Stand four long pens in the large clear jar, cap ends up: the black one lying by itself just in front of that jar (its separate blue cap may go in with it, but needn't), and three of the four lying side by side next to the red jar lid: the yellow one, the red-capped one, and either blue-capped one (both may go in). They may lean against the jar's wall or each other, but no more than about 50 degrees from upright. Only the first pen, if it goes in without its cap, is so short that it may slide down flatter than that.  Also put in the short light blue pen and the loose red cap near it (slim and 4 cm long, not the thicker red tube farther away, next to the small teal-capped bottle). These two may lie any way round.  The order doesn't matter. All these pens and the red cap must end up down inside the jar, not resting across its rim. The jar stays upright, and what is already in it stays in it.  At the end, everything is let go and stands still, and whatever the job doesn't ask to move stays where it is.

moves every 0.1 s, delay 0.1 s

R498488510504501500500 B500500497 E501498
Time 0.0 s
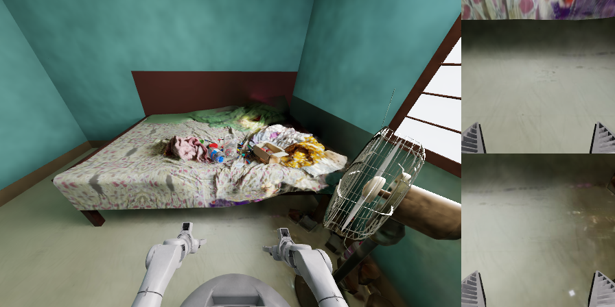C533 R562718345498588547600502501119e553610230 L451713352499585552600499502119e441610232 E500533

R496476519507501501500
R494463529511502502500
R492455535514503502500
R491451536515503502500
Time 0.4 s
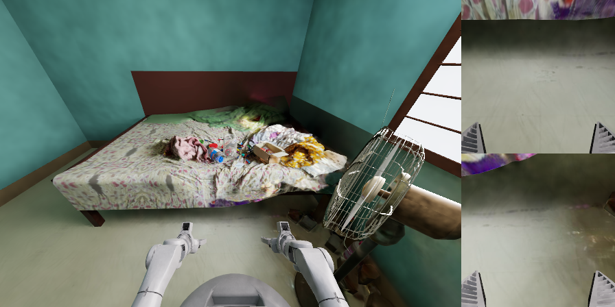C533 R561707355498582558600503499119e552609229 L451713352499585552600499502119e441610232 E500533

R491450535514503502500
R490448533513503503490
R490446531513503503490
R490444527512502503480
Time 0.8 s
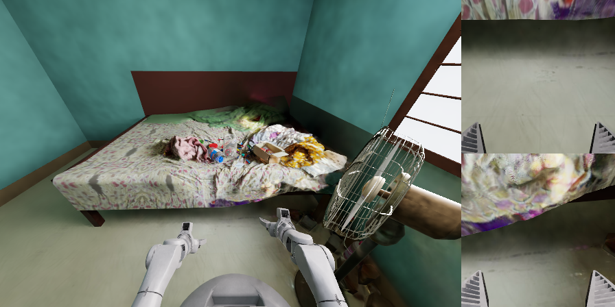C533 R558686369499568573600506495111e548608227 L451713352499585552600499502119e441610232 E500533

R491443524511502503485
R492441521510502503473
R492441518508502503480e500500501
R492441516508502504470e501501504
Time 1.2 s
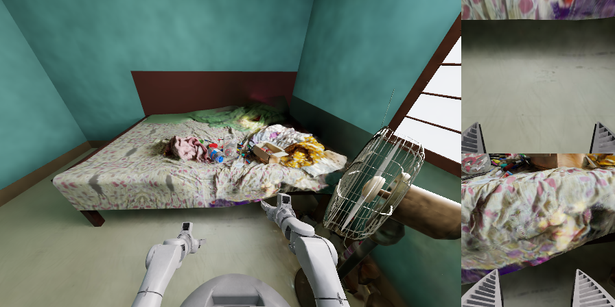C533 R555662379499557582599510494075e545607226 L451713352499585552600499502119e441610232 E500533

R495438518508502503480
R495450515507501502481
R494461512505501502491
R496480506
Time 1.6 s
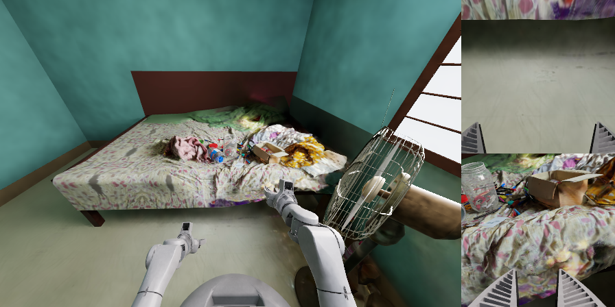C533 R554641385500548587599514492040e545607228 L451713352499585552600499502119e441610232 E500533

R497491503e504502502
R498498501e506502500
R499499501
R498498501
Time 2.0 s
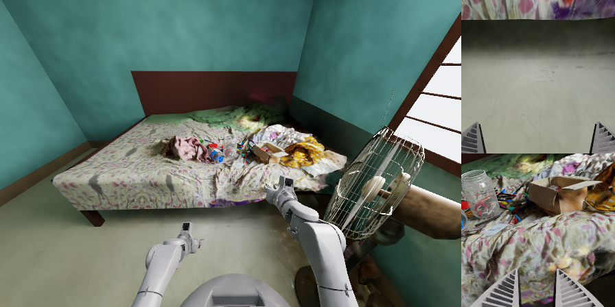C533 R554638386500548588598515492038e545608229 L451713352499585552600499502119e441610232 E500533

R497498501
R497498501
R498498501
R498498501
R498498501
R498498501
R498498501
R499499501
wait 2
B505500505
B510500510
B515500514
B519501516
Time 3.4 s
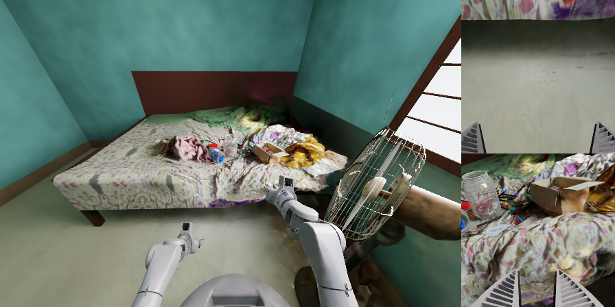C533 R552638386499547588599515492038e545608230 L451713352499585552600499503119e441610232 E500533

B521501517
B521501517
B522501517
B522502517
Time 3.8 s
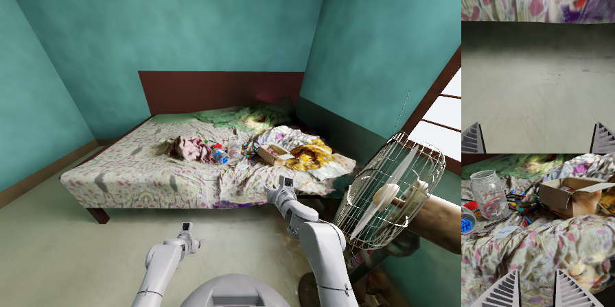C533 R552637387499547588599515492038e544608230 L450713352499585552600499503119e440610232 E500533

B522502517
B522502518
B522502518
B522502517
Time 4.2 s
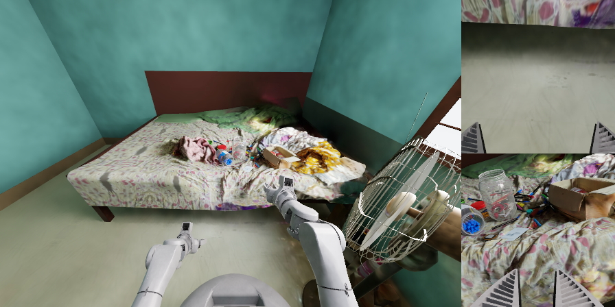C532 R553636382499547588599515493038e545606226 L451712348499585552600499503119e441609227 E500533

B522502517
B522502517
B522502517
B522502517
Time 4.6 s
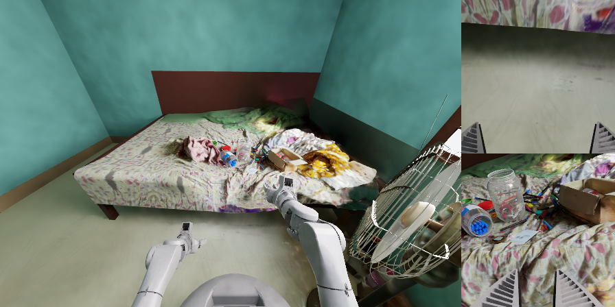C533 R550638387499547588599515493038e543608230 L449714352499585552600499503119e439611232 E500533

B522502517
B522502517
B522502518
B522502518
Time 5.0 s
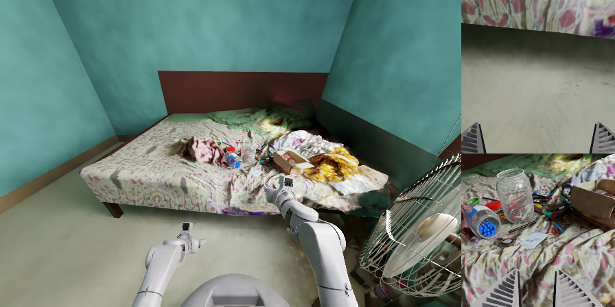C533 R553635382500547588598515492038e544605226 L451711348499585552600499502119e440608228 E500533

B522502518
B522502517
B522502517
B522502517
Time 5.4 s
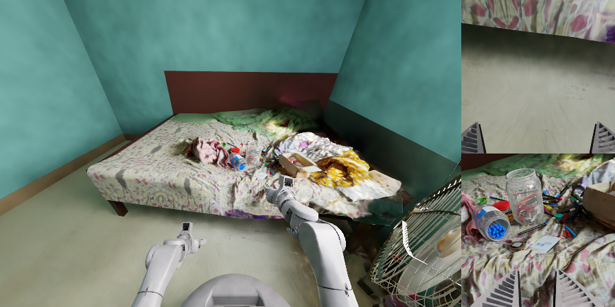C533 R552638385499547588599515493038e546608229 L451714350499585552600499503119e441611230 E500533

B522502517
B522502517
B522502517
B522502517
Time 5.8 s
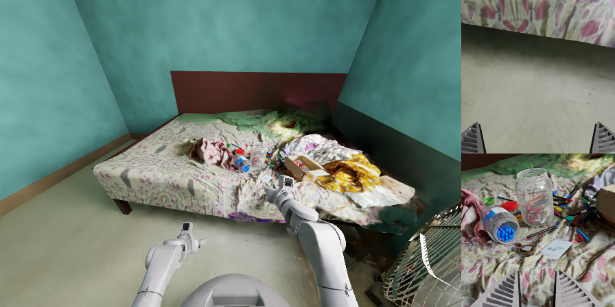C533 R551638384500547588598515491038e541609227 L449714351500585552600499501119e437611230 E500533

B522502517
B522502517
B522502517
B522502518
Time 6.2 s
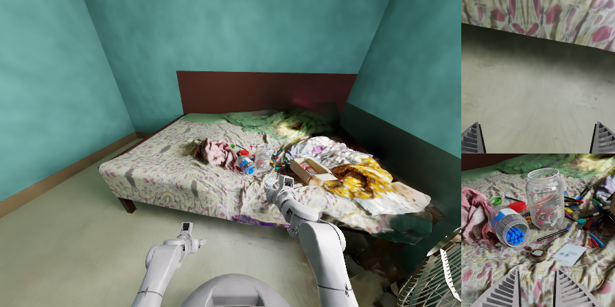C533 R551637387499547588599515493038e544607230 L450712352499585552600499503119e440609232 E500533

B522502518
B523502518
B523502517
B523502517
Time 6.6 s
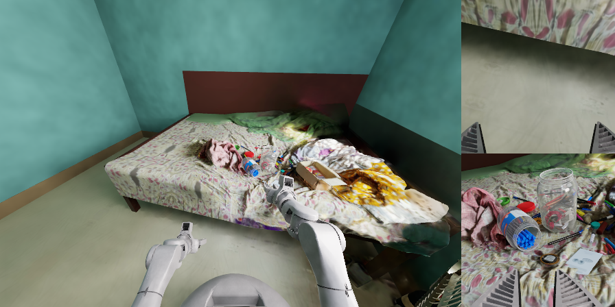C533 R551637386500547588598515492038e543607229 L449713352499585552600499502119e439610231 E500533

B522502517
B522502517
B522502517
B522502517
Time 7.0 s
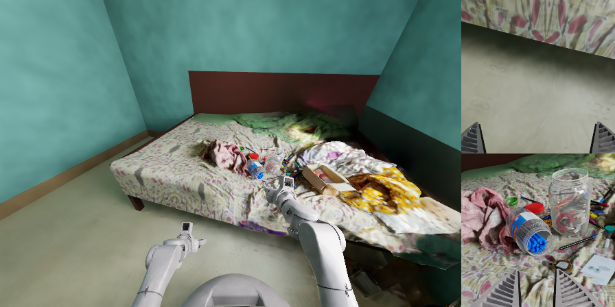C533 R547637384500547588598515492038e539607227 L445713350499585552600499502119e435610230 E500533

B522502517
B522502517
B522502517
B522501518
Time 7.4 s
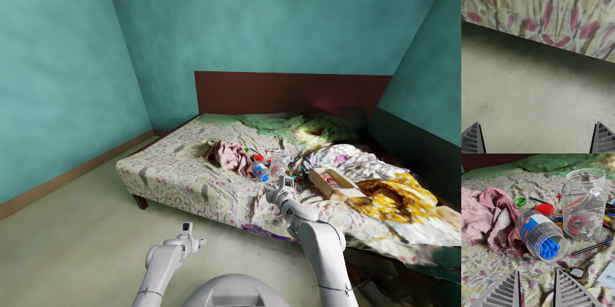C533 R553639384499547588599515493038e546609228 L451714350499585552600499503119e442611229 E500533

B523501518
B523501517
B523502517
B523502517
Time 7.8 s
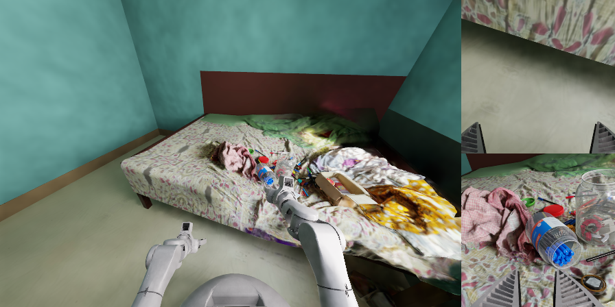C533 R550638386500547588598515492038e541608229 L448714352500585552600499502119e437611232 E500533

B522502517
B522502517
B522501517
B522501518
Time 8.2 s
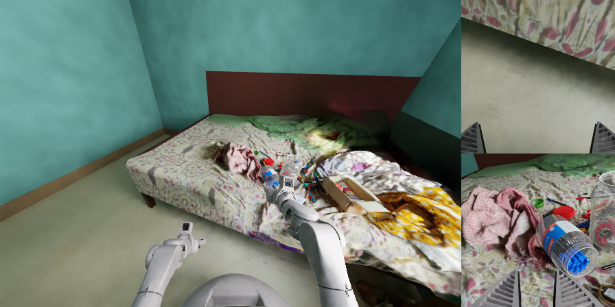C532 R553631386500547588598515491038e544601229 L451707352500585552600499502119e440604232 E500533

B522501518
B522501518
B522502517
B522502517
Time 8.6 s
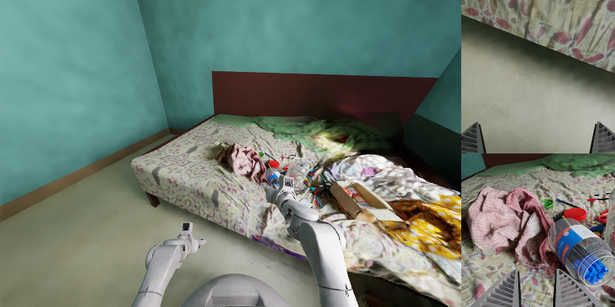C533 R552636386500547588598515491038e543606229 L450712353500585552600499502119e439609232 E500533

B523502517
B523501517
B523501517
B523501517
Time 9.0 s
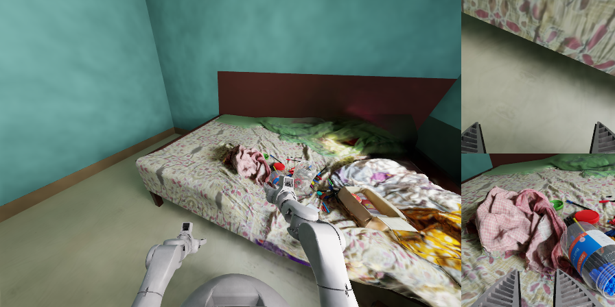C533 R553637387499547588598515492038e545607230 L451713353499585552600499502119e441610232 E500533

B522501517
B522501518
B522501518
B522501518
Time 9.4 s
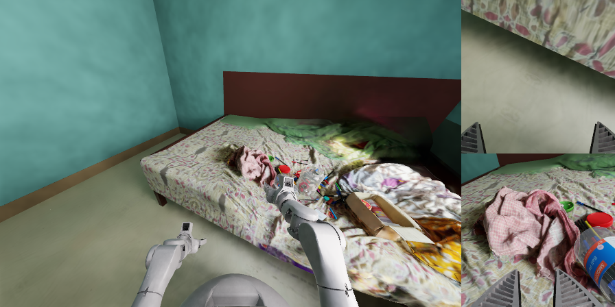C533 R550636388500547588598515492038e542606232 L448712354499585552600499502119e438609234 E500533

B522501517
B522501517
B523501517
B523501517
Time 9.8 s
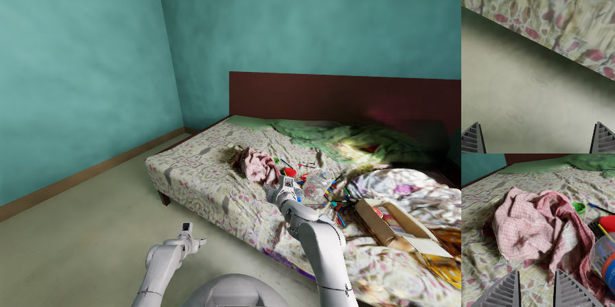C533 R553639385499547588599515492038e545609229 L451715351499585552600499503119e441612231 E500533

B523501517
B523501517
B522502517
B522502517
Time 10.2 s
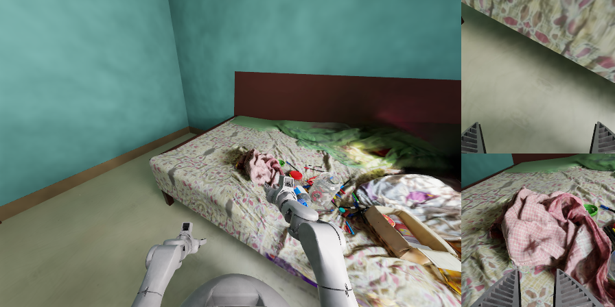C533 R547637384499547588599515493038e540607228 L446713350499585552600499503119e436610229 E500533

B522501517
B522501518
B522501518
B522501517
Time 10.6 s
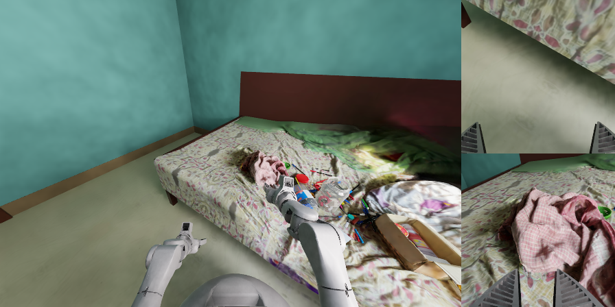C533 R552638384500547588598515492038e544608228 L450714350499585552600499502119e440611230 E500533

B522501517
B523501517
B523501517
B523501517
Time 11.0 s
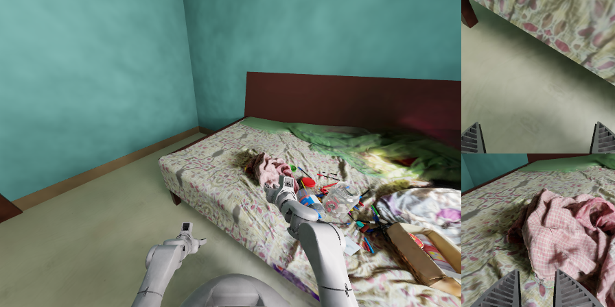C534 R550639388499547588599515493038e543609231 L448714353499585552600499503119e439611233 E500533

B523501517
B522501517
B522501517
B522501518
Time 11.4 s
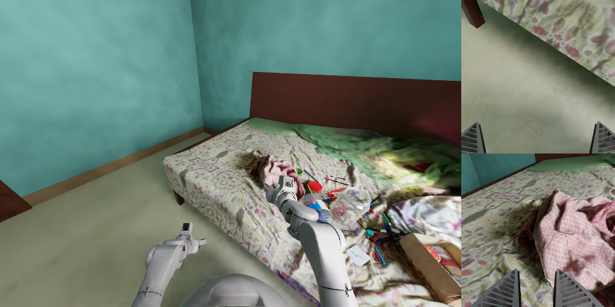C533 R552640386499547588599515493038e545610229 L450715351499585552600499503119e441612231 E500533

B522501518
B522501518
B523500517
B523500517
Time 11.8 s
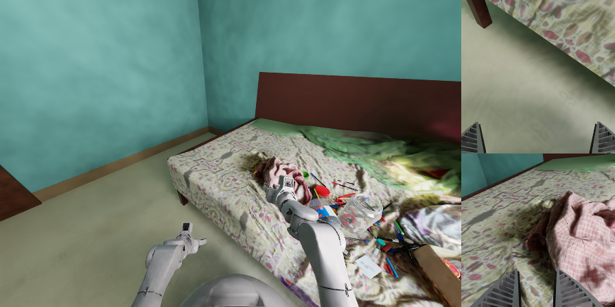C533 R547642388500547588598515491038e538612232 L445717355500585552600499502119e434614235 E500533

B518500512
B513500507
B508500503
hold
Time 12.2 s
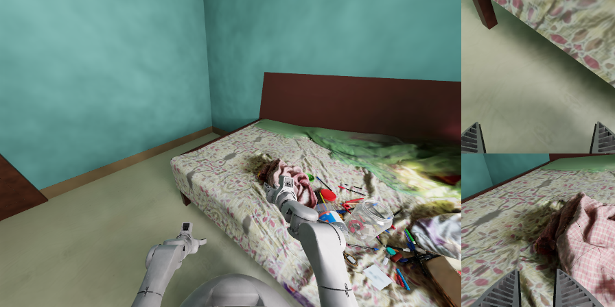C532 R550634386500547588598515492038e541604229 L448710352499585552600499502119e437607232 E500533

hold
hold
hold
E245560
E245560
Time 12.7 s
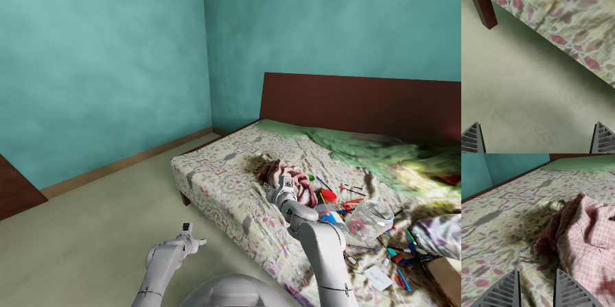C532 R550634386500547588598515492038e541604229 L448710352499585552600499502119e437607232 E494534

E290523
E364501
E435501
E485501
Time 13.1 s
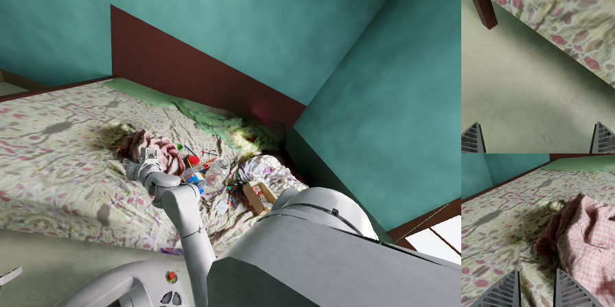C532 R439635376441547566579515559038e537605254 L386711283465585538573499568119e458608186 E452544

hold
hold
R510501509498496501500
R521501518496492501500
R533501530495487500500
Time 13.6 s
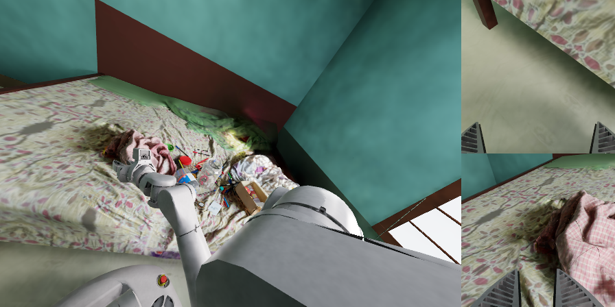C531 R435636375435548559573518566038e538606260 L383711277463585537570499572119e460608184 E449544

R539501536494483501500
R544502541494485499500
R545504541494488497500
R546503542494493494500
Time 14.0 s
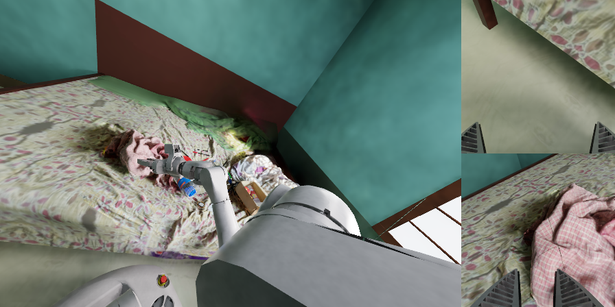C531 R452637389424552539558526577038e549608284 L383711277463585537570499572119e460608184 E449544

R547504543494498491500
R547503543494504488500
R547502544495508485500
R536500535497509487500
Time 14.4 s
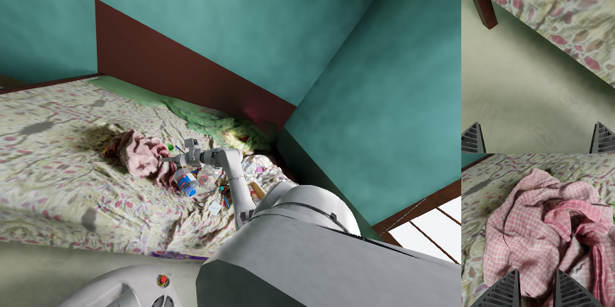C531 R471640405432566533561525575038e556601306 L383711277463585537570499572119e460608184 E449544

R527500528498508489500
R524505522497508488500
R534509530497510485500
R536518534495510482500e505463543
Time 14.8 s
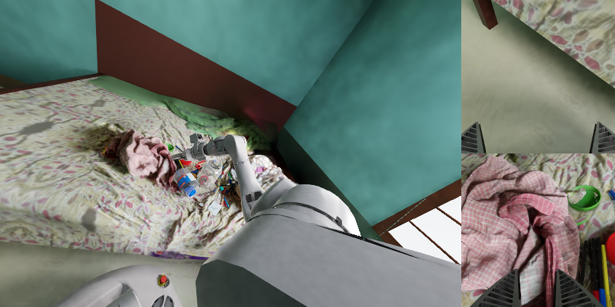C531 R482642415448577536573518566038e558593320 L383711277463585537570499572119e460608184 E449544

R533523536494509480500
R521518531496506485500
R507512522497503491500
R503516513496501493500e482483519
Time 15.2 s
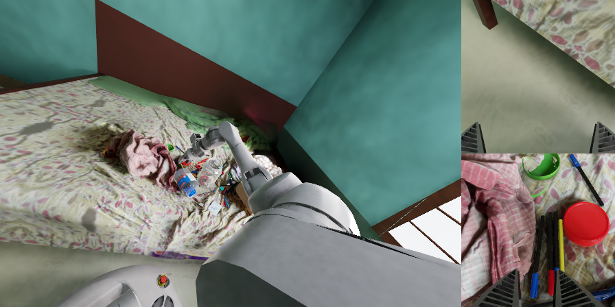C531 R492653424471590532582506558038e555581334 L383711277463585537570499572119e460608184 E449544

R502516511496501493500e481482518
R500508513498502495500
R497504510499501497500
R497503505
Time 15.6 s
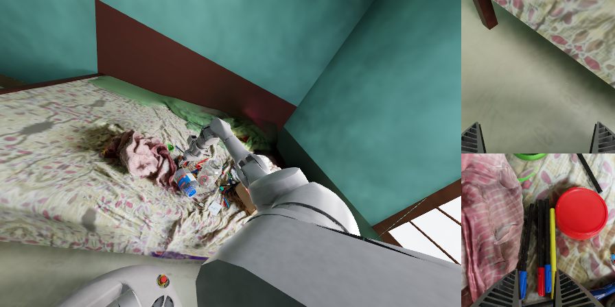C531 R494661427480594527583501556038e548576340 L383711277463585537570499572119e460608184 E449544

R497499503e500495504
Re502496503
R502498503
hold
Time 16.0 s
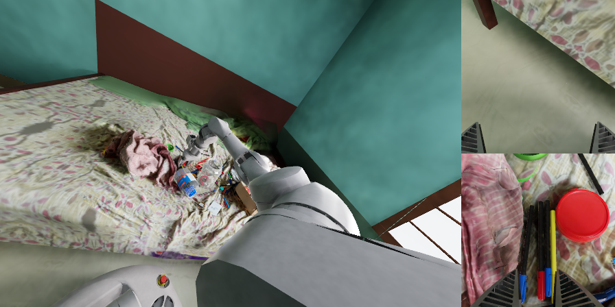C531 R493661428481594527582500557038e546575341 L383711277463585537570499572119e460608184 E449544

hold
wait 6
R501503501
R503506502
R507511503
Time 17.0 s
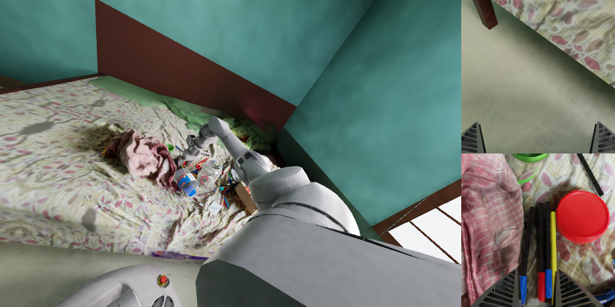C531 R492661428480594527582501557038e547575341 L383711277463585537570499572119e460608184 E449544

R510514504e508495502
R510515504e508495503
R508508509
R503506506
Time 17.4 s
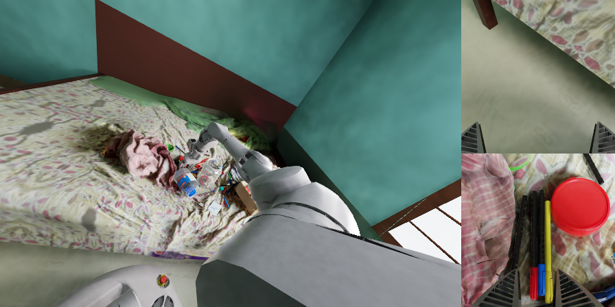C531 R496667428481594527582501557038e549574341 L383711277463585537570499572119e460608184 E449544

R502505503
R500505502
R500508501
R501508501e501496502
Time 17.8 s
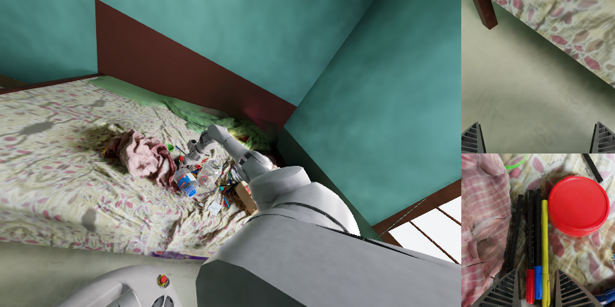C531 R496670429481594527583501556038e549574341 L383711277463585537570499572119e460608184 E449544

R500507501e502495503
R500500507
R500501505
R500502502
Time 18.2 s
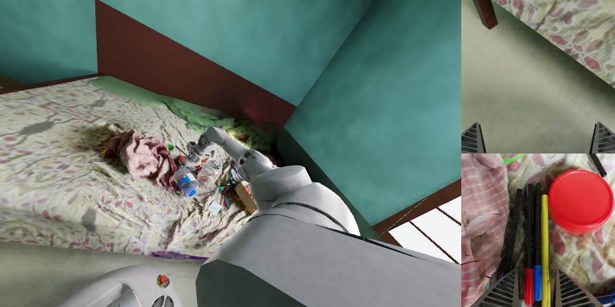C531 R496673429481594527583500556038e550574341 L383711277463585537570499572119e460608184 E449544

R500502501
hold
hold
hold
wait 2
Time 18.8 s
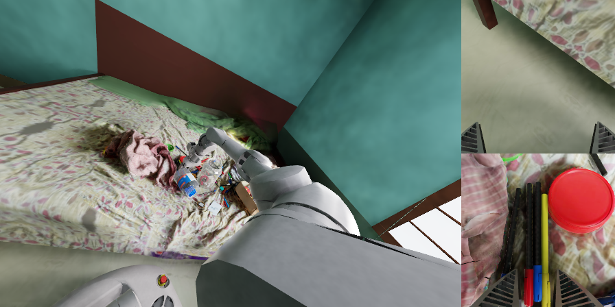C531 R496673429481594527583500556038e550574341 L383711277463585537570499572119e460608184 E449544

hold
R500500501500500500495
R500500501500500500495
R499500500500500500495
R498500500500500500495
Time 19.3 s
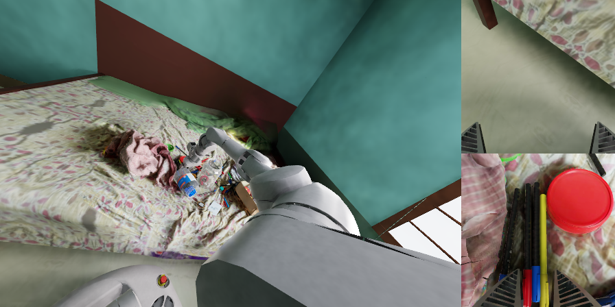C531 R497673429481594527583500556033e550574341 L383711277463585537570499572119e460608184 E449544

R499500500500500500495
R499499499500500500495
R500499500500500500495
R499500499499500500495
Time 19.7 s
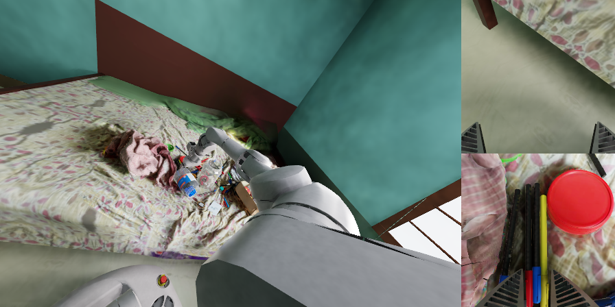C531 R496673429481594527583500556025e549574341 L383711277463585537570499572119e460608184 E449544

R500500499499500500495
R500500499500500500495
R501500499500500500495
R501500499500500500508
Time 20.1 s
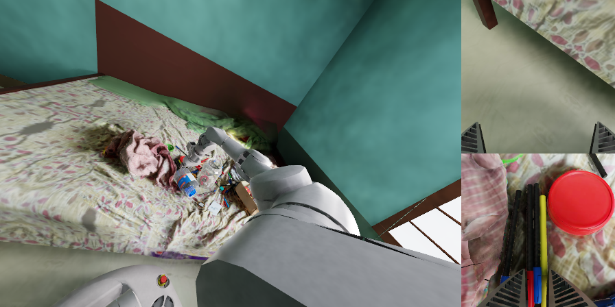C531 R496673429481594527583500556022e549574341 L383711277463585537570499572119e460608184 E449544

hold
hold
hold
hold
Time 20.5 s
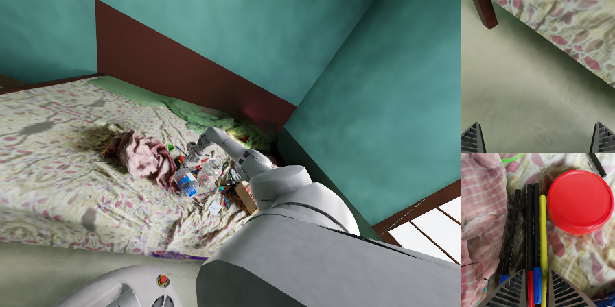C531 R496673429481594527583500556022e549574341 L383711277463585537570499572119e460608184 E449544

hold
hold
R500491500501500501500
R499482500502500502500
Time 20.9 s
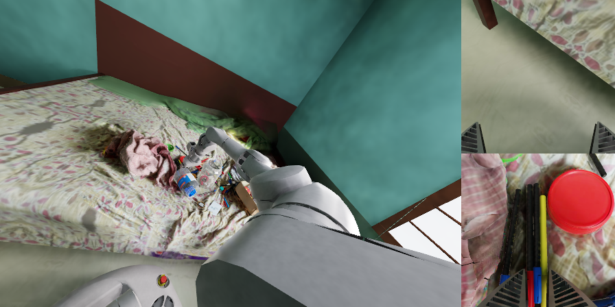C531 R496672429481594528583501556022e551573341 L383711277463585537570499572119e460608184 E449544

R503469499506498502500
R504460498510496503500
R508464498512493502500
R510472497513492502500
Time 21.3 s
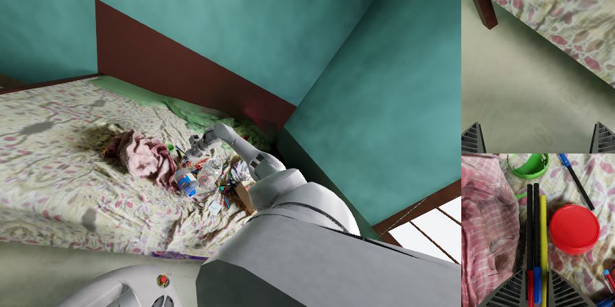C531 R494656430474589537581499559022e564570339 L383711277463585537570499572119e460608184 E449544

R509475497513492501500
R510480494511491499500
R510483493509490497500e526484488
R511486494509490495500e519492488
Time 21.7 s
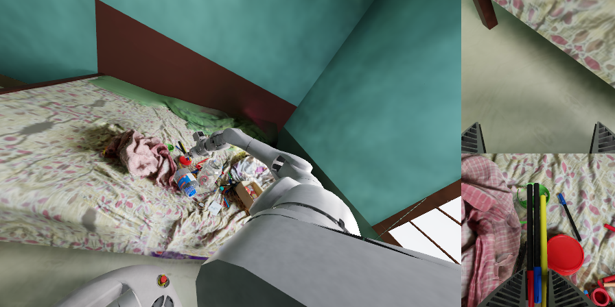C531 R494641432466579550573489567022e581560334 L383711277463585537570499572119e460608184 E449544

R516500487506490492500
R515498488506489491500
R518490491509485487500e512501489
R524491488510482482500e512507486
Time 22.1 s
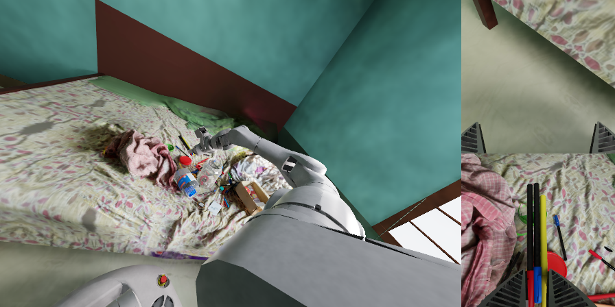C531 R497631432464575556560473575022e587556330 L383711277463585537570499572119e460608184 E449544

R525490486510482481500
R524487488510481480500
R525490487510481479500
R525490487510481479500e518499482
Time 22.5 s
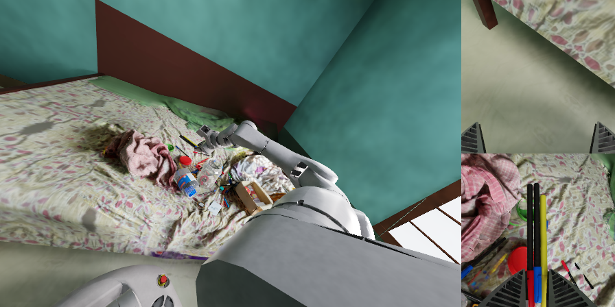C531 R505620430468573561528446579022e592555325 L383711277463585537570499572119e460608184 E449544

R525490487510481480500e520499480
R523484490510481481500
R523488489510481480500
R523489490510481480500
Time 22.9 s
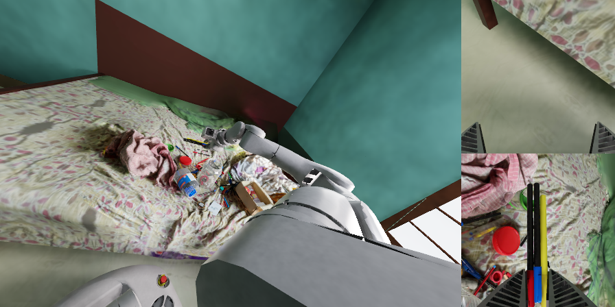C531 R513609428471570565488430570022e599553318 L383711277463585537570499572119e460608184 E449544

R522490492509480479500
R521491494509481479500
R520493497509481479500
R519493498508481478500e508496490
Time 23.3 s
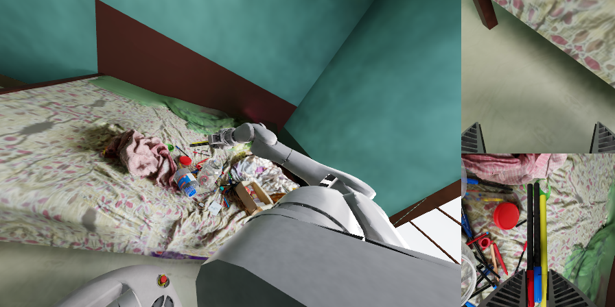C531 R519602426472568568450430550022e606549311 L383711277463585537570499572119e460608184 E449544

R519495501508482477500e505496494
R516492504509482478500
R516495504508482478500
R517499503507482477500
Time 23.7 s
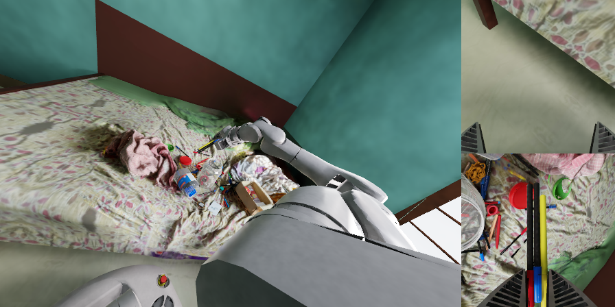C531 R524597427475568569419446523022e608546309 L383711277463585537570499572119e460608184 E449544

R516499504507482476500
R514499504507482476500
R513499504507482477500
R513499505507482477500
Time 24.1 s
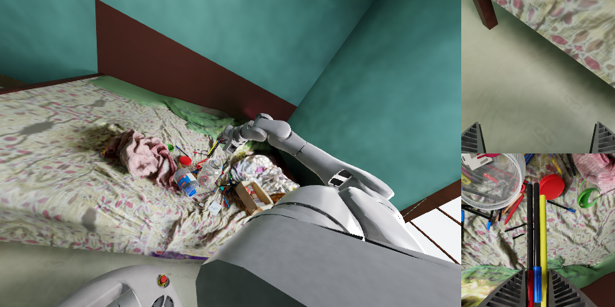C531 R530595428479568571403475495022e608542310 L383711277463585537570499572119e460608184 E449544

R511500504506486482500
R509500502504490486500
R506500502502495493500
R503501502
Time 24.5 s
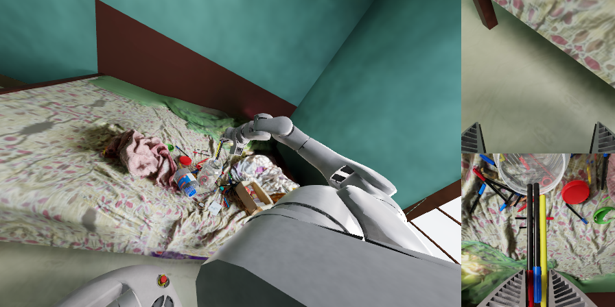C531 R533594429482567572403499476022e607540311 L383711277463585537570499572119e460608184 E449544

R504500502
R504500502
R504500502
R504500502
R504500502
R503500502
R503500502
R503500502
R503500502
R503500502
R502500501
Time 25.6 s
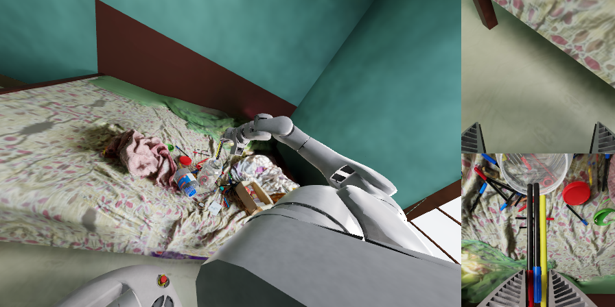C531 R533594430482567572403500475022e608540311 L383711277463585537570499572119e460608184 E449544

R502500501
R502500501
R502500501
R502500501
R502500501
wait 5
R501512498
R502524496499500499500
R501536492497500499500
R501542491
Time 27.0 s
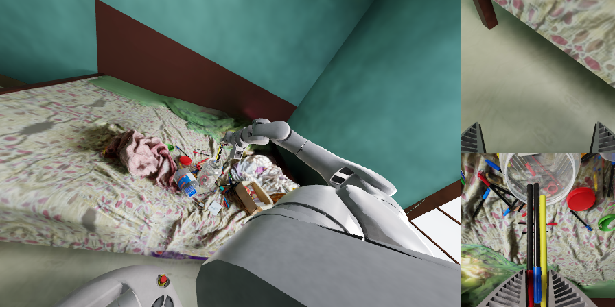C531 R535601429483568571403501476022e608541310 L383711277463585537570499572119e460608184 E449544

R501545490497500500500
R500545490497500500500
R500540493
R500535494498500500500
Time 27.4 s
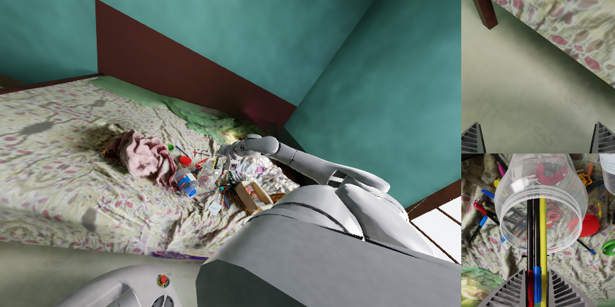C531 R536620425484571568403501476022e609542309 L383711277463585537570499572119e460608184 E449544

R499528495
R499524496e499509499
R498517497e500509498
R495506502
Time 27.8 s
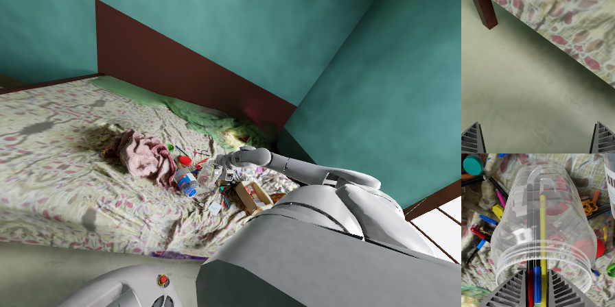C531 R538633421485573566403501476022e608544309 L383711277463585537570499572119e460608184 E449544

R496502502
R496499501
R496497502501499501514
R496498502501499501509
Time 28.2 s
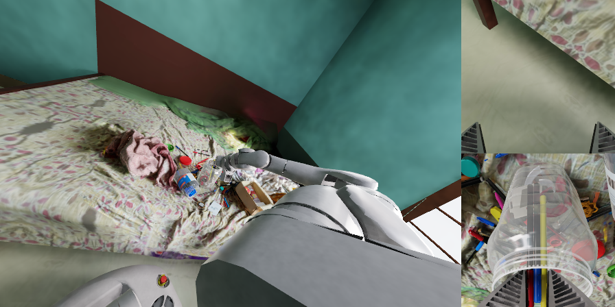C531 R537635422484573567403501476024e608545309 L383711277463585537570499572119e460608184 E449544

R497498501
R498499501
R498499501
R498499501
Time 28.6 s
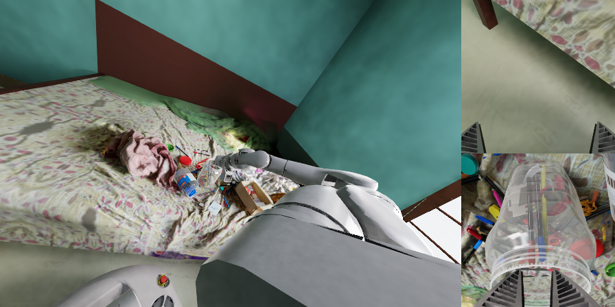C531 R537634422484572567403501475031e608545308 L383711277463585537570499572119e460608184 E449544

R498499501
R498499501
R498498501
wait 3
R501489494
R502480487
R509473476500502501500
R515470468499503502500
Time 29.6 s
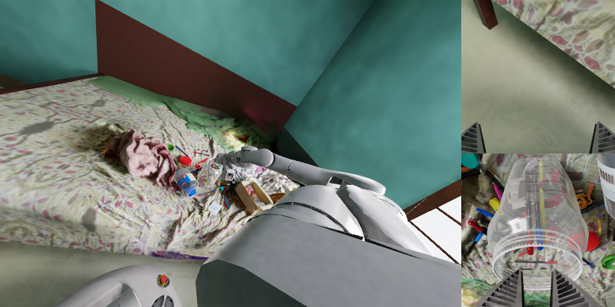C531 R537627420483571568403500476031e611545304 L383711277463585537570499572119e460608184 E449544

R533485463501511508495
R548501461503518513495
R551509467504523516495
R548513474503525517500e504521435
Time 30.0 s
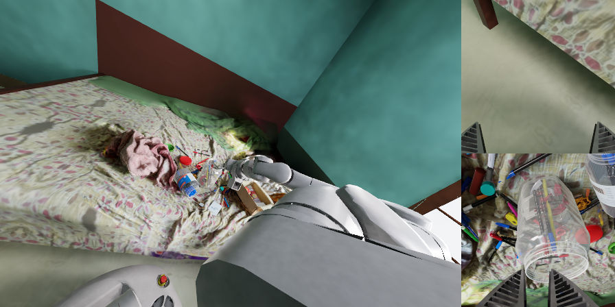C531 R549624405486567573401488492025e618546285 L383711277463585537570499572119e460608184 E449544

R533520489499527516500e494533466
R520525500496528515500
R507529508495527514500
R502532512494527514500
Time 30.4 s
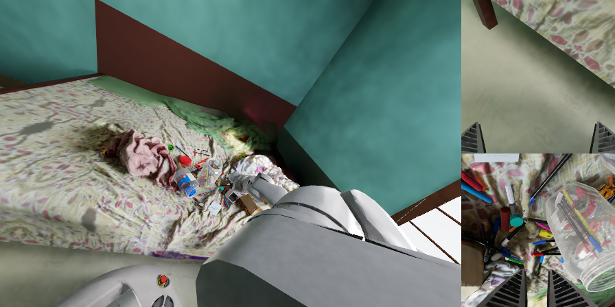C531 R563635399501568573410468530023e615558272 L383711277463585537570499572119e460608184 E449544

R497531516489525514500
R496531517486522515500
R493527516482515514500
R492524514478509514500e485500551
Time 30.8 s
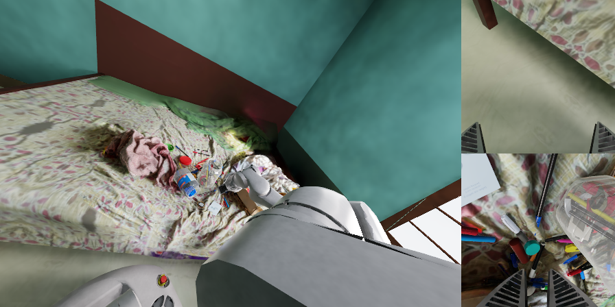C531 R564651402509582557433463565023e607572285 L383711277463585537570499572119e460608184 E449544

R491516515479503512500e489488552
R493512512481500510500
R494509510483499509500
R494507510485499508500e485482541
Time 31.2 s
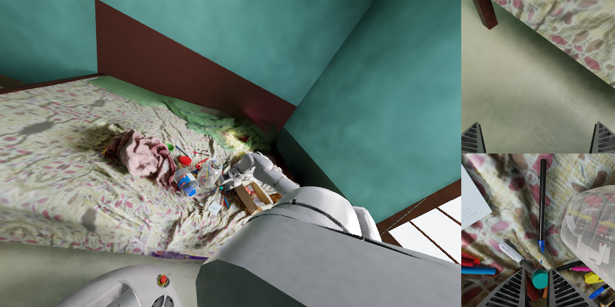C531 R561659405496596529443474578023e601570303 L383711277463585537570499572119e460608184 E449544

R494505509488499507500e485479538
R496503510490498505500
R496500508493498504500
R494494512497499504500
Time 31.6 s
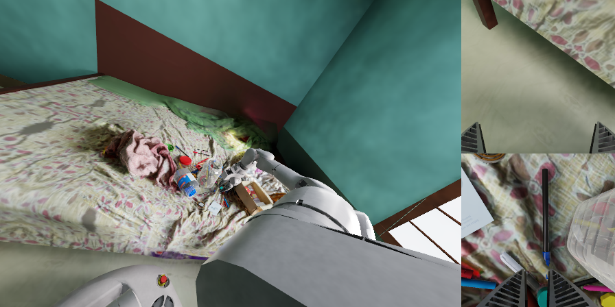C531 R560664406486599510444484581023e595565317 L383711277463585537570499572119e460608184 E449544

R495496506498500502500
R496495504
R497497501
R498499499
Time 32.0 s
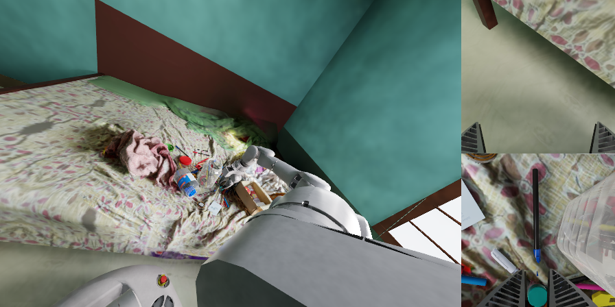C531 R559663408485598508444484581023e592564321 L383711277463585537570499572119e460608184 E449544

R498499500
R498499500
R498499499
R498500499
R498500499
R498500499
R498499499
R498499499
R498499499
R498499499
R498499499
hold
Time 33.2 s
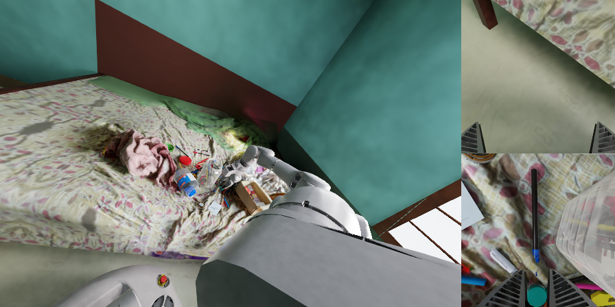C531 R559663408484598508444484582023e592564321 L383711277463585537570499572119e460608184 E449544

hold
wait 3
R496505500500498500500
R492511500500497500500
R491511504
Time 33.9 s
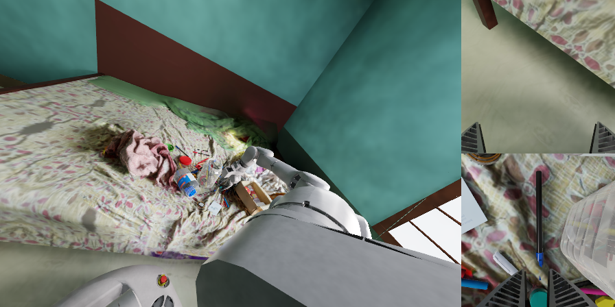C531 R558665407485599507443485581023e592565321 L383711277463585537570499572119e460608184 E449544

R492510506501499501500
R496509505
R497506506
R500506504
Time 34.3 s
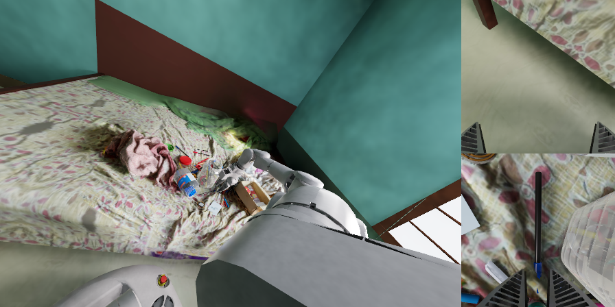C531 R556670407484598506442485580023e590566322 L383711277463585537570499572119e460608184 E449544

R500506504
R501505503e494509500
R500504503e495508500
R499504502
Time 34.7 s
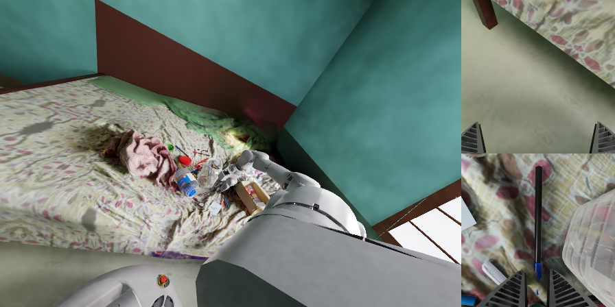C531 R556672408484598507442485580023e588568323 L383711277463585537570499572119e460608184 E449544

R501503502
R501501502
R501501502
R501501501
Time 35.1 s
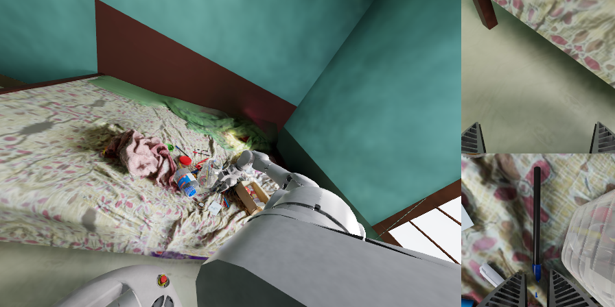C531 R556673408483598507442484580023e588569322 L383711277463585537570499572119e460608184 E449544

R501501501
R501501501
R502501501
R502501501
R502502501
R502501502
R502501502
R502501501
R501501501
R501501501
R502501501
R502501501
R502501501
R502501501
R502501501
R502501501
hold
hold
R500501500
R500502500
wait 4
R500501500500500500495
R500501500500500500495
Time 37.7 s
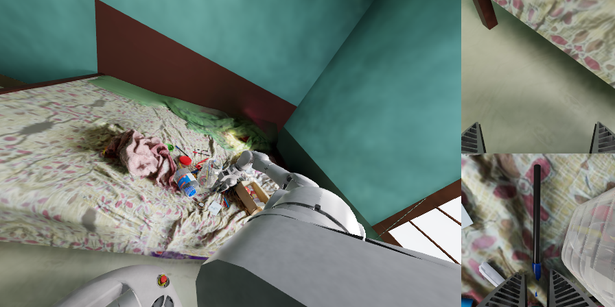C531 R556673408484598507442484580022e588569322 L383711277463585537570499572119e460608184 E449544

R500500500500500500495
R500500500500500500495
R500500500500500500495
R500500500500500500495
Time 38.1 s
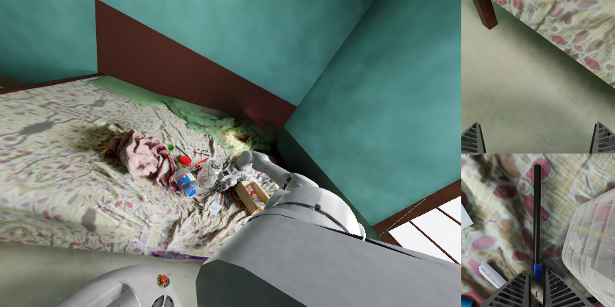C531 R556673408484598507442484580014e588569322 L383711277463585537570499572119e460608184 E449544

R500500500500500500495
R500500500500500500495
R500500500500500500495
R500500500500500500495
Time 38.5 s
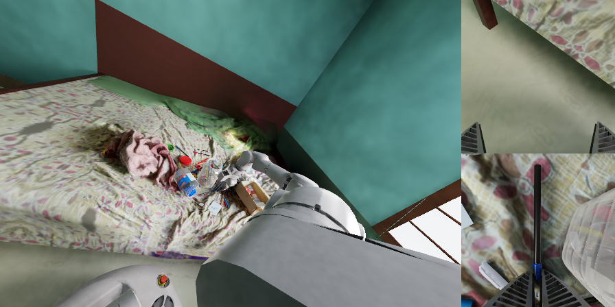C531 R556673408484598507442484580007e588569322 L383711277463585537570499572119e460608184 E449544

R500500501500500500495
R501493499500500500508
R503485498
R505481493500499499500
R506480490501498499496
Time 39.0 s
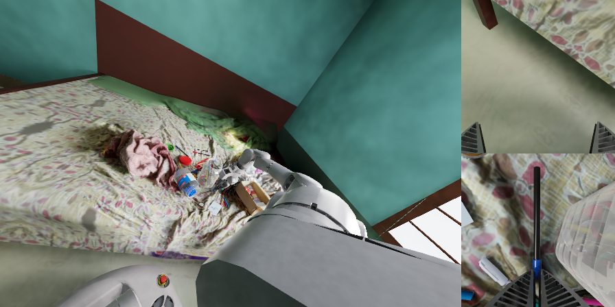C531 R556668409483598509442483580004e590567321 L383711277463585537570499572119e460608184 E449544

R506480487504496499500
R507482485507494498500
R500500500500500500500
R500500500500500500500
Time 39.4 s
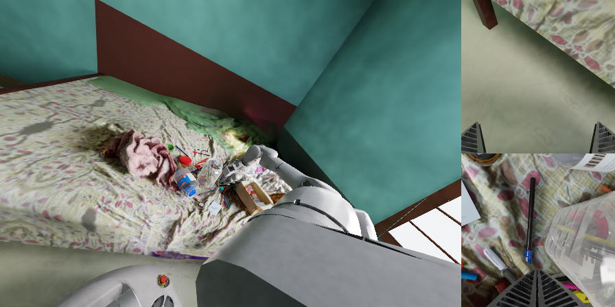C531 R557659407483597515438478575000e597564315 L383711277463585537570499572119e460608184 E449544

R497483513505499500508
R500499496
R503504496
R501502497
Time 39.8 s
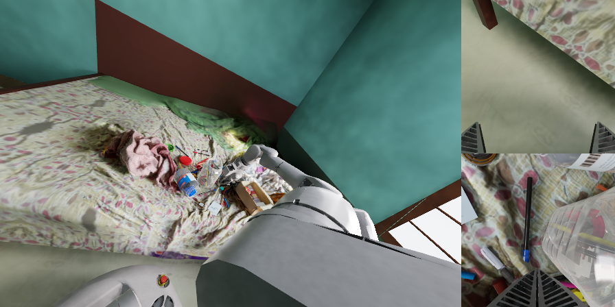C531 R556656410482597517438475575000e597563316 L383711277463585537570499572119e460608184 E449544

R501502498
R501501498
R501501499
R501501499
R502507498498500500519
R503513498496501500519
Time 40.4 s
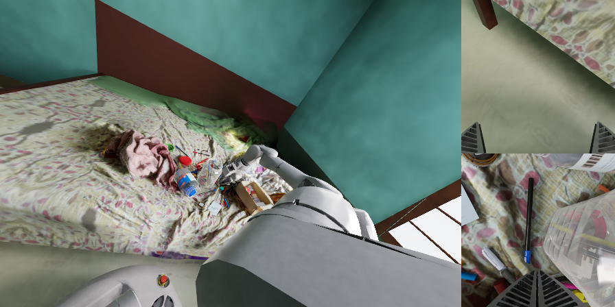C531 R557658409483597516438477575003e597563316 L383711277463585537570499572119e460608184 E449544

R499514500495502500512
R498513503495502501500
R496511506497501501500
R495508509498501501500
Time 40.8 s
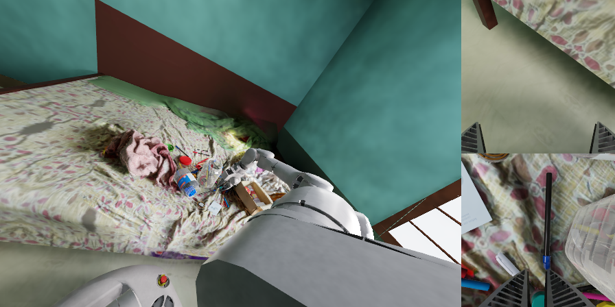C531 R559666406485598508440484578018e594564320 L383711277463585537570499572119e460608184 E449544

R493506508
R491502511e491512503
R493500506e494510500
R495500501
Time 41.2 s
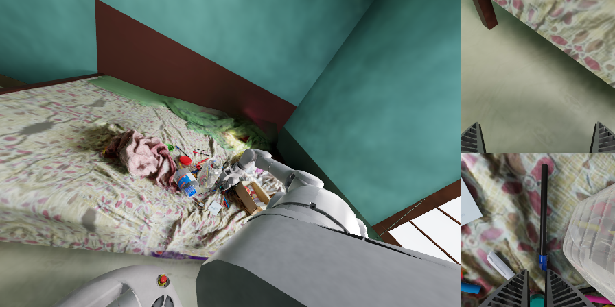C531 R558670408484598507440484579018e590566323 L383711277463585537570499572119e460608184 E449544

R498499501
R499499501
hold
hold
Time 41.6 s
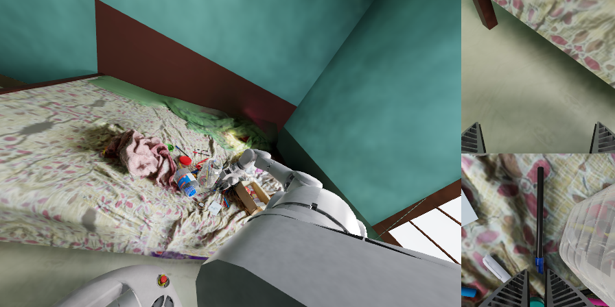C531 R557670408483598508441484579018e589567323 L383711277463585537570499572119e460608184 E449544

hold
R499502501501500501500
R497503503
R497504502
R497503503
R497503503
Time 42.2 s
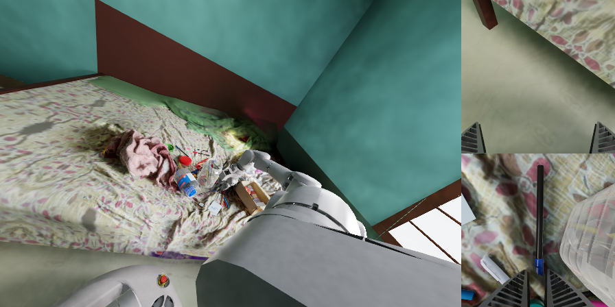C531 R557671409483598508441483579018e589568323 L383711277463585537570499572119e460608184 E449544

R498504502
R498503502501500501496e498507497
R498503501e499507497
R498503499500500501495
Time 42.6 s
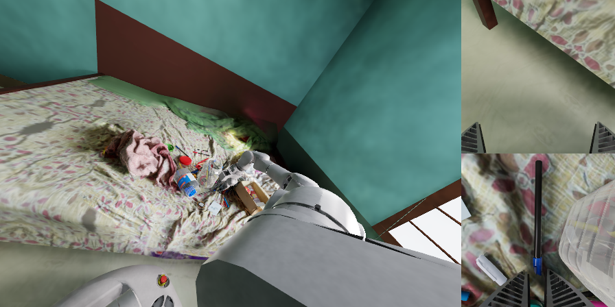C531 R557673410483598509441482579015e588569323 L383711277463585537570499572119e460608184 E449544

R498501500
hold
hold
hold
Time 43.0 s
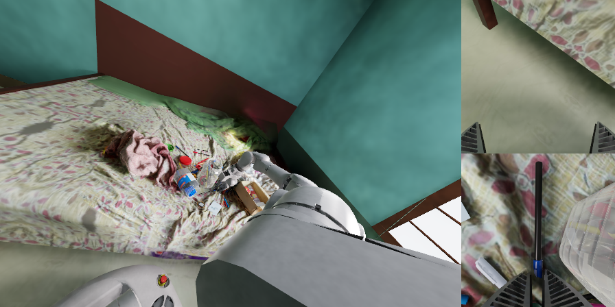C531 R556673409482598509441482578012e587570322 L383711277463585537570499572119e460608184 E449544

hold
R500501500
R500502500
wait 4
R500500500500500500495
R500500500500500500495
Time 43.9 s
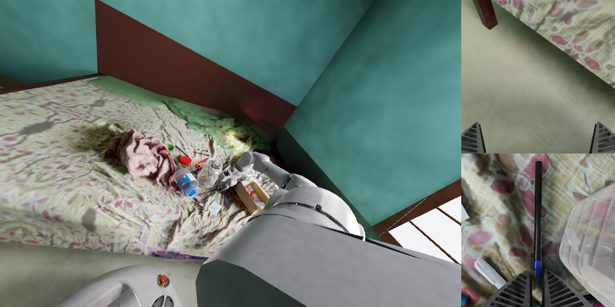C531 R556673409482598509441482578010e587570322 L383711277463585537570499572119e460608184 E449544

R500500500500500500495
R500500500500500500495
R500500500500500500495
R500500500500500499508
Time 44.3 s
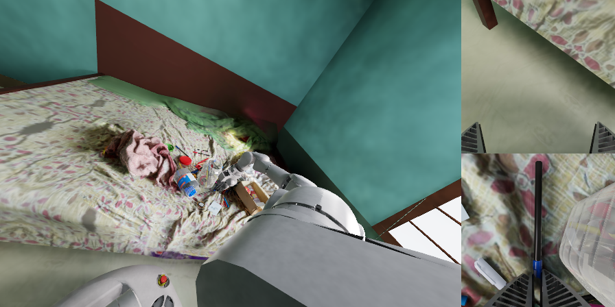C531 R556673409482598509441482578007e587570322 L383711277463585537570499572119e460608184 E449544

hold
hold
hold
hold
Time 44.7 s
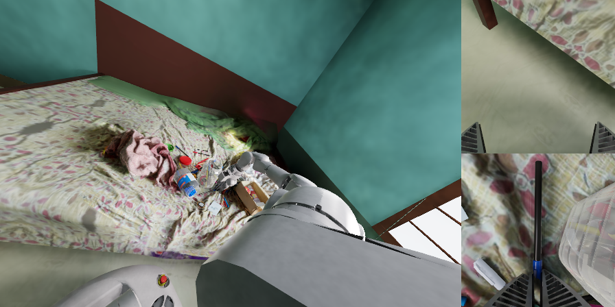C531 R556673410482598509441482578007e588570322 L383711277463585537570499572119e460608184 E449544

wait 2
R502493498
R503485497
R504480493501500500500
R506479491502499500500
R508482485504496499500
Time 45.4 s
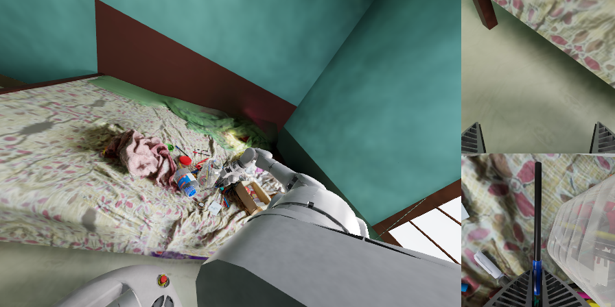C531 R556665411482598512440479578007e592567320 L383711277463585537570499572119e460608184 E449544

R507482485507494498500
R507478482512491497500
R506471482517488498500
R505465479520486498500
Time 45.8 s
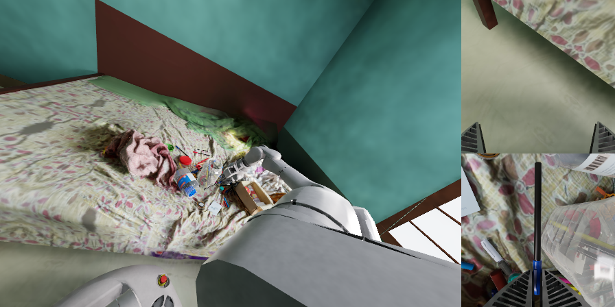C531 R557652409482595527432468566007e602565308 L383711277463585537570499572119e460608184 E449544

R504460479521485498500e530494438
R500456483522485498500e524492442
R500456486522484496500
R491453496521485493500
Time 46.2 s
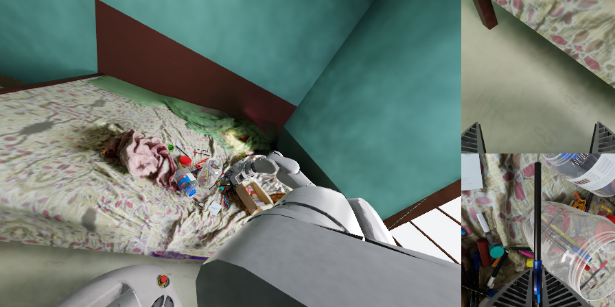C531 R556632405477582553418454535007e611564286 L383711277463585537570499572119e460608184 E449544

R485451504519485491500
R475451515517486489500
R472455521515488487500
R467454525514488487500
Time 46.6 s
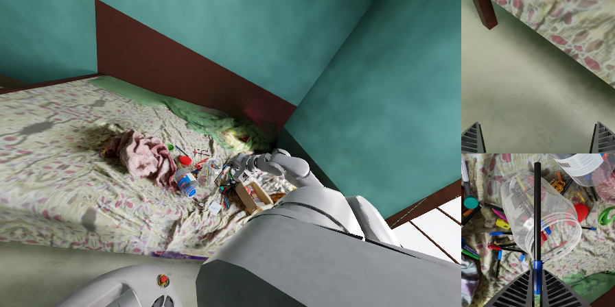C531 R550612409476569569408462506007e613562281 L383711277463585537570499572119e460608184 E449544

R466454526514488487500
R467463534514488484500
R468471542515487482500
R477485539512490485500
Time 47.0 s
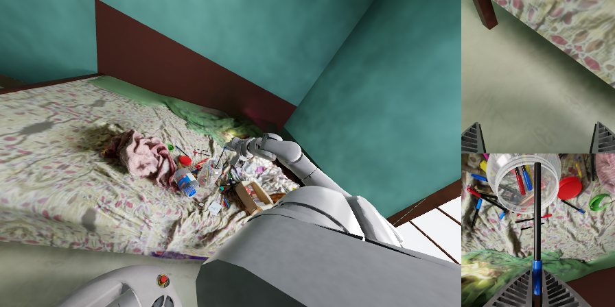C531 R538596423479559578402485485007e612557294 L383711277463585537570499572119e460608184 E449544

R484498530507492489500
R493501517503496494500
R498501505
hold
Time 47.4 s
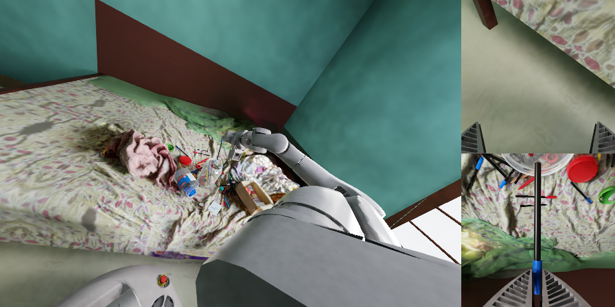C531 R533593433479554582403500475007e609554304 L383711277463585537570499572119e460608184 E449544

R502501500
R502501500
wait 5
R501510498
R502519495
R501531491
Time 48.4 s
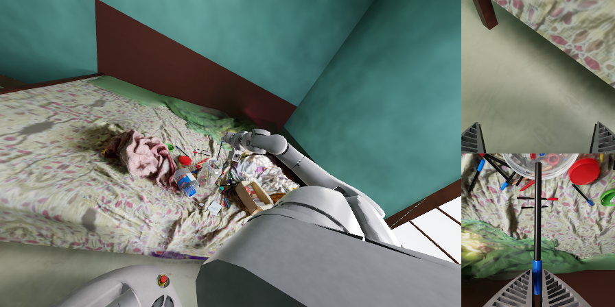C531 R534596433480554581403500476007e609555303 L383711277463585537570499572119e460608184 E449544

R501536489
R502538488
R502537488499500500500
R501537488
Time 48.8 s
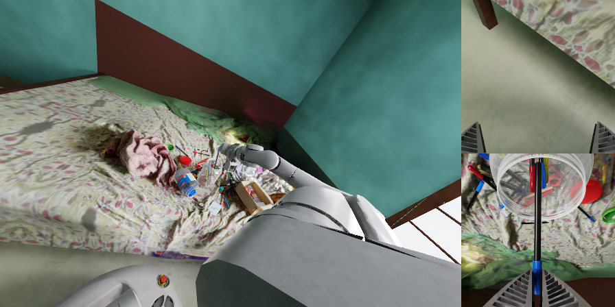C531 R535612428480555581403501476007e610557299 L383711277463585537570499572119e460608184 E449544

R501536490
R502530493
R501523496
R500518497
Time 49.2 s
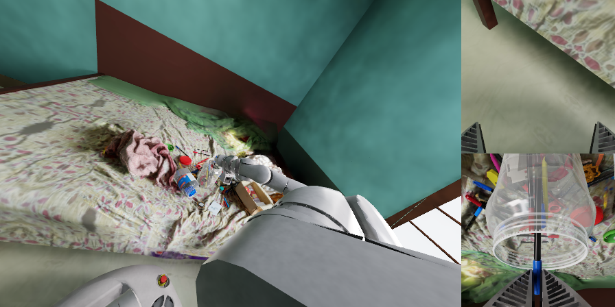C531 R536626424480556580403501476007e611559296 L383711277463585537570499572119e460608184 E449544

R498516498
R497512499
R497508500
R497503501
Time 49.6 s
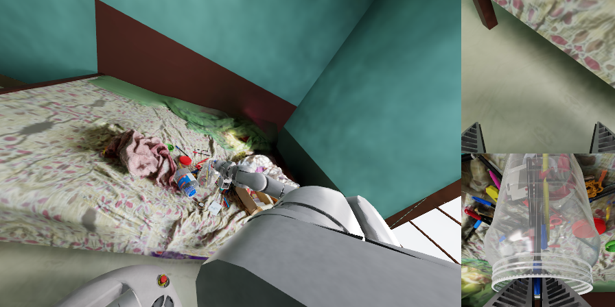C531 R537633423480556581403501476007e610561295 L383711277463585537570499572119e460608184 E449544

R497499501
R496498501500499501514
R496498501500499501511
R498499501500500500506
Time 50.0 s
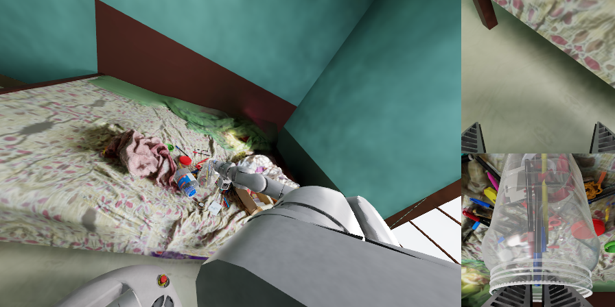C531 R536634423480556581403500475014e610561295 L383711277463585537570499572119e460608184 E449544

R498499500
R497499500
R497499500
R497499500
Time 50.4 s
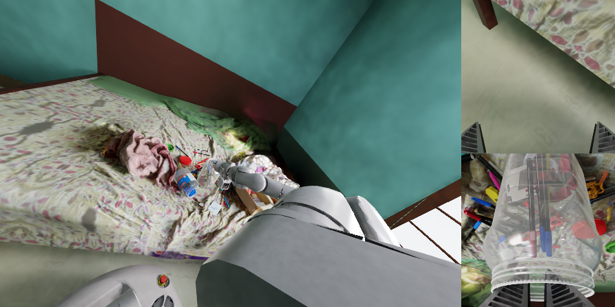C531 R537634423480556581403501476017e610561295 L383711277463585537570499572119e460608184 E449544

R497499500
R497499500
R497499500
R497499500
R497499500
R498500499
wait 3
R501491493
R503483486
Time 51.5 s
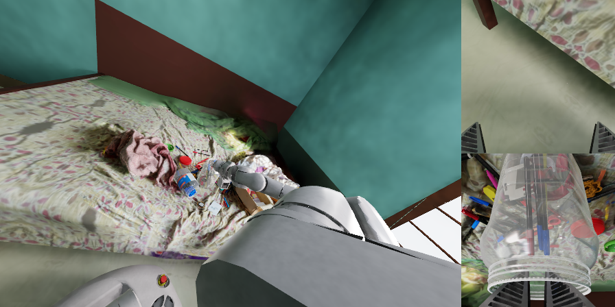C531 R536632423480555581403500475017e610561294 L383711277463585537570499572119e460608184 E449544

R509478476
R513474469498501500500
R522487458491505504505
R531502450486508508505
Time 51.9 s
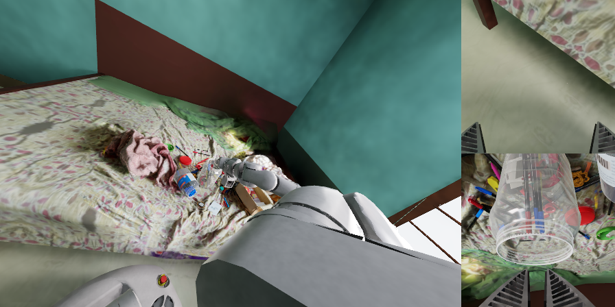C531 R538621414479556580403497477017e614557286 L383711277463585537570499572119e460608184 E449544

R538514451483507505506
R541522454481505503500
R538533467482497492500
R537540480484489483500
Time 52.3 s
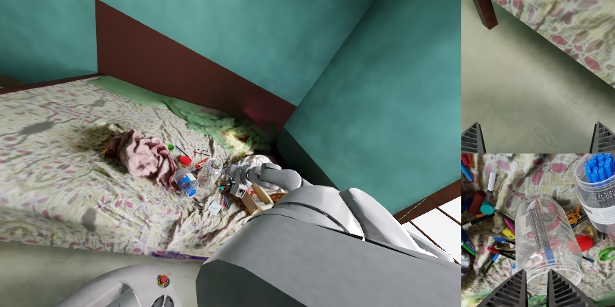C531 R550626396480572566402487485023e618550276 L383711277463585537570499572119e460608184 E449544

R530542488486483480500
R527541491487482479500
R526540495486483480500
R524541495483484482500
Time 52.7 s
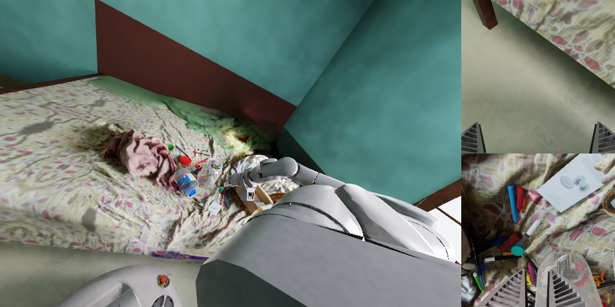C531 R562642391489588547407507465023e617542290 L383711277463585537570499572119e460608184 E449544

R519537497480489488500
R514532499478494493500
R510526502479499497500
R506521502481501499500
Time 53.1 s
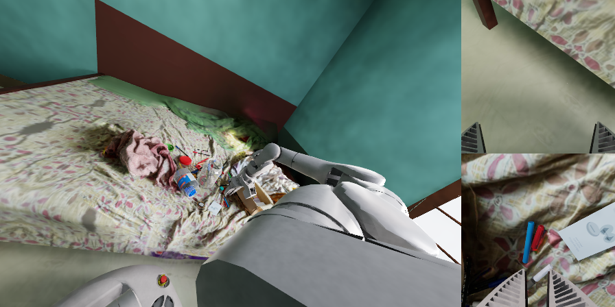C531 R568656390495598518413505451023e606541312 L383711277463585537570499572119e460608184 E449544

R504514502488501499500
R503508501493501499500
R504505499496500499500
R505504499
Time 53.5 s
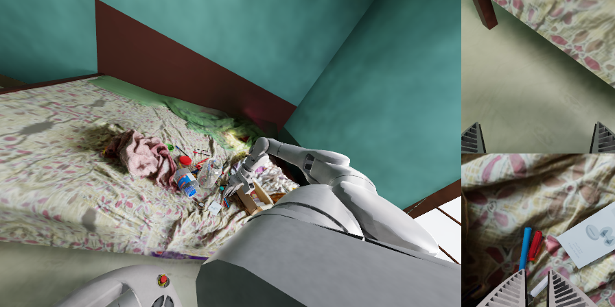C531 R568660391495600502412497452023e595543324 L383711277463585537570499572119e460608184 E449544

R503502501498500499500
R502501503498501500500
R490493514500501502500
R488492516
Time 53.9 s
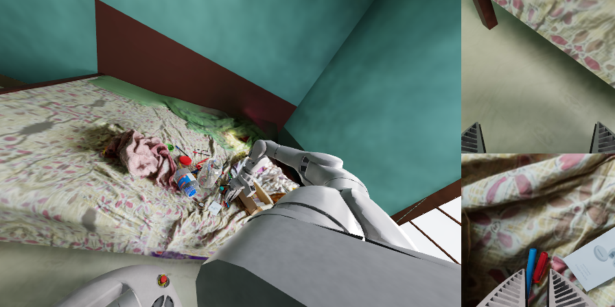C531 R572664387498600497412496453023e594546325 L383711277463585537570499572119e460608184 E449544

R488491516502500503500
R498497507
R501498504
R502500501
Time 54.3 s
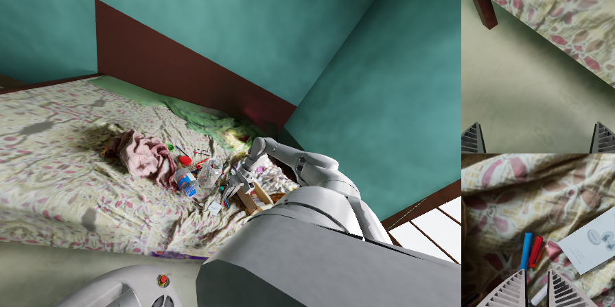C531 R569662390495600498412494453023e592548326 L383711277463585537570499572119e460608184 E449544

R503500500
R503500500
R502500500
R502500501
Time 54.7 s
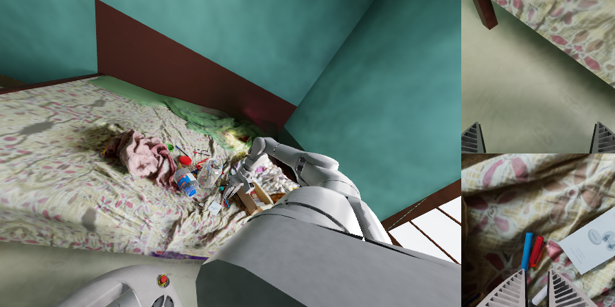C531 R569662390495600498412494453023e592549326 L383711277463585537570499572119e460608184 E449544

R502500501
R502500501
R502500501
R502500501
R502500501
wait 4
R501502501500502499500
R502503503500504499500
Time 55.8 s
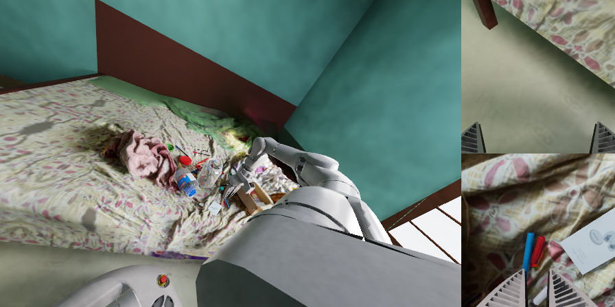C531 R570662390496600498412495453023e592549326 L383711277463585537570499572119e460608184 E449544

R497502507501505501500
R497502509501507501500
R499504508501507500500
R495501513502507501500
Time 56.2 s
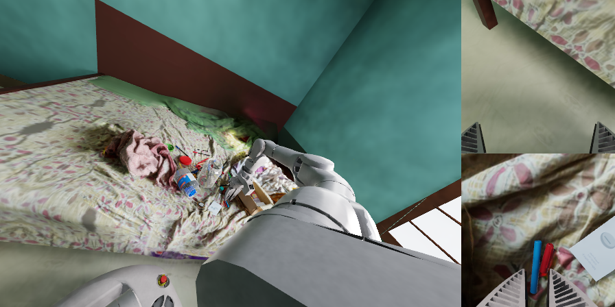C531 R573665391498600497408497460023e591551327 L383711277463585537570499572119e460608184 E449544

R496503509502505501500
R494502510502504501500
R496505503
R494502506
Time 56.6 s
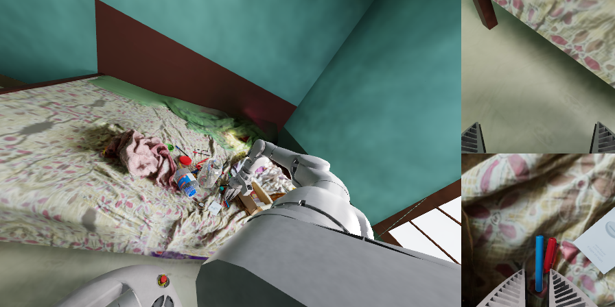C531 R573667392498600498406498466023e590553328 L383711277463585537570499572119e460608184 E449544

R495501504
R497500502e499506499
R497499501e499506499
R497500499
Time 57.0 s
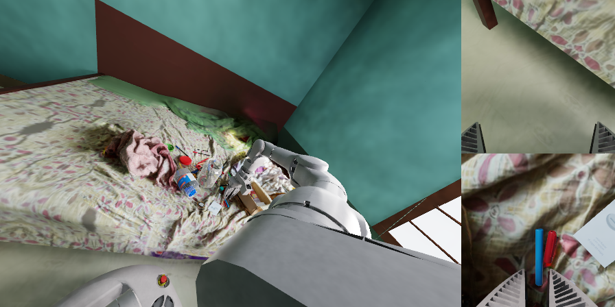C531 R573668394498600499406497467023e589554328 L383711277463585537570499572119e460608184 E449544

hold
hold
hold
R499504500
R499507500
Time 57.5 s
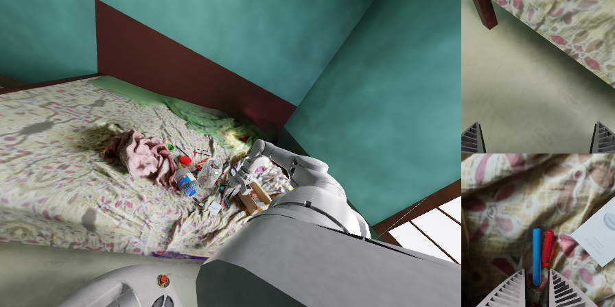C531 R572668393498600499406497467023e589555328 L383711277463585537570499572119e460608184 E449544

R496506503
R495504503e498510499
R496505502e498512498
R497506500
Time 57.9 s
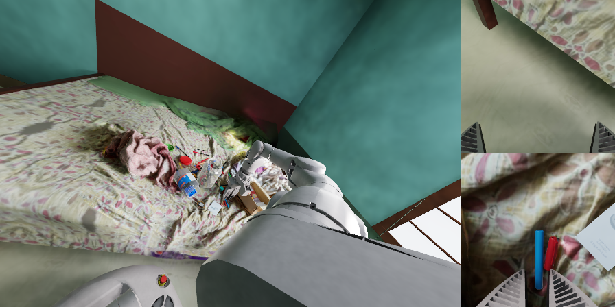C531 R573670394498600499406498467023e589556328 L383711277463585537570499572119e460608184 E449544

R497507499
R500500500 B500500500
R500500500
R501497499
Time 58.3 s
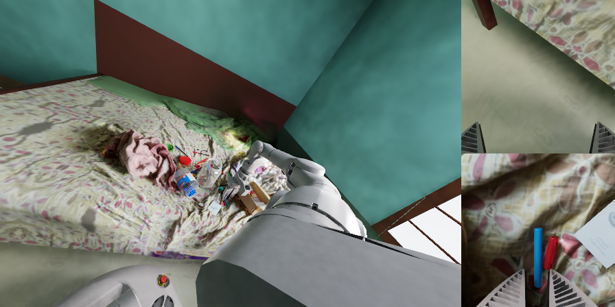C530 R570666399497600499406497465023e588554333 L384707277462585536568499573119e464604186 E449544

R501496499
R501499497
R501502496
R499501498
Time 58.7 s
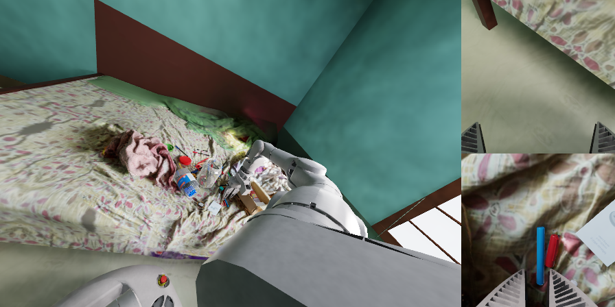C530 R571665399497600500406498465023e589553333 L384707277462585536568499573119e464604186 E449544

R498501498
R497500499
R498500499
R498501498
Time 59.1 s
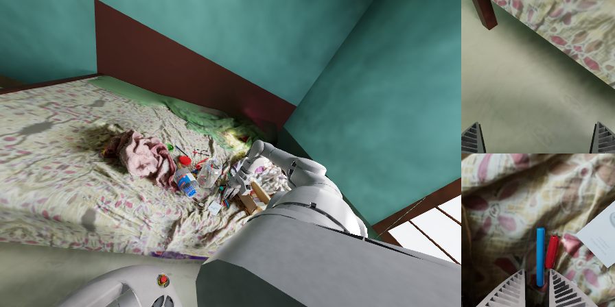C530 R571665399498600500406498465023e589553333 L384707277462585536568499573119e464604186 E449544

R498501498
R498500498499500500514
R498499496499500500514
R496496497500500501508
R499498492
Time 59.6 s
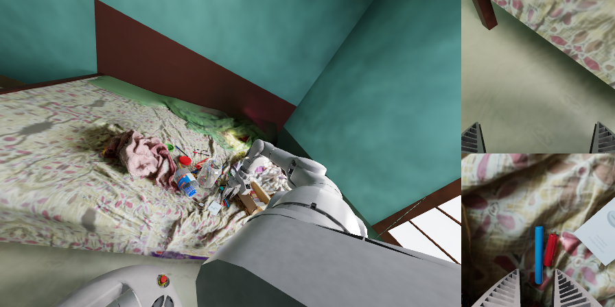C530 R570664400497600500407498465035e589553333 L384707277462585536568499573119e464604186 E449544

R502503486
R502504486
R500503488
R500503488
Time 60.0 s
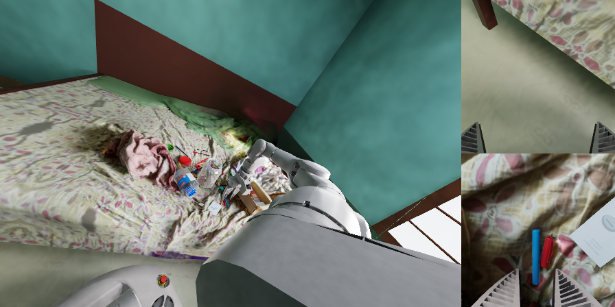C530 R570663397497600500407498464035e590554331 L384707277462585536568499573119e464604186 E449544

R499504489
R499505488
R499504490
R499504491
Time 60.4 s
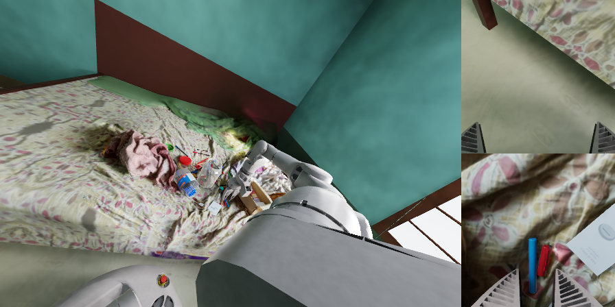C530 R570664395498600500407498464035e592555329 L384707277462585536568499573119e464604186 E449544

R499503493
R499502495e500495502
R499502497e500495502
hold
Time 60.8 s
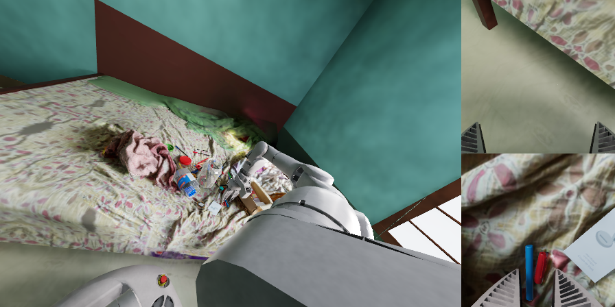C530 R570664393497600499407497464035e592555328 L384707277462585536568499573119e464604186 E449544

R499501498
hold
R498501499
R498501498
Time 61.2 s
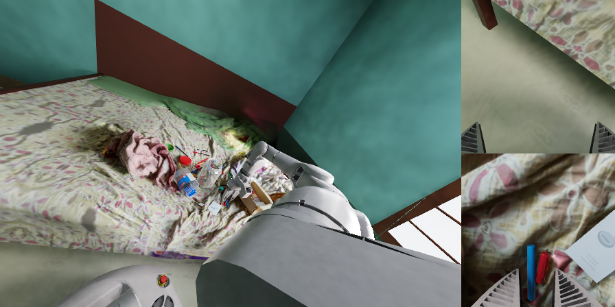C530 R570664393498600500407498464035e593554328 L384707277462585536568499573119e464604186 E449544

R498501498
R498501498
R498501498
R498501498
R498501498
R498501498
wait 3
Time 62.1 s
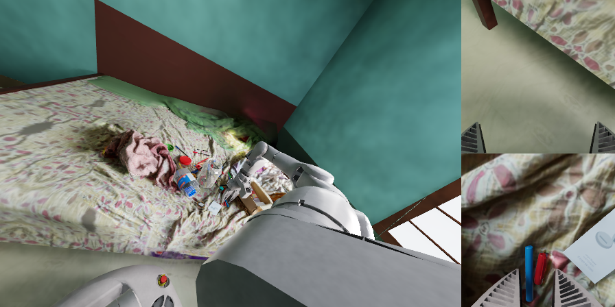C530 R570664393497600499407497465036e593554328 L384707277462585536568499573119e464604186 E449544

hold
R500502501
R501504502
R502504502
R502503505
R502503504
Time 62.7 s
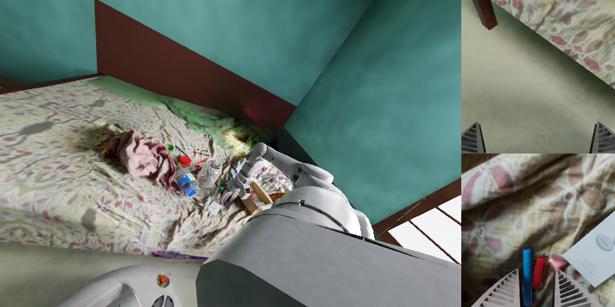C530 R570666392497600498407496465036e593554329 L384707277462585536568499573119e464604186 E449544

R501502504
R501502504
R501502503
R501501503
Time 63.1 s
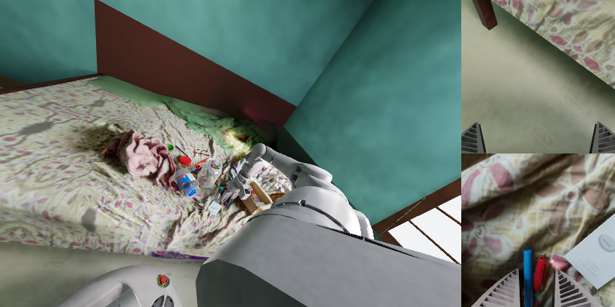C530 R570667392497600498407497465036e592554329 L384707277462585536568499573119e464604186 E449544

R501502503
R501502503
R501501503
R502502503
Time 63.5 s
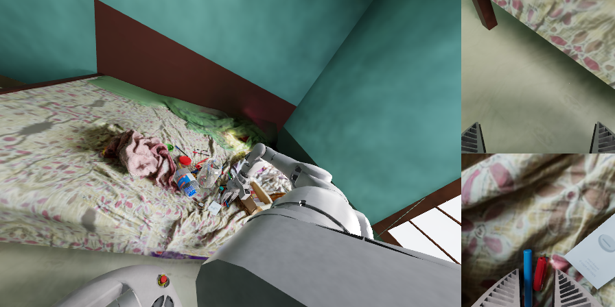C530 R570667392497600498407497464036e592554329 L384707277462585536568499573119e464604186 E449544

R502502503
R502501503
R502502503
R502502503
R502501503
R502501503500500500495
R501501503500500500495
R502500504501500499495
R503500503501500499495
R501499501500500500495
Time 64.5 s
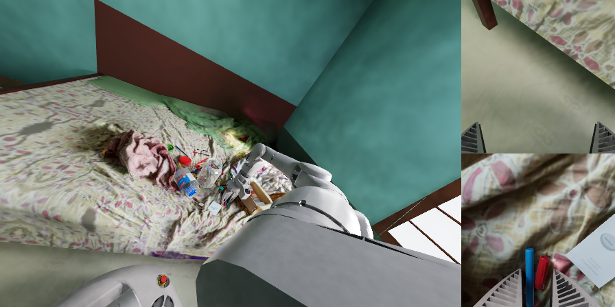C530 R570667393497600499407497465029e592554329 L384707277462585536568499573119e464604186 E449544

R501500500499500500495
R502501500500500499495
R502499503501500499495
R500500500500500500495
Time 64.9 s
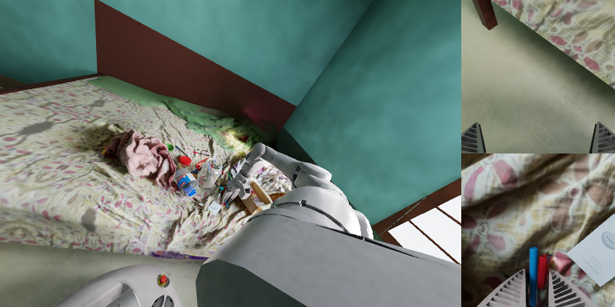C530 R570667393497600499406497465020e592554329 L384707277462585536568499573119e464604186 E449544

R501501499499500500495
R501501499499500500495
R501500500500500500495
R501500500500500499495
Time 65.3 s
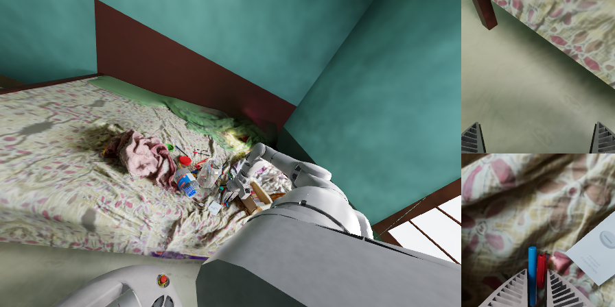C530 R570667393496600499406496465017e592554329 L384707277462585536568499573119e464604186 E449544

R503501499500500499508
hold
R501501499
R503501499
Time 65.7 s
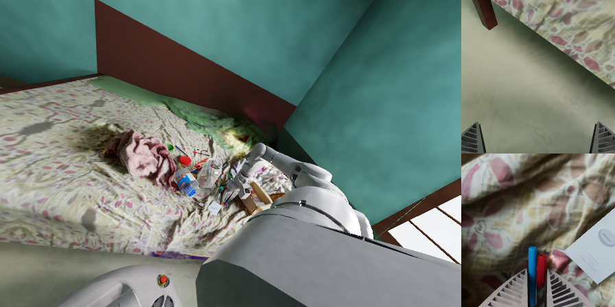C530 R570667393496600499406496465017e592554329 L384707277462585536568499573119e464604186 E449544

R502501499
R502493499
R503486499
R503482498500500499500
R502479497501501500500
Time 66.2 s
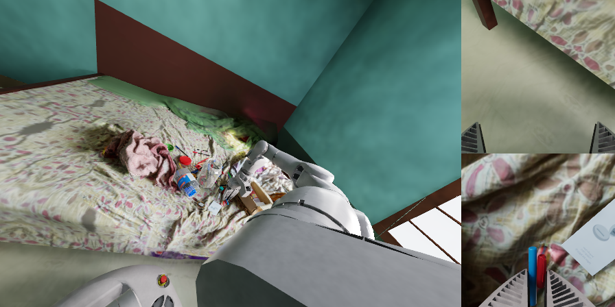C530 R569662395496600500406497465017e593554328 L384707277462585536568499573119e464604186 E449544

R497475499505504502500
R496475500509506502500e523502474
R495469500513508503500e531501463
R496464501515510503500
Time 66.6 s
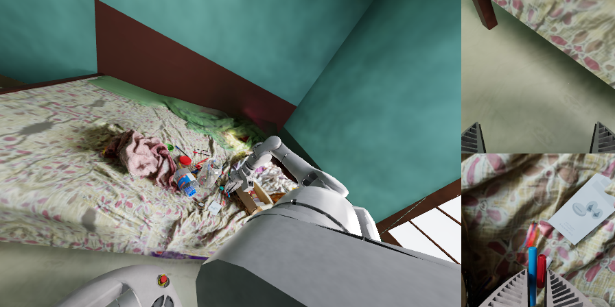C530 R565648398492599513404496471017e599555321 L384707277462585536568499573119e464604186 E449544

R494459503517512504500
R489454508519512506500
R485451510520511507500e517508458
R482450512520511507500e512507464
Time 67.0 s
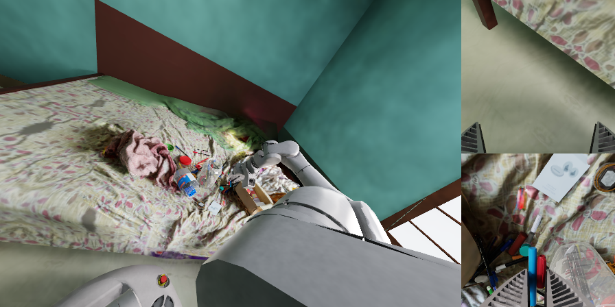C530 R560628403489591541401495485017e608558305 L384707277462585536568499573119e464604186 E449544

R475462518515506504500
R467470528512502501500
R457481536508496499500
R452488539506492498500
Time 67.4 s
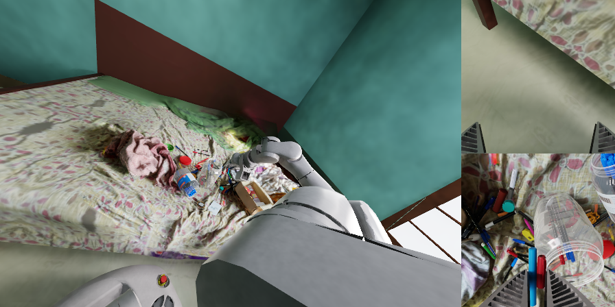C530 R549615410489581558401493491017e609560301 L384707277462585536568499573119e464604186 E449544

R461491533504493498500
R470492526503495499500e489486528
R484495515502497499500e494490515
R496500505
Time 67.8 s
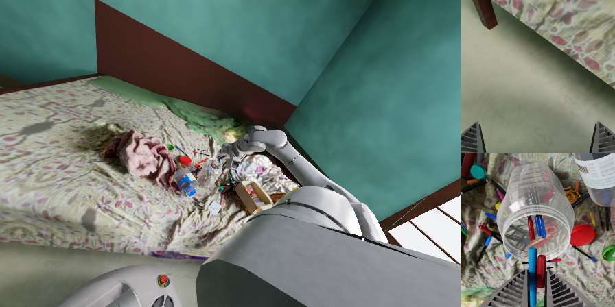C530 R535611421485578561402494482017e605556313 L384707277462585536568499573119e464604186 E449544

R501502502
R502502502
R501502501
R501502501
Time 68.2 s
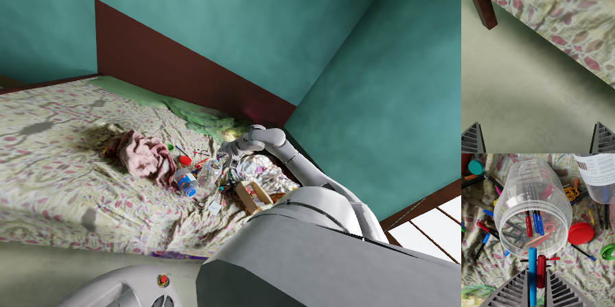C530 R534611422485578561402495482017e604555315 L384707277462585536568499573119e464604186 E449544

R501502501
R501502501
R501502501
R501502501
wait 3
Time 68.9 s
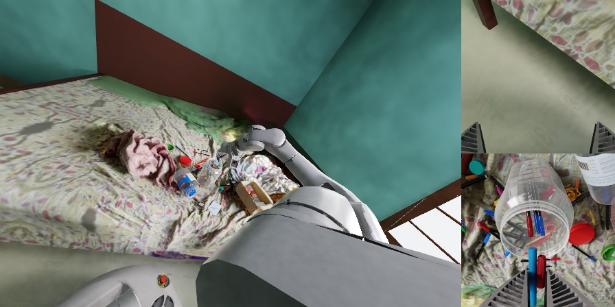C530 R535611422485578561402495482017e604555315 L384707277462585536568499573119e464604186 E449544

R500510500499500500500
R500518500498500500500
R501526501497501499500
R500532502496501499500
R499530504496500499500
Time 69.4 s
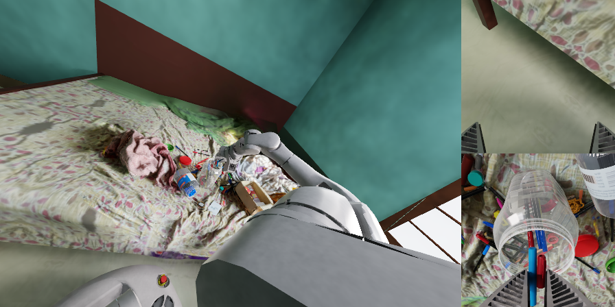C530 R535621421486581557402496482017e603555315 L384707277462585536568499573119e464604186 E449544

R499526505497500499500
R498516506498500500500
R498508506498500500500
R498502505
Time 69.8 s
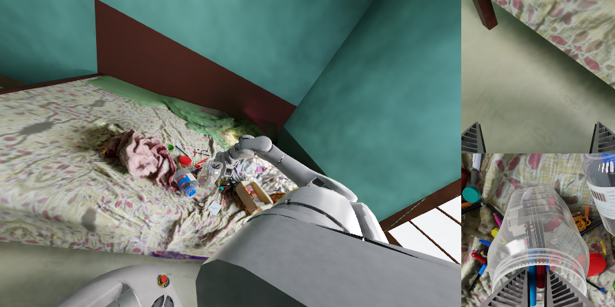C530 R536631422487584553402497482017e602555318 L384707277462585536568499573119e464604186 E449544

R496499501
R496498500500500501514
R497499500500501501508
R497499500
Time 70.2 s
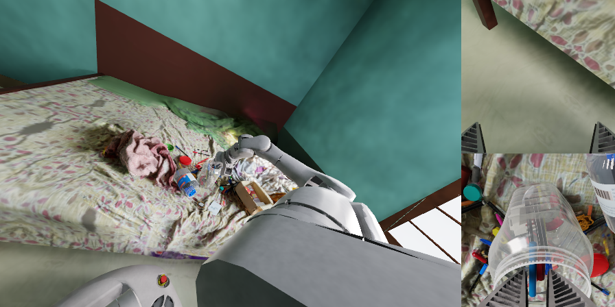C530 R536632423488584553402497482024e601554319 L384707277462585536568499573119e464604186 E449544

R496498500
R496498500
R496498500
R496498500
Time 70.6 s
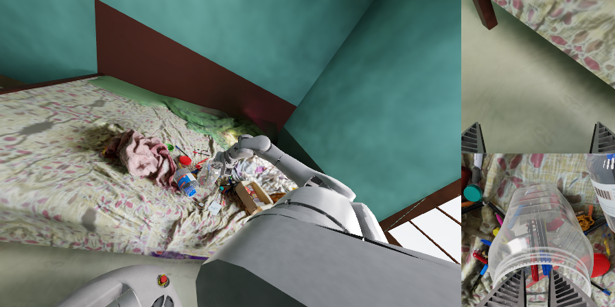C530 R536632423488584553402497482026e601554319 L384707277462585536568499573119e464604186 E449544

R496498500
R498499500
hold
hold
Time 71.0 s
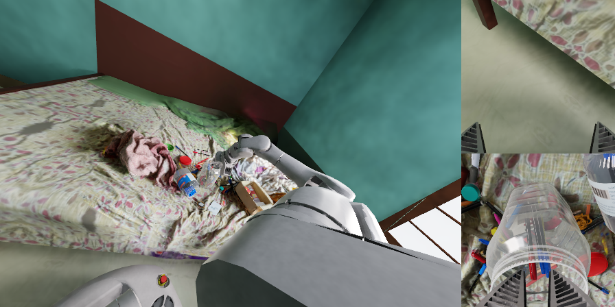C530 R535632423488584553402497482026e601554319 L384707277462585536568499573119e464604186 E449544

R500492497
R500484494
R502475489499499500505
R504470485499499500505
R506466480499500500517
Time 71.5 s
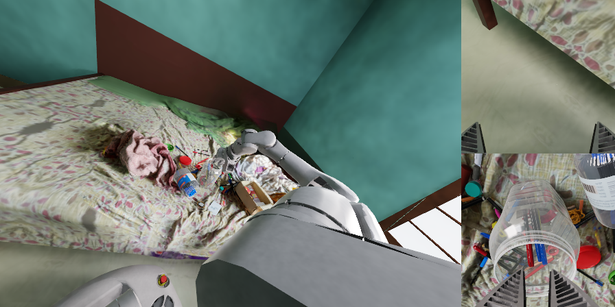C530 R535622421487584553402496482027e602554318 L384707277462585536568499573119e464604186 E449544

R507464477499500499515
R507471482500500499515
R506480486500500499509
R504491492499500499505
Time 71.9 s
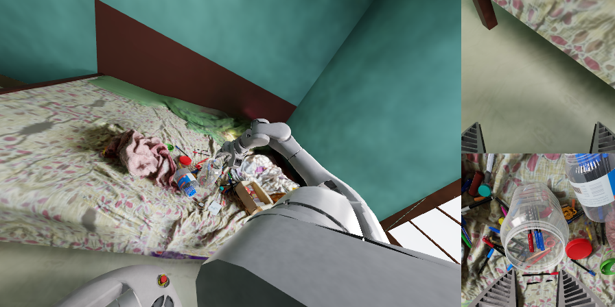C530 R536608413487584553402496483047e604553316 L384707277462585536568499573119e464604186 E449544

R502499497e504492498
R502501499e504493498
R502503499
hold
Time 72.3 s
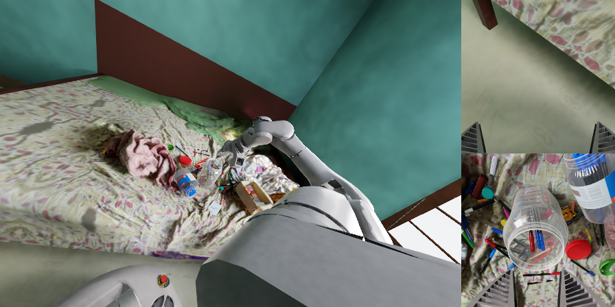C530 R537607412487584552402496482049e605551316 L384707277462585536568499573119e464604186 E449544

hold
hold
hold
hold
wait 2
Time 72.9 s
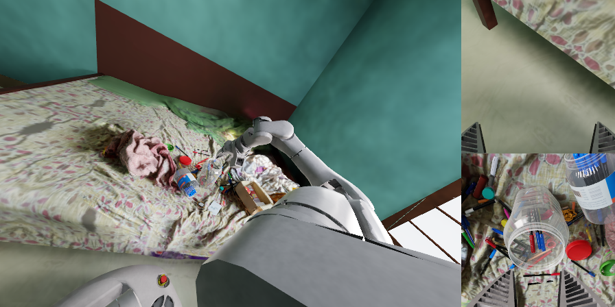C530 R537607412488584552402496482049e605551316 L384707277462585536568499573119e464604186 E449544

hold
hold
hold
hold
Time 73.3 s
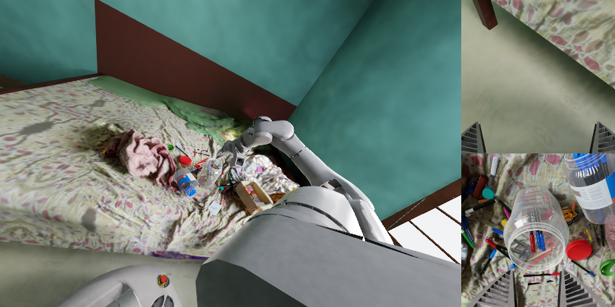C530 R537607412488584552402496482049e605551316 L384707277462585536568499573119e464604186 E449544

hold
hold
hold
hold
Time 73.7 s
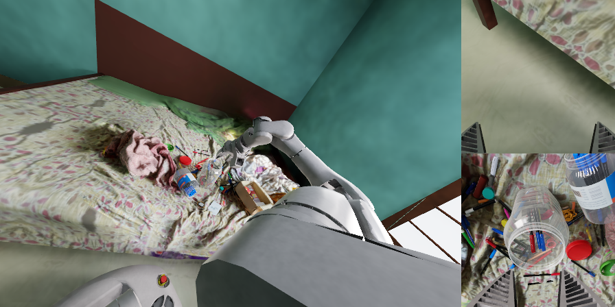C530 R537607412488584552402496482049e605551316 L384707277462585536568499573119e464604186 E449544

hold
hold
hold
hold
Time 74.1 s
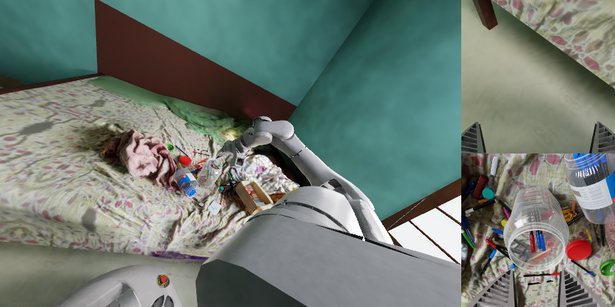C530 R537607412488584552402496482049e605551316 L384707277462585536568499573119e464604186 E449544

done
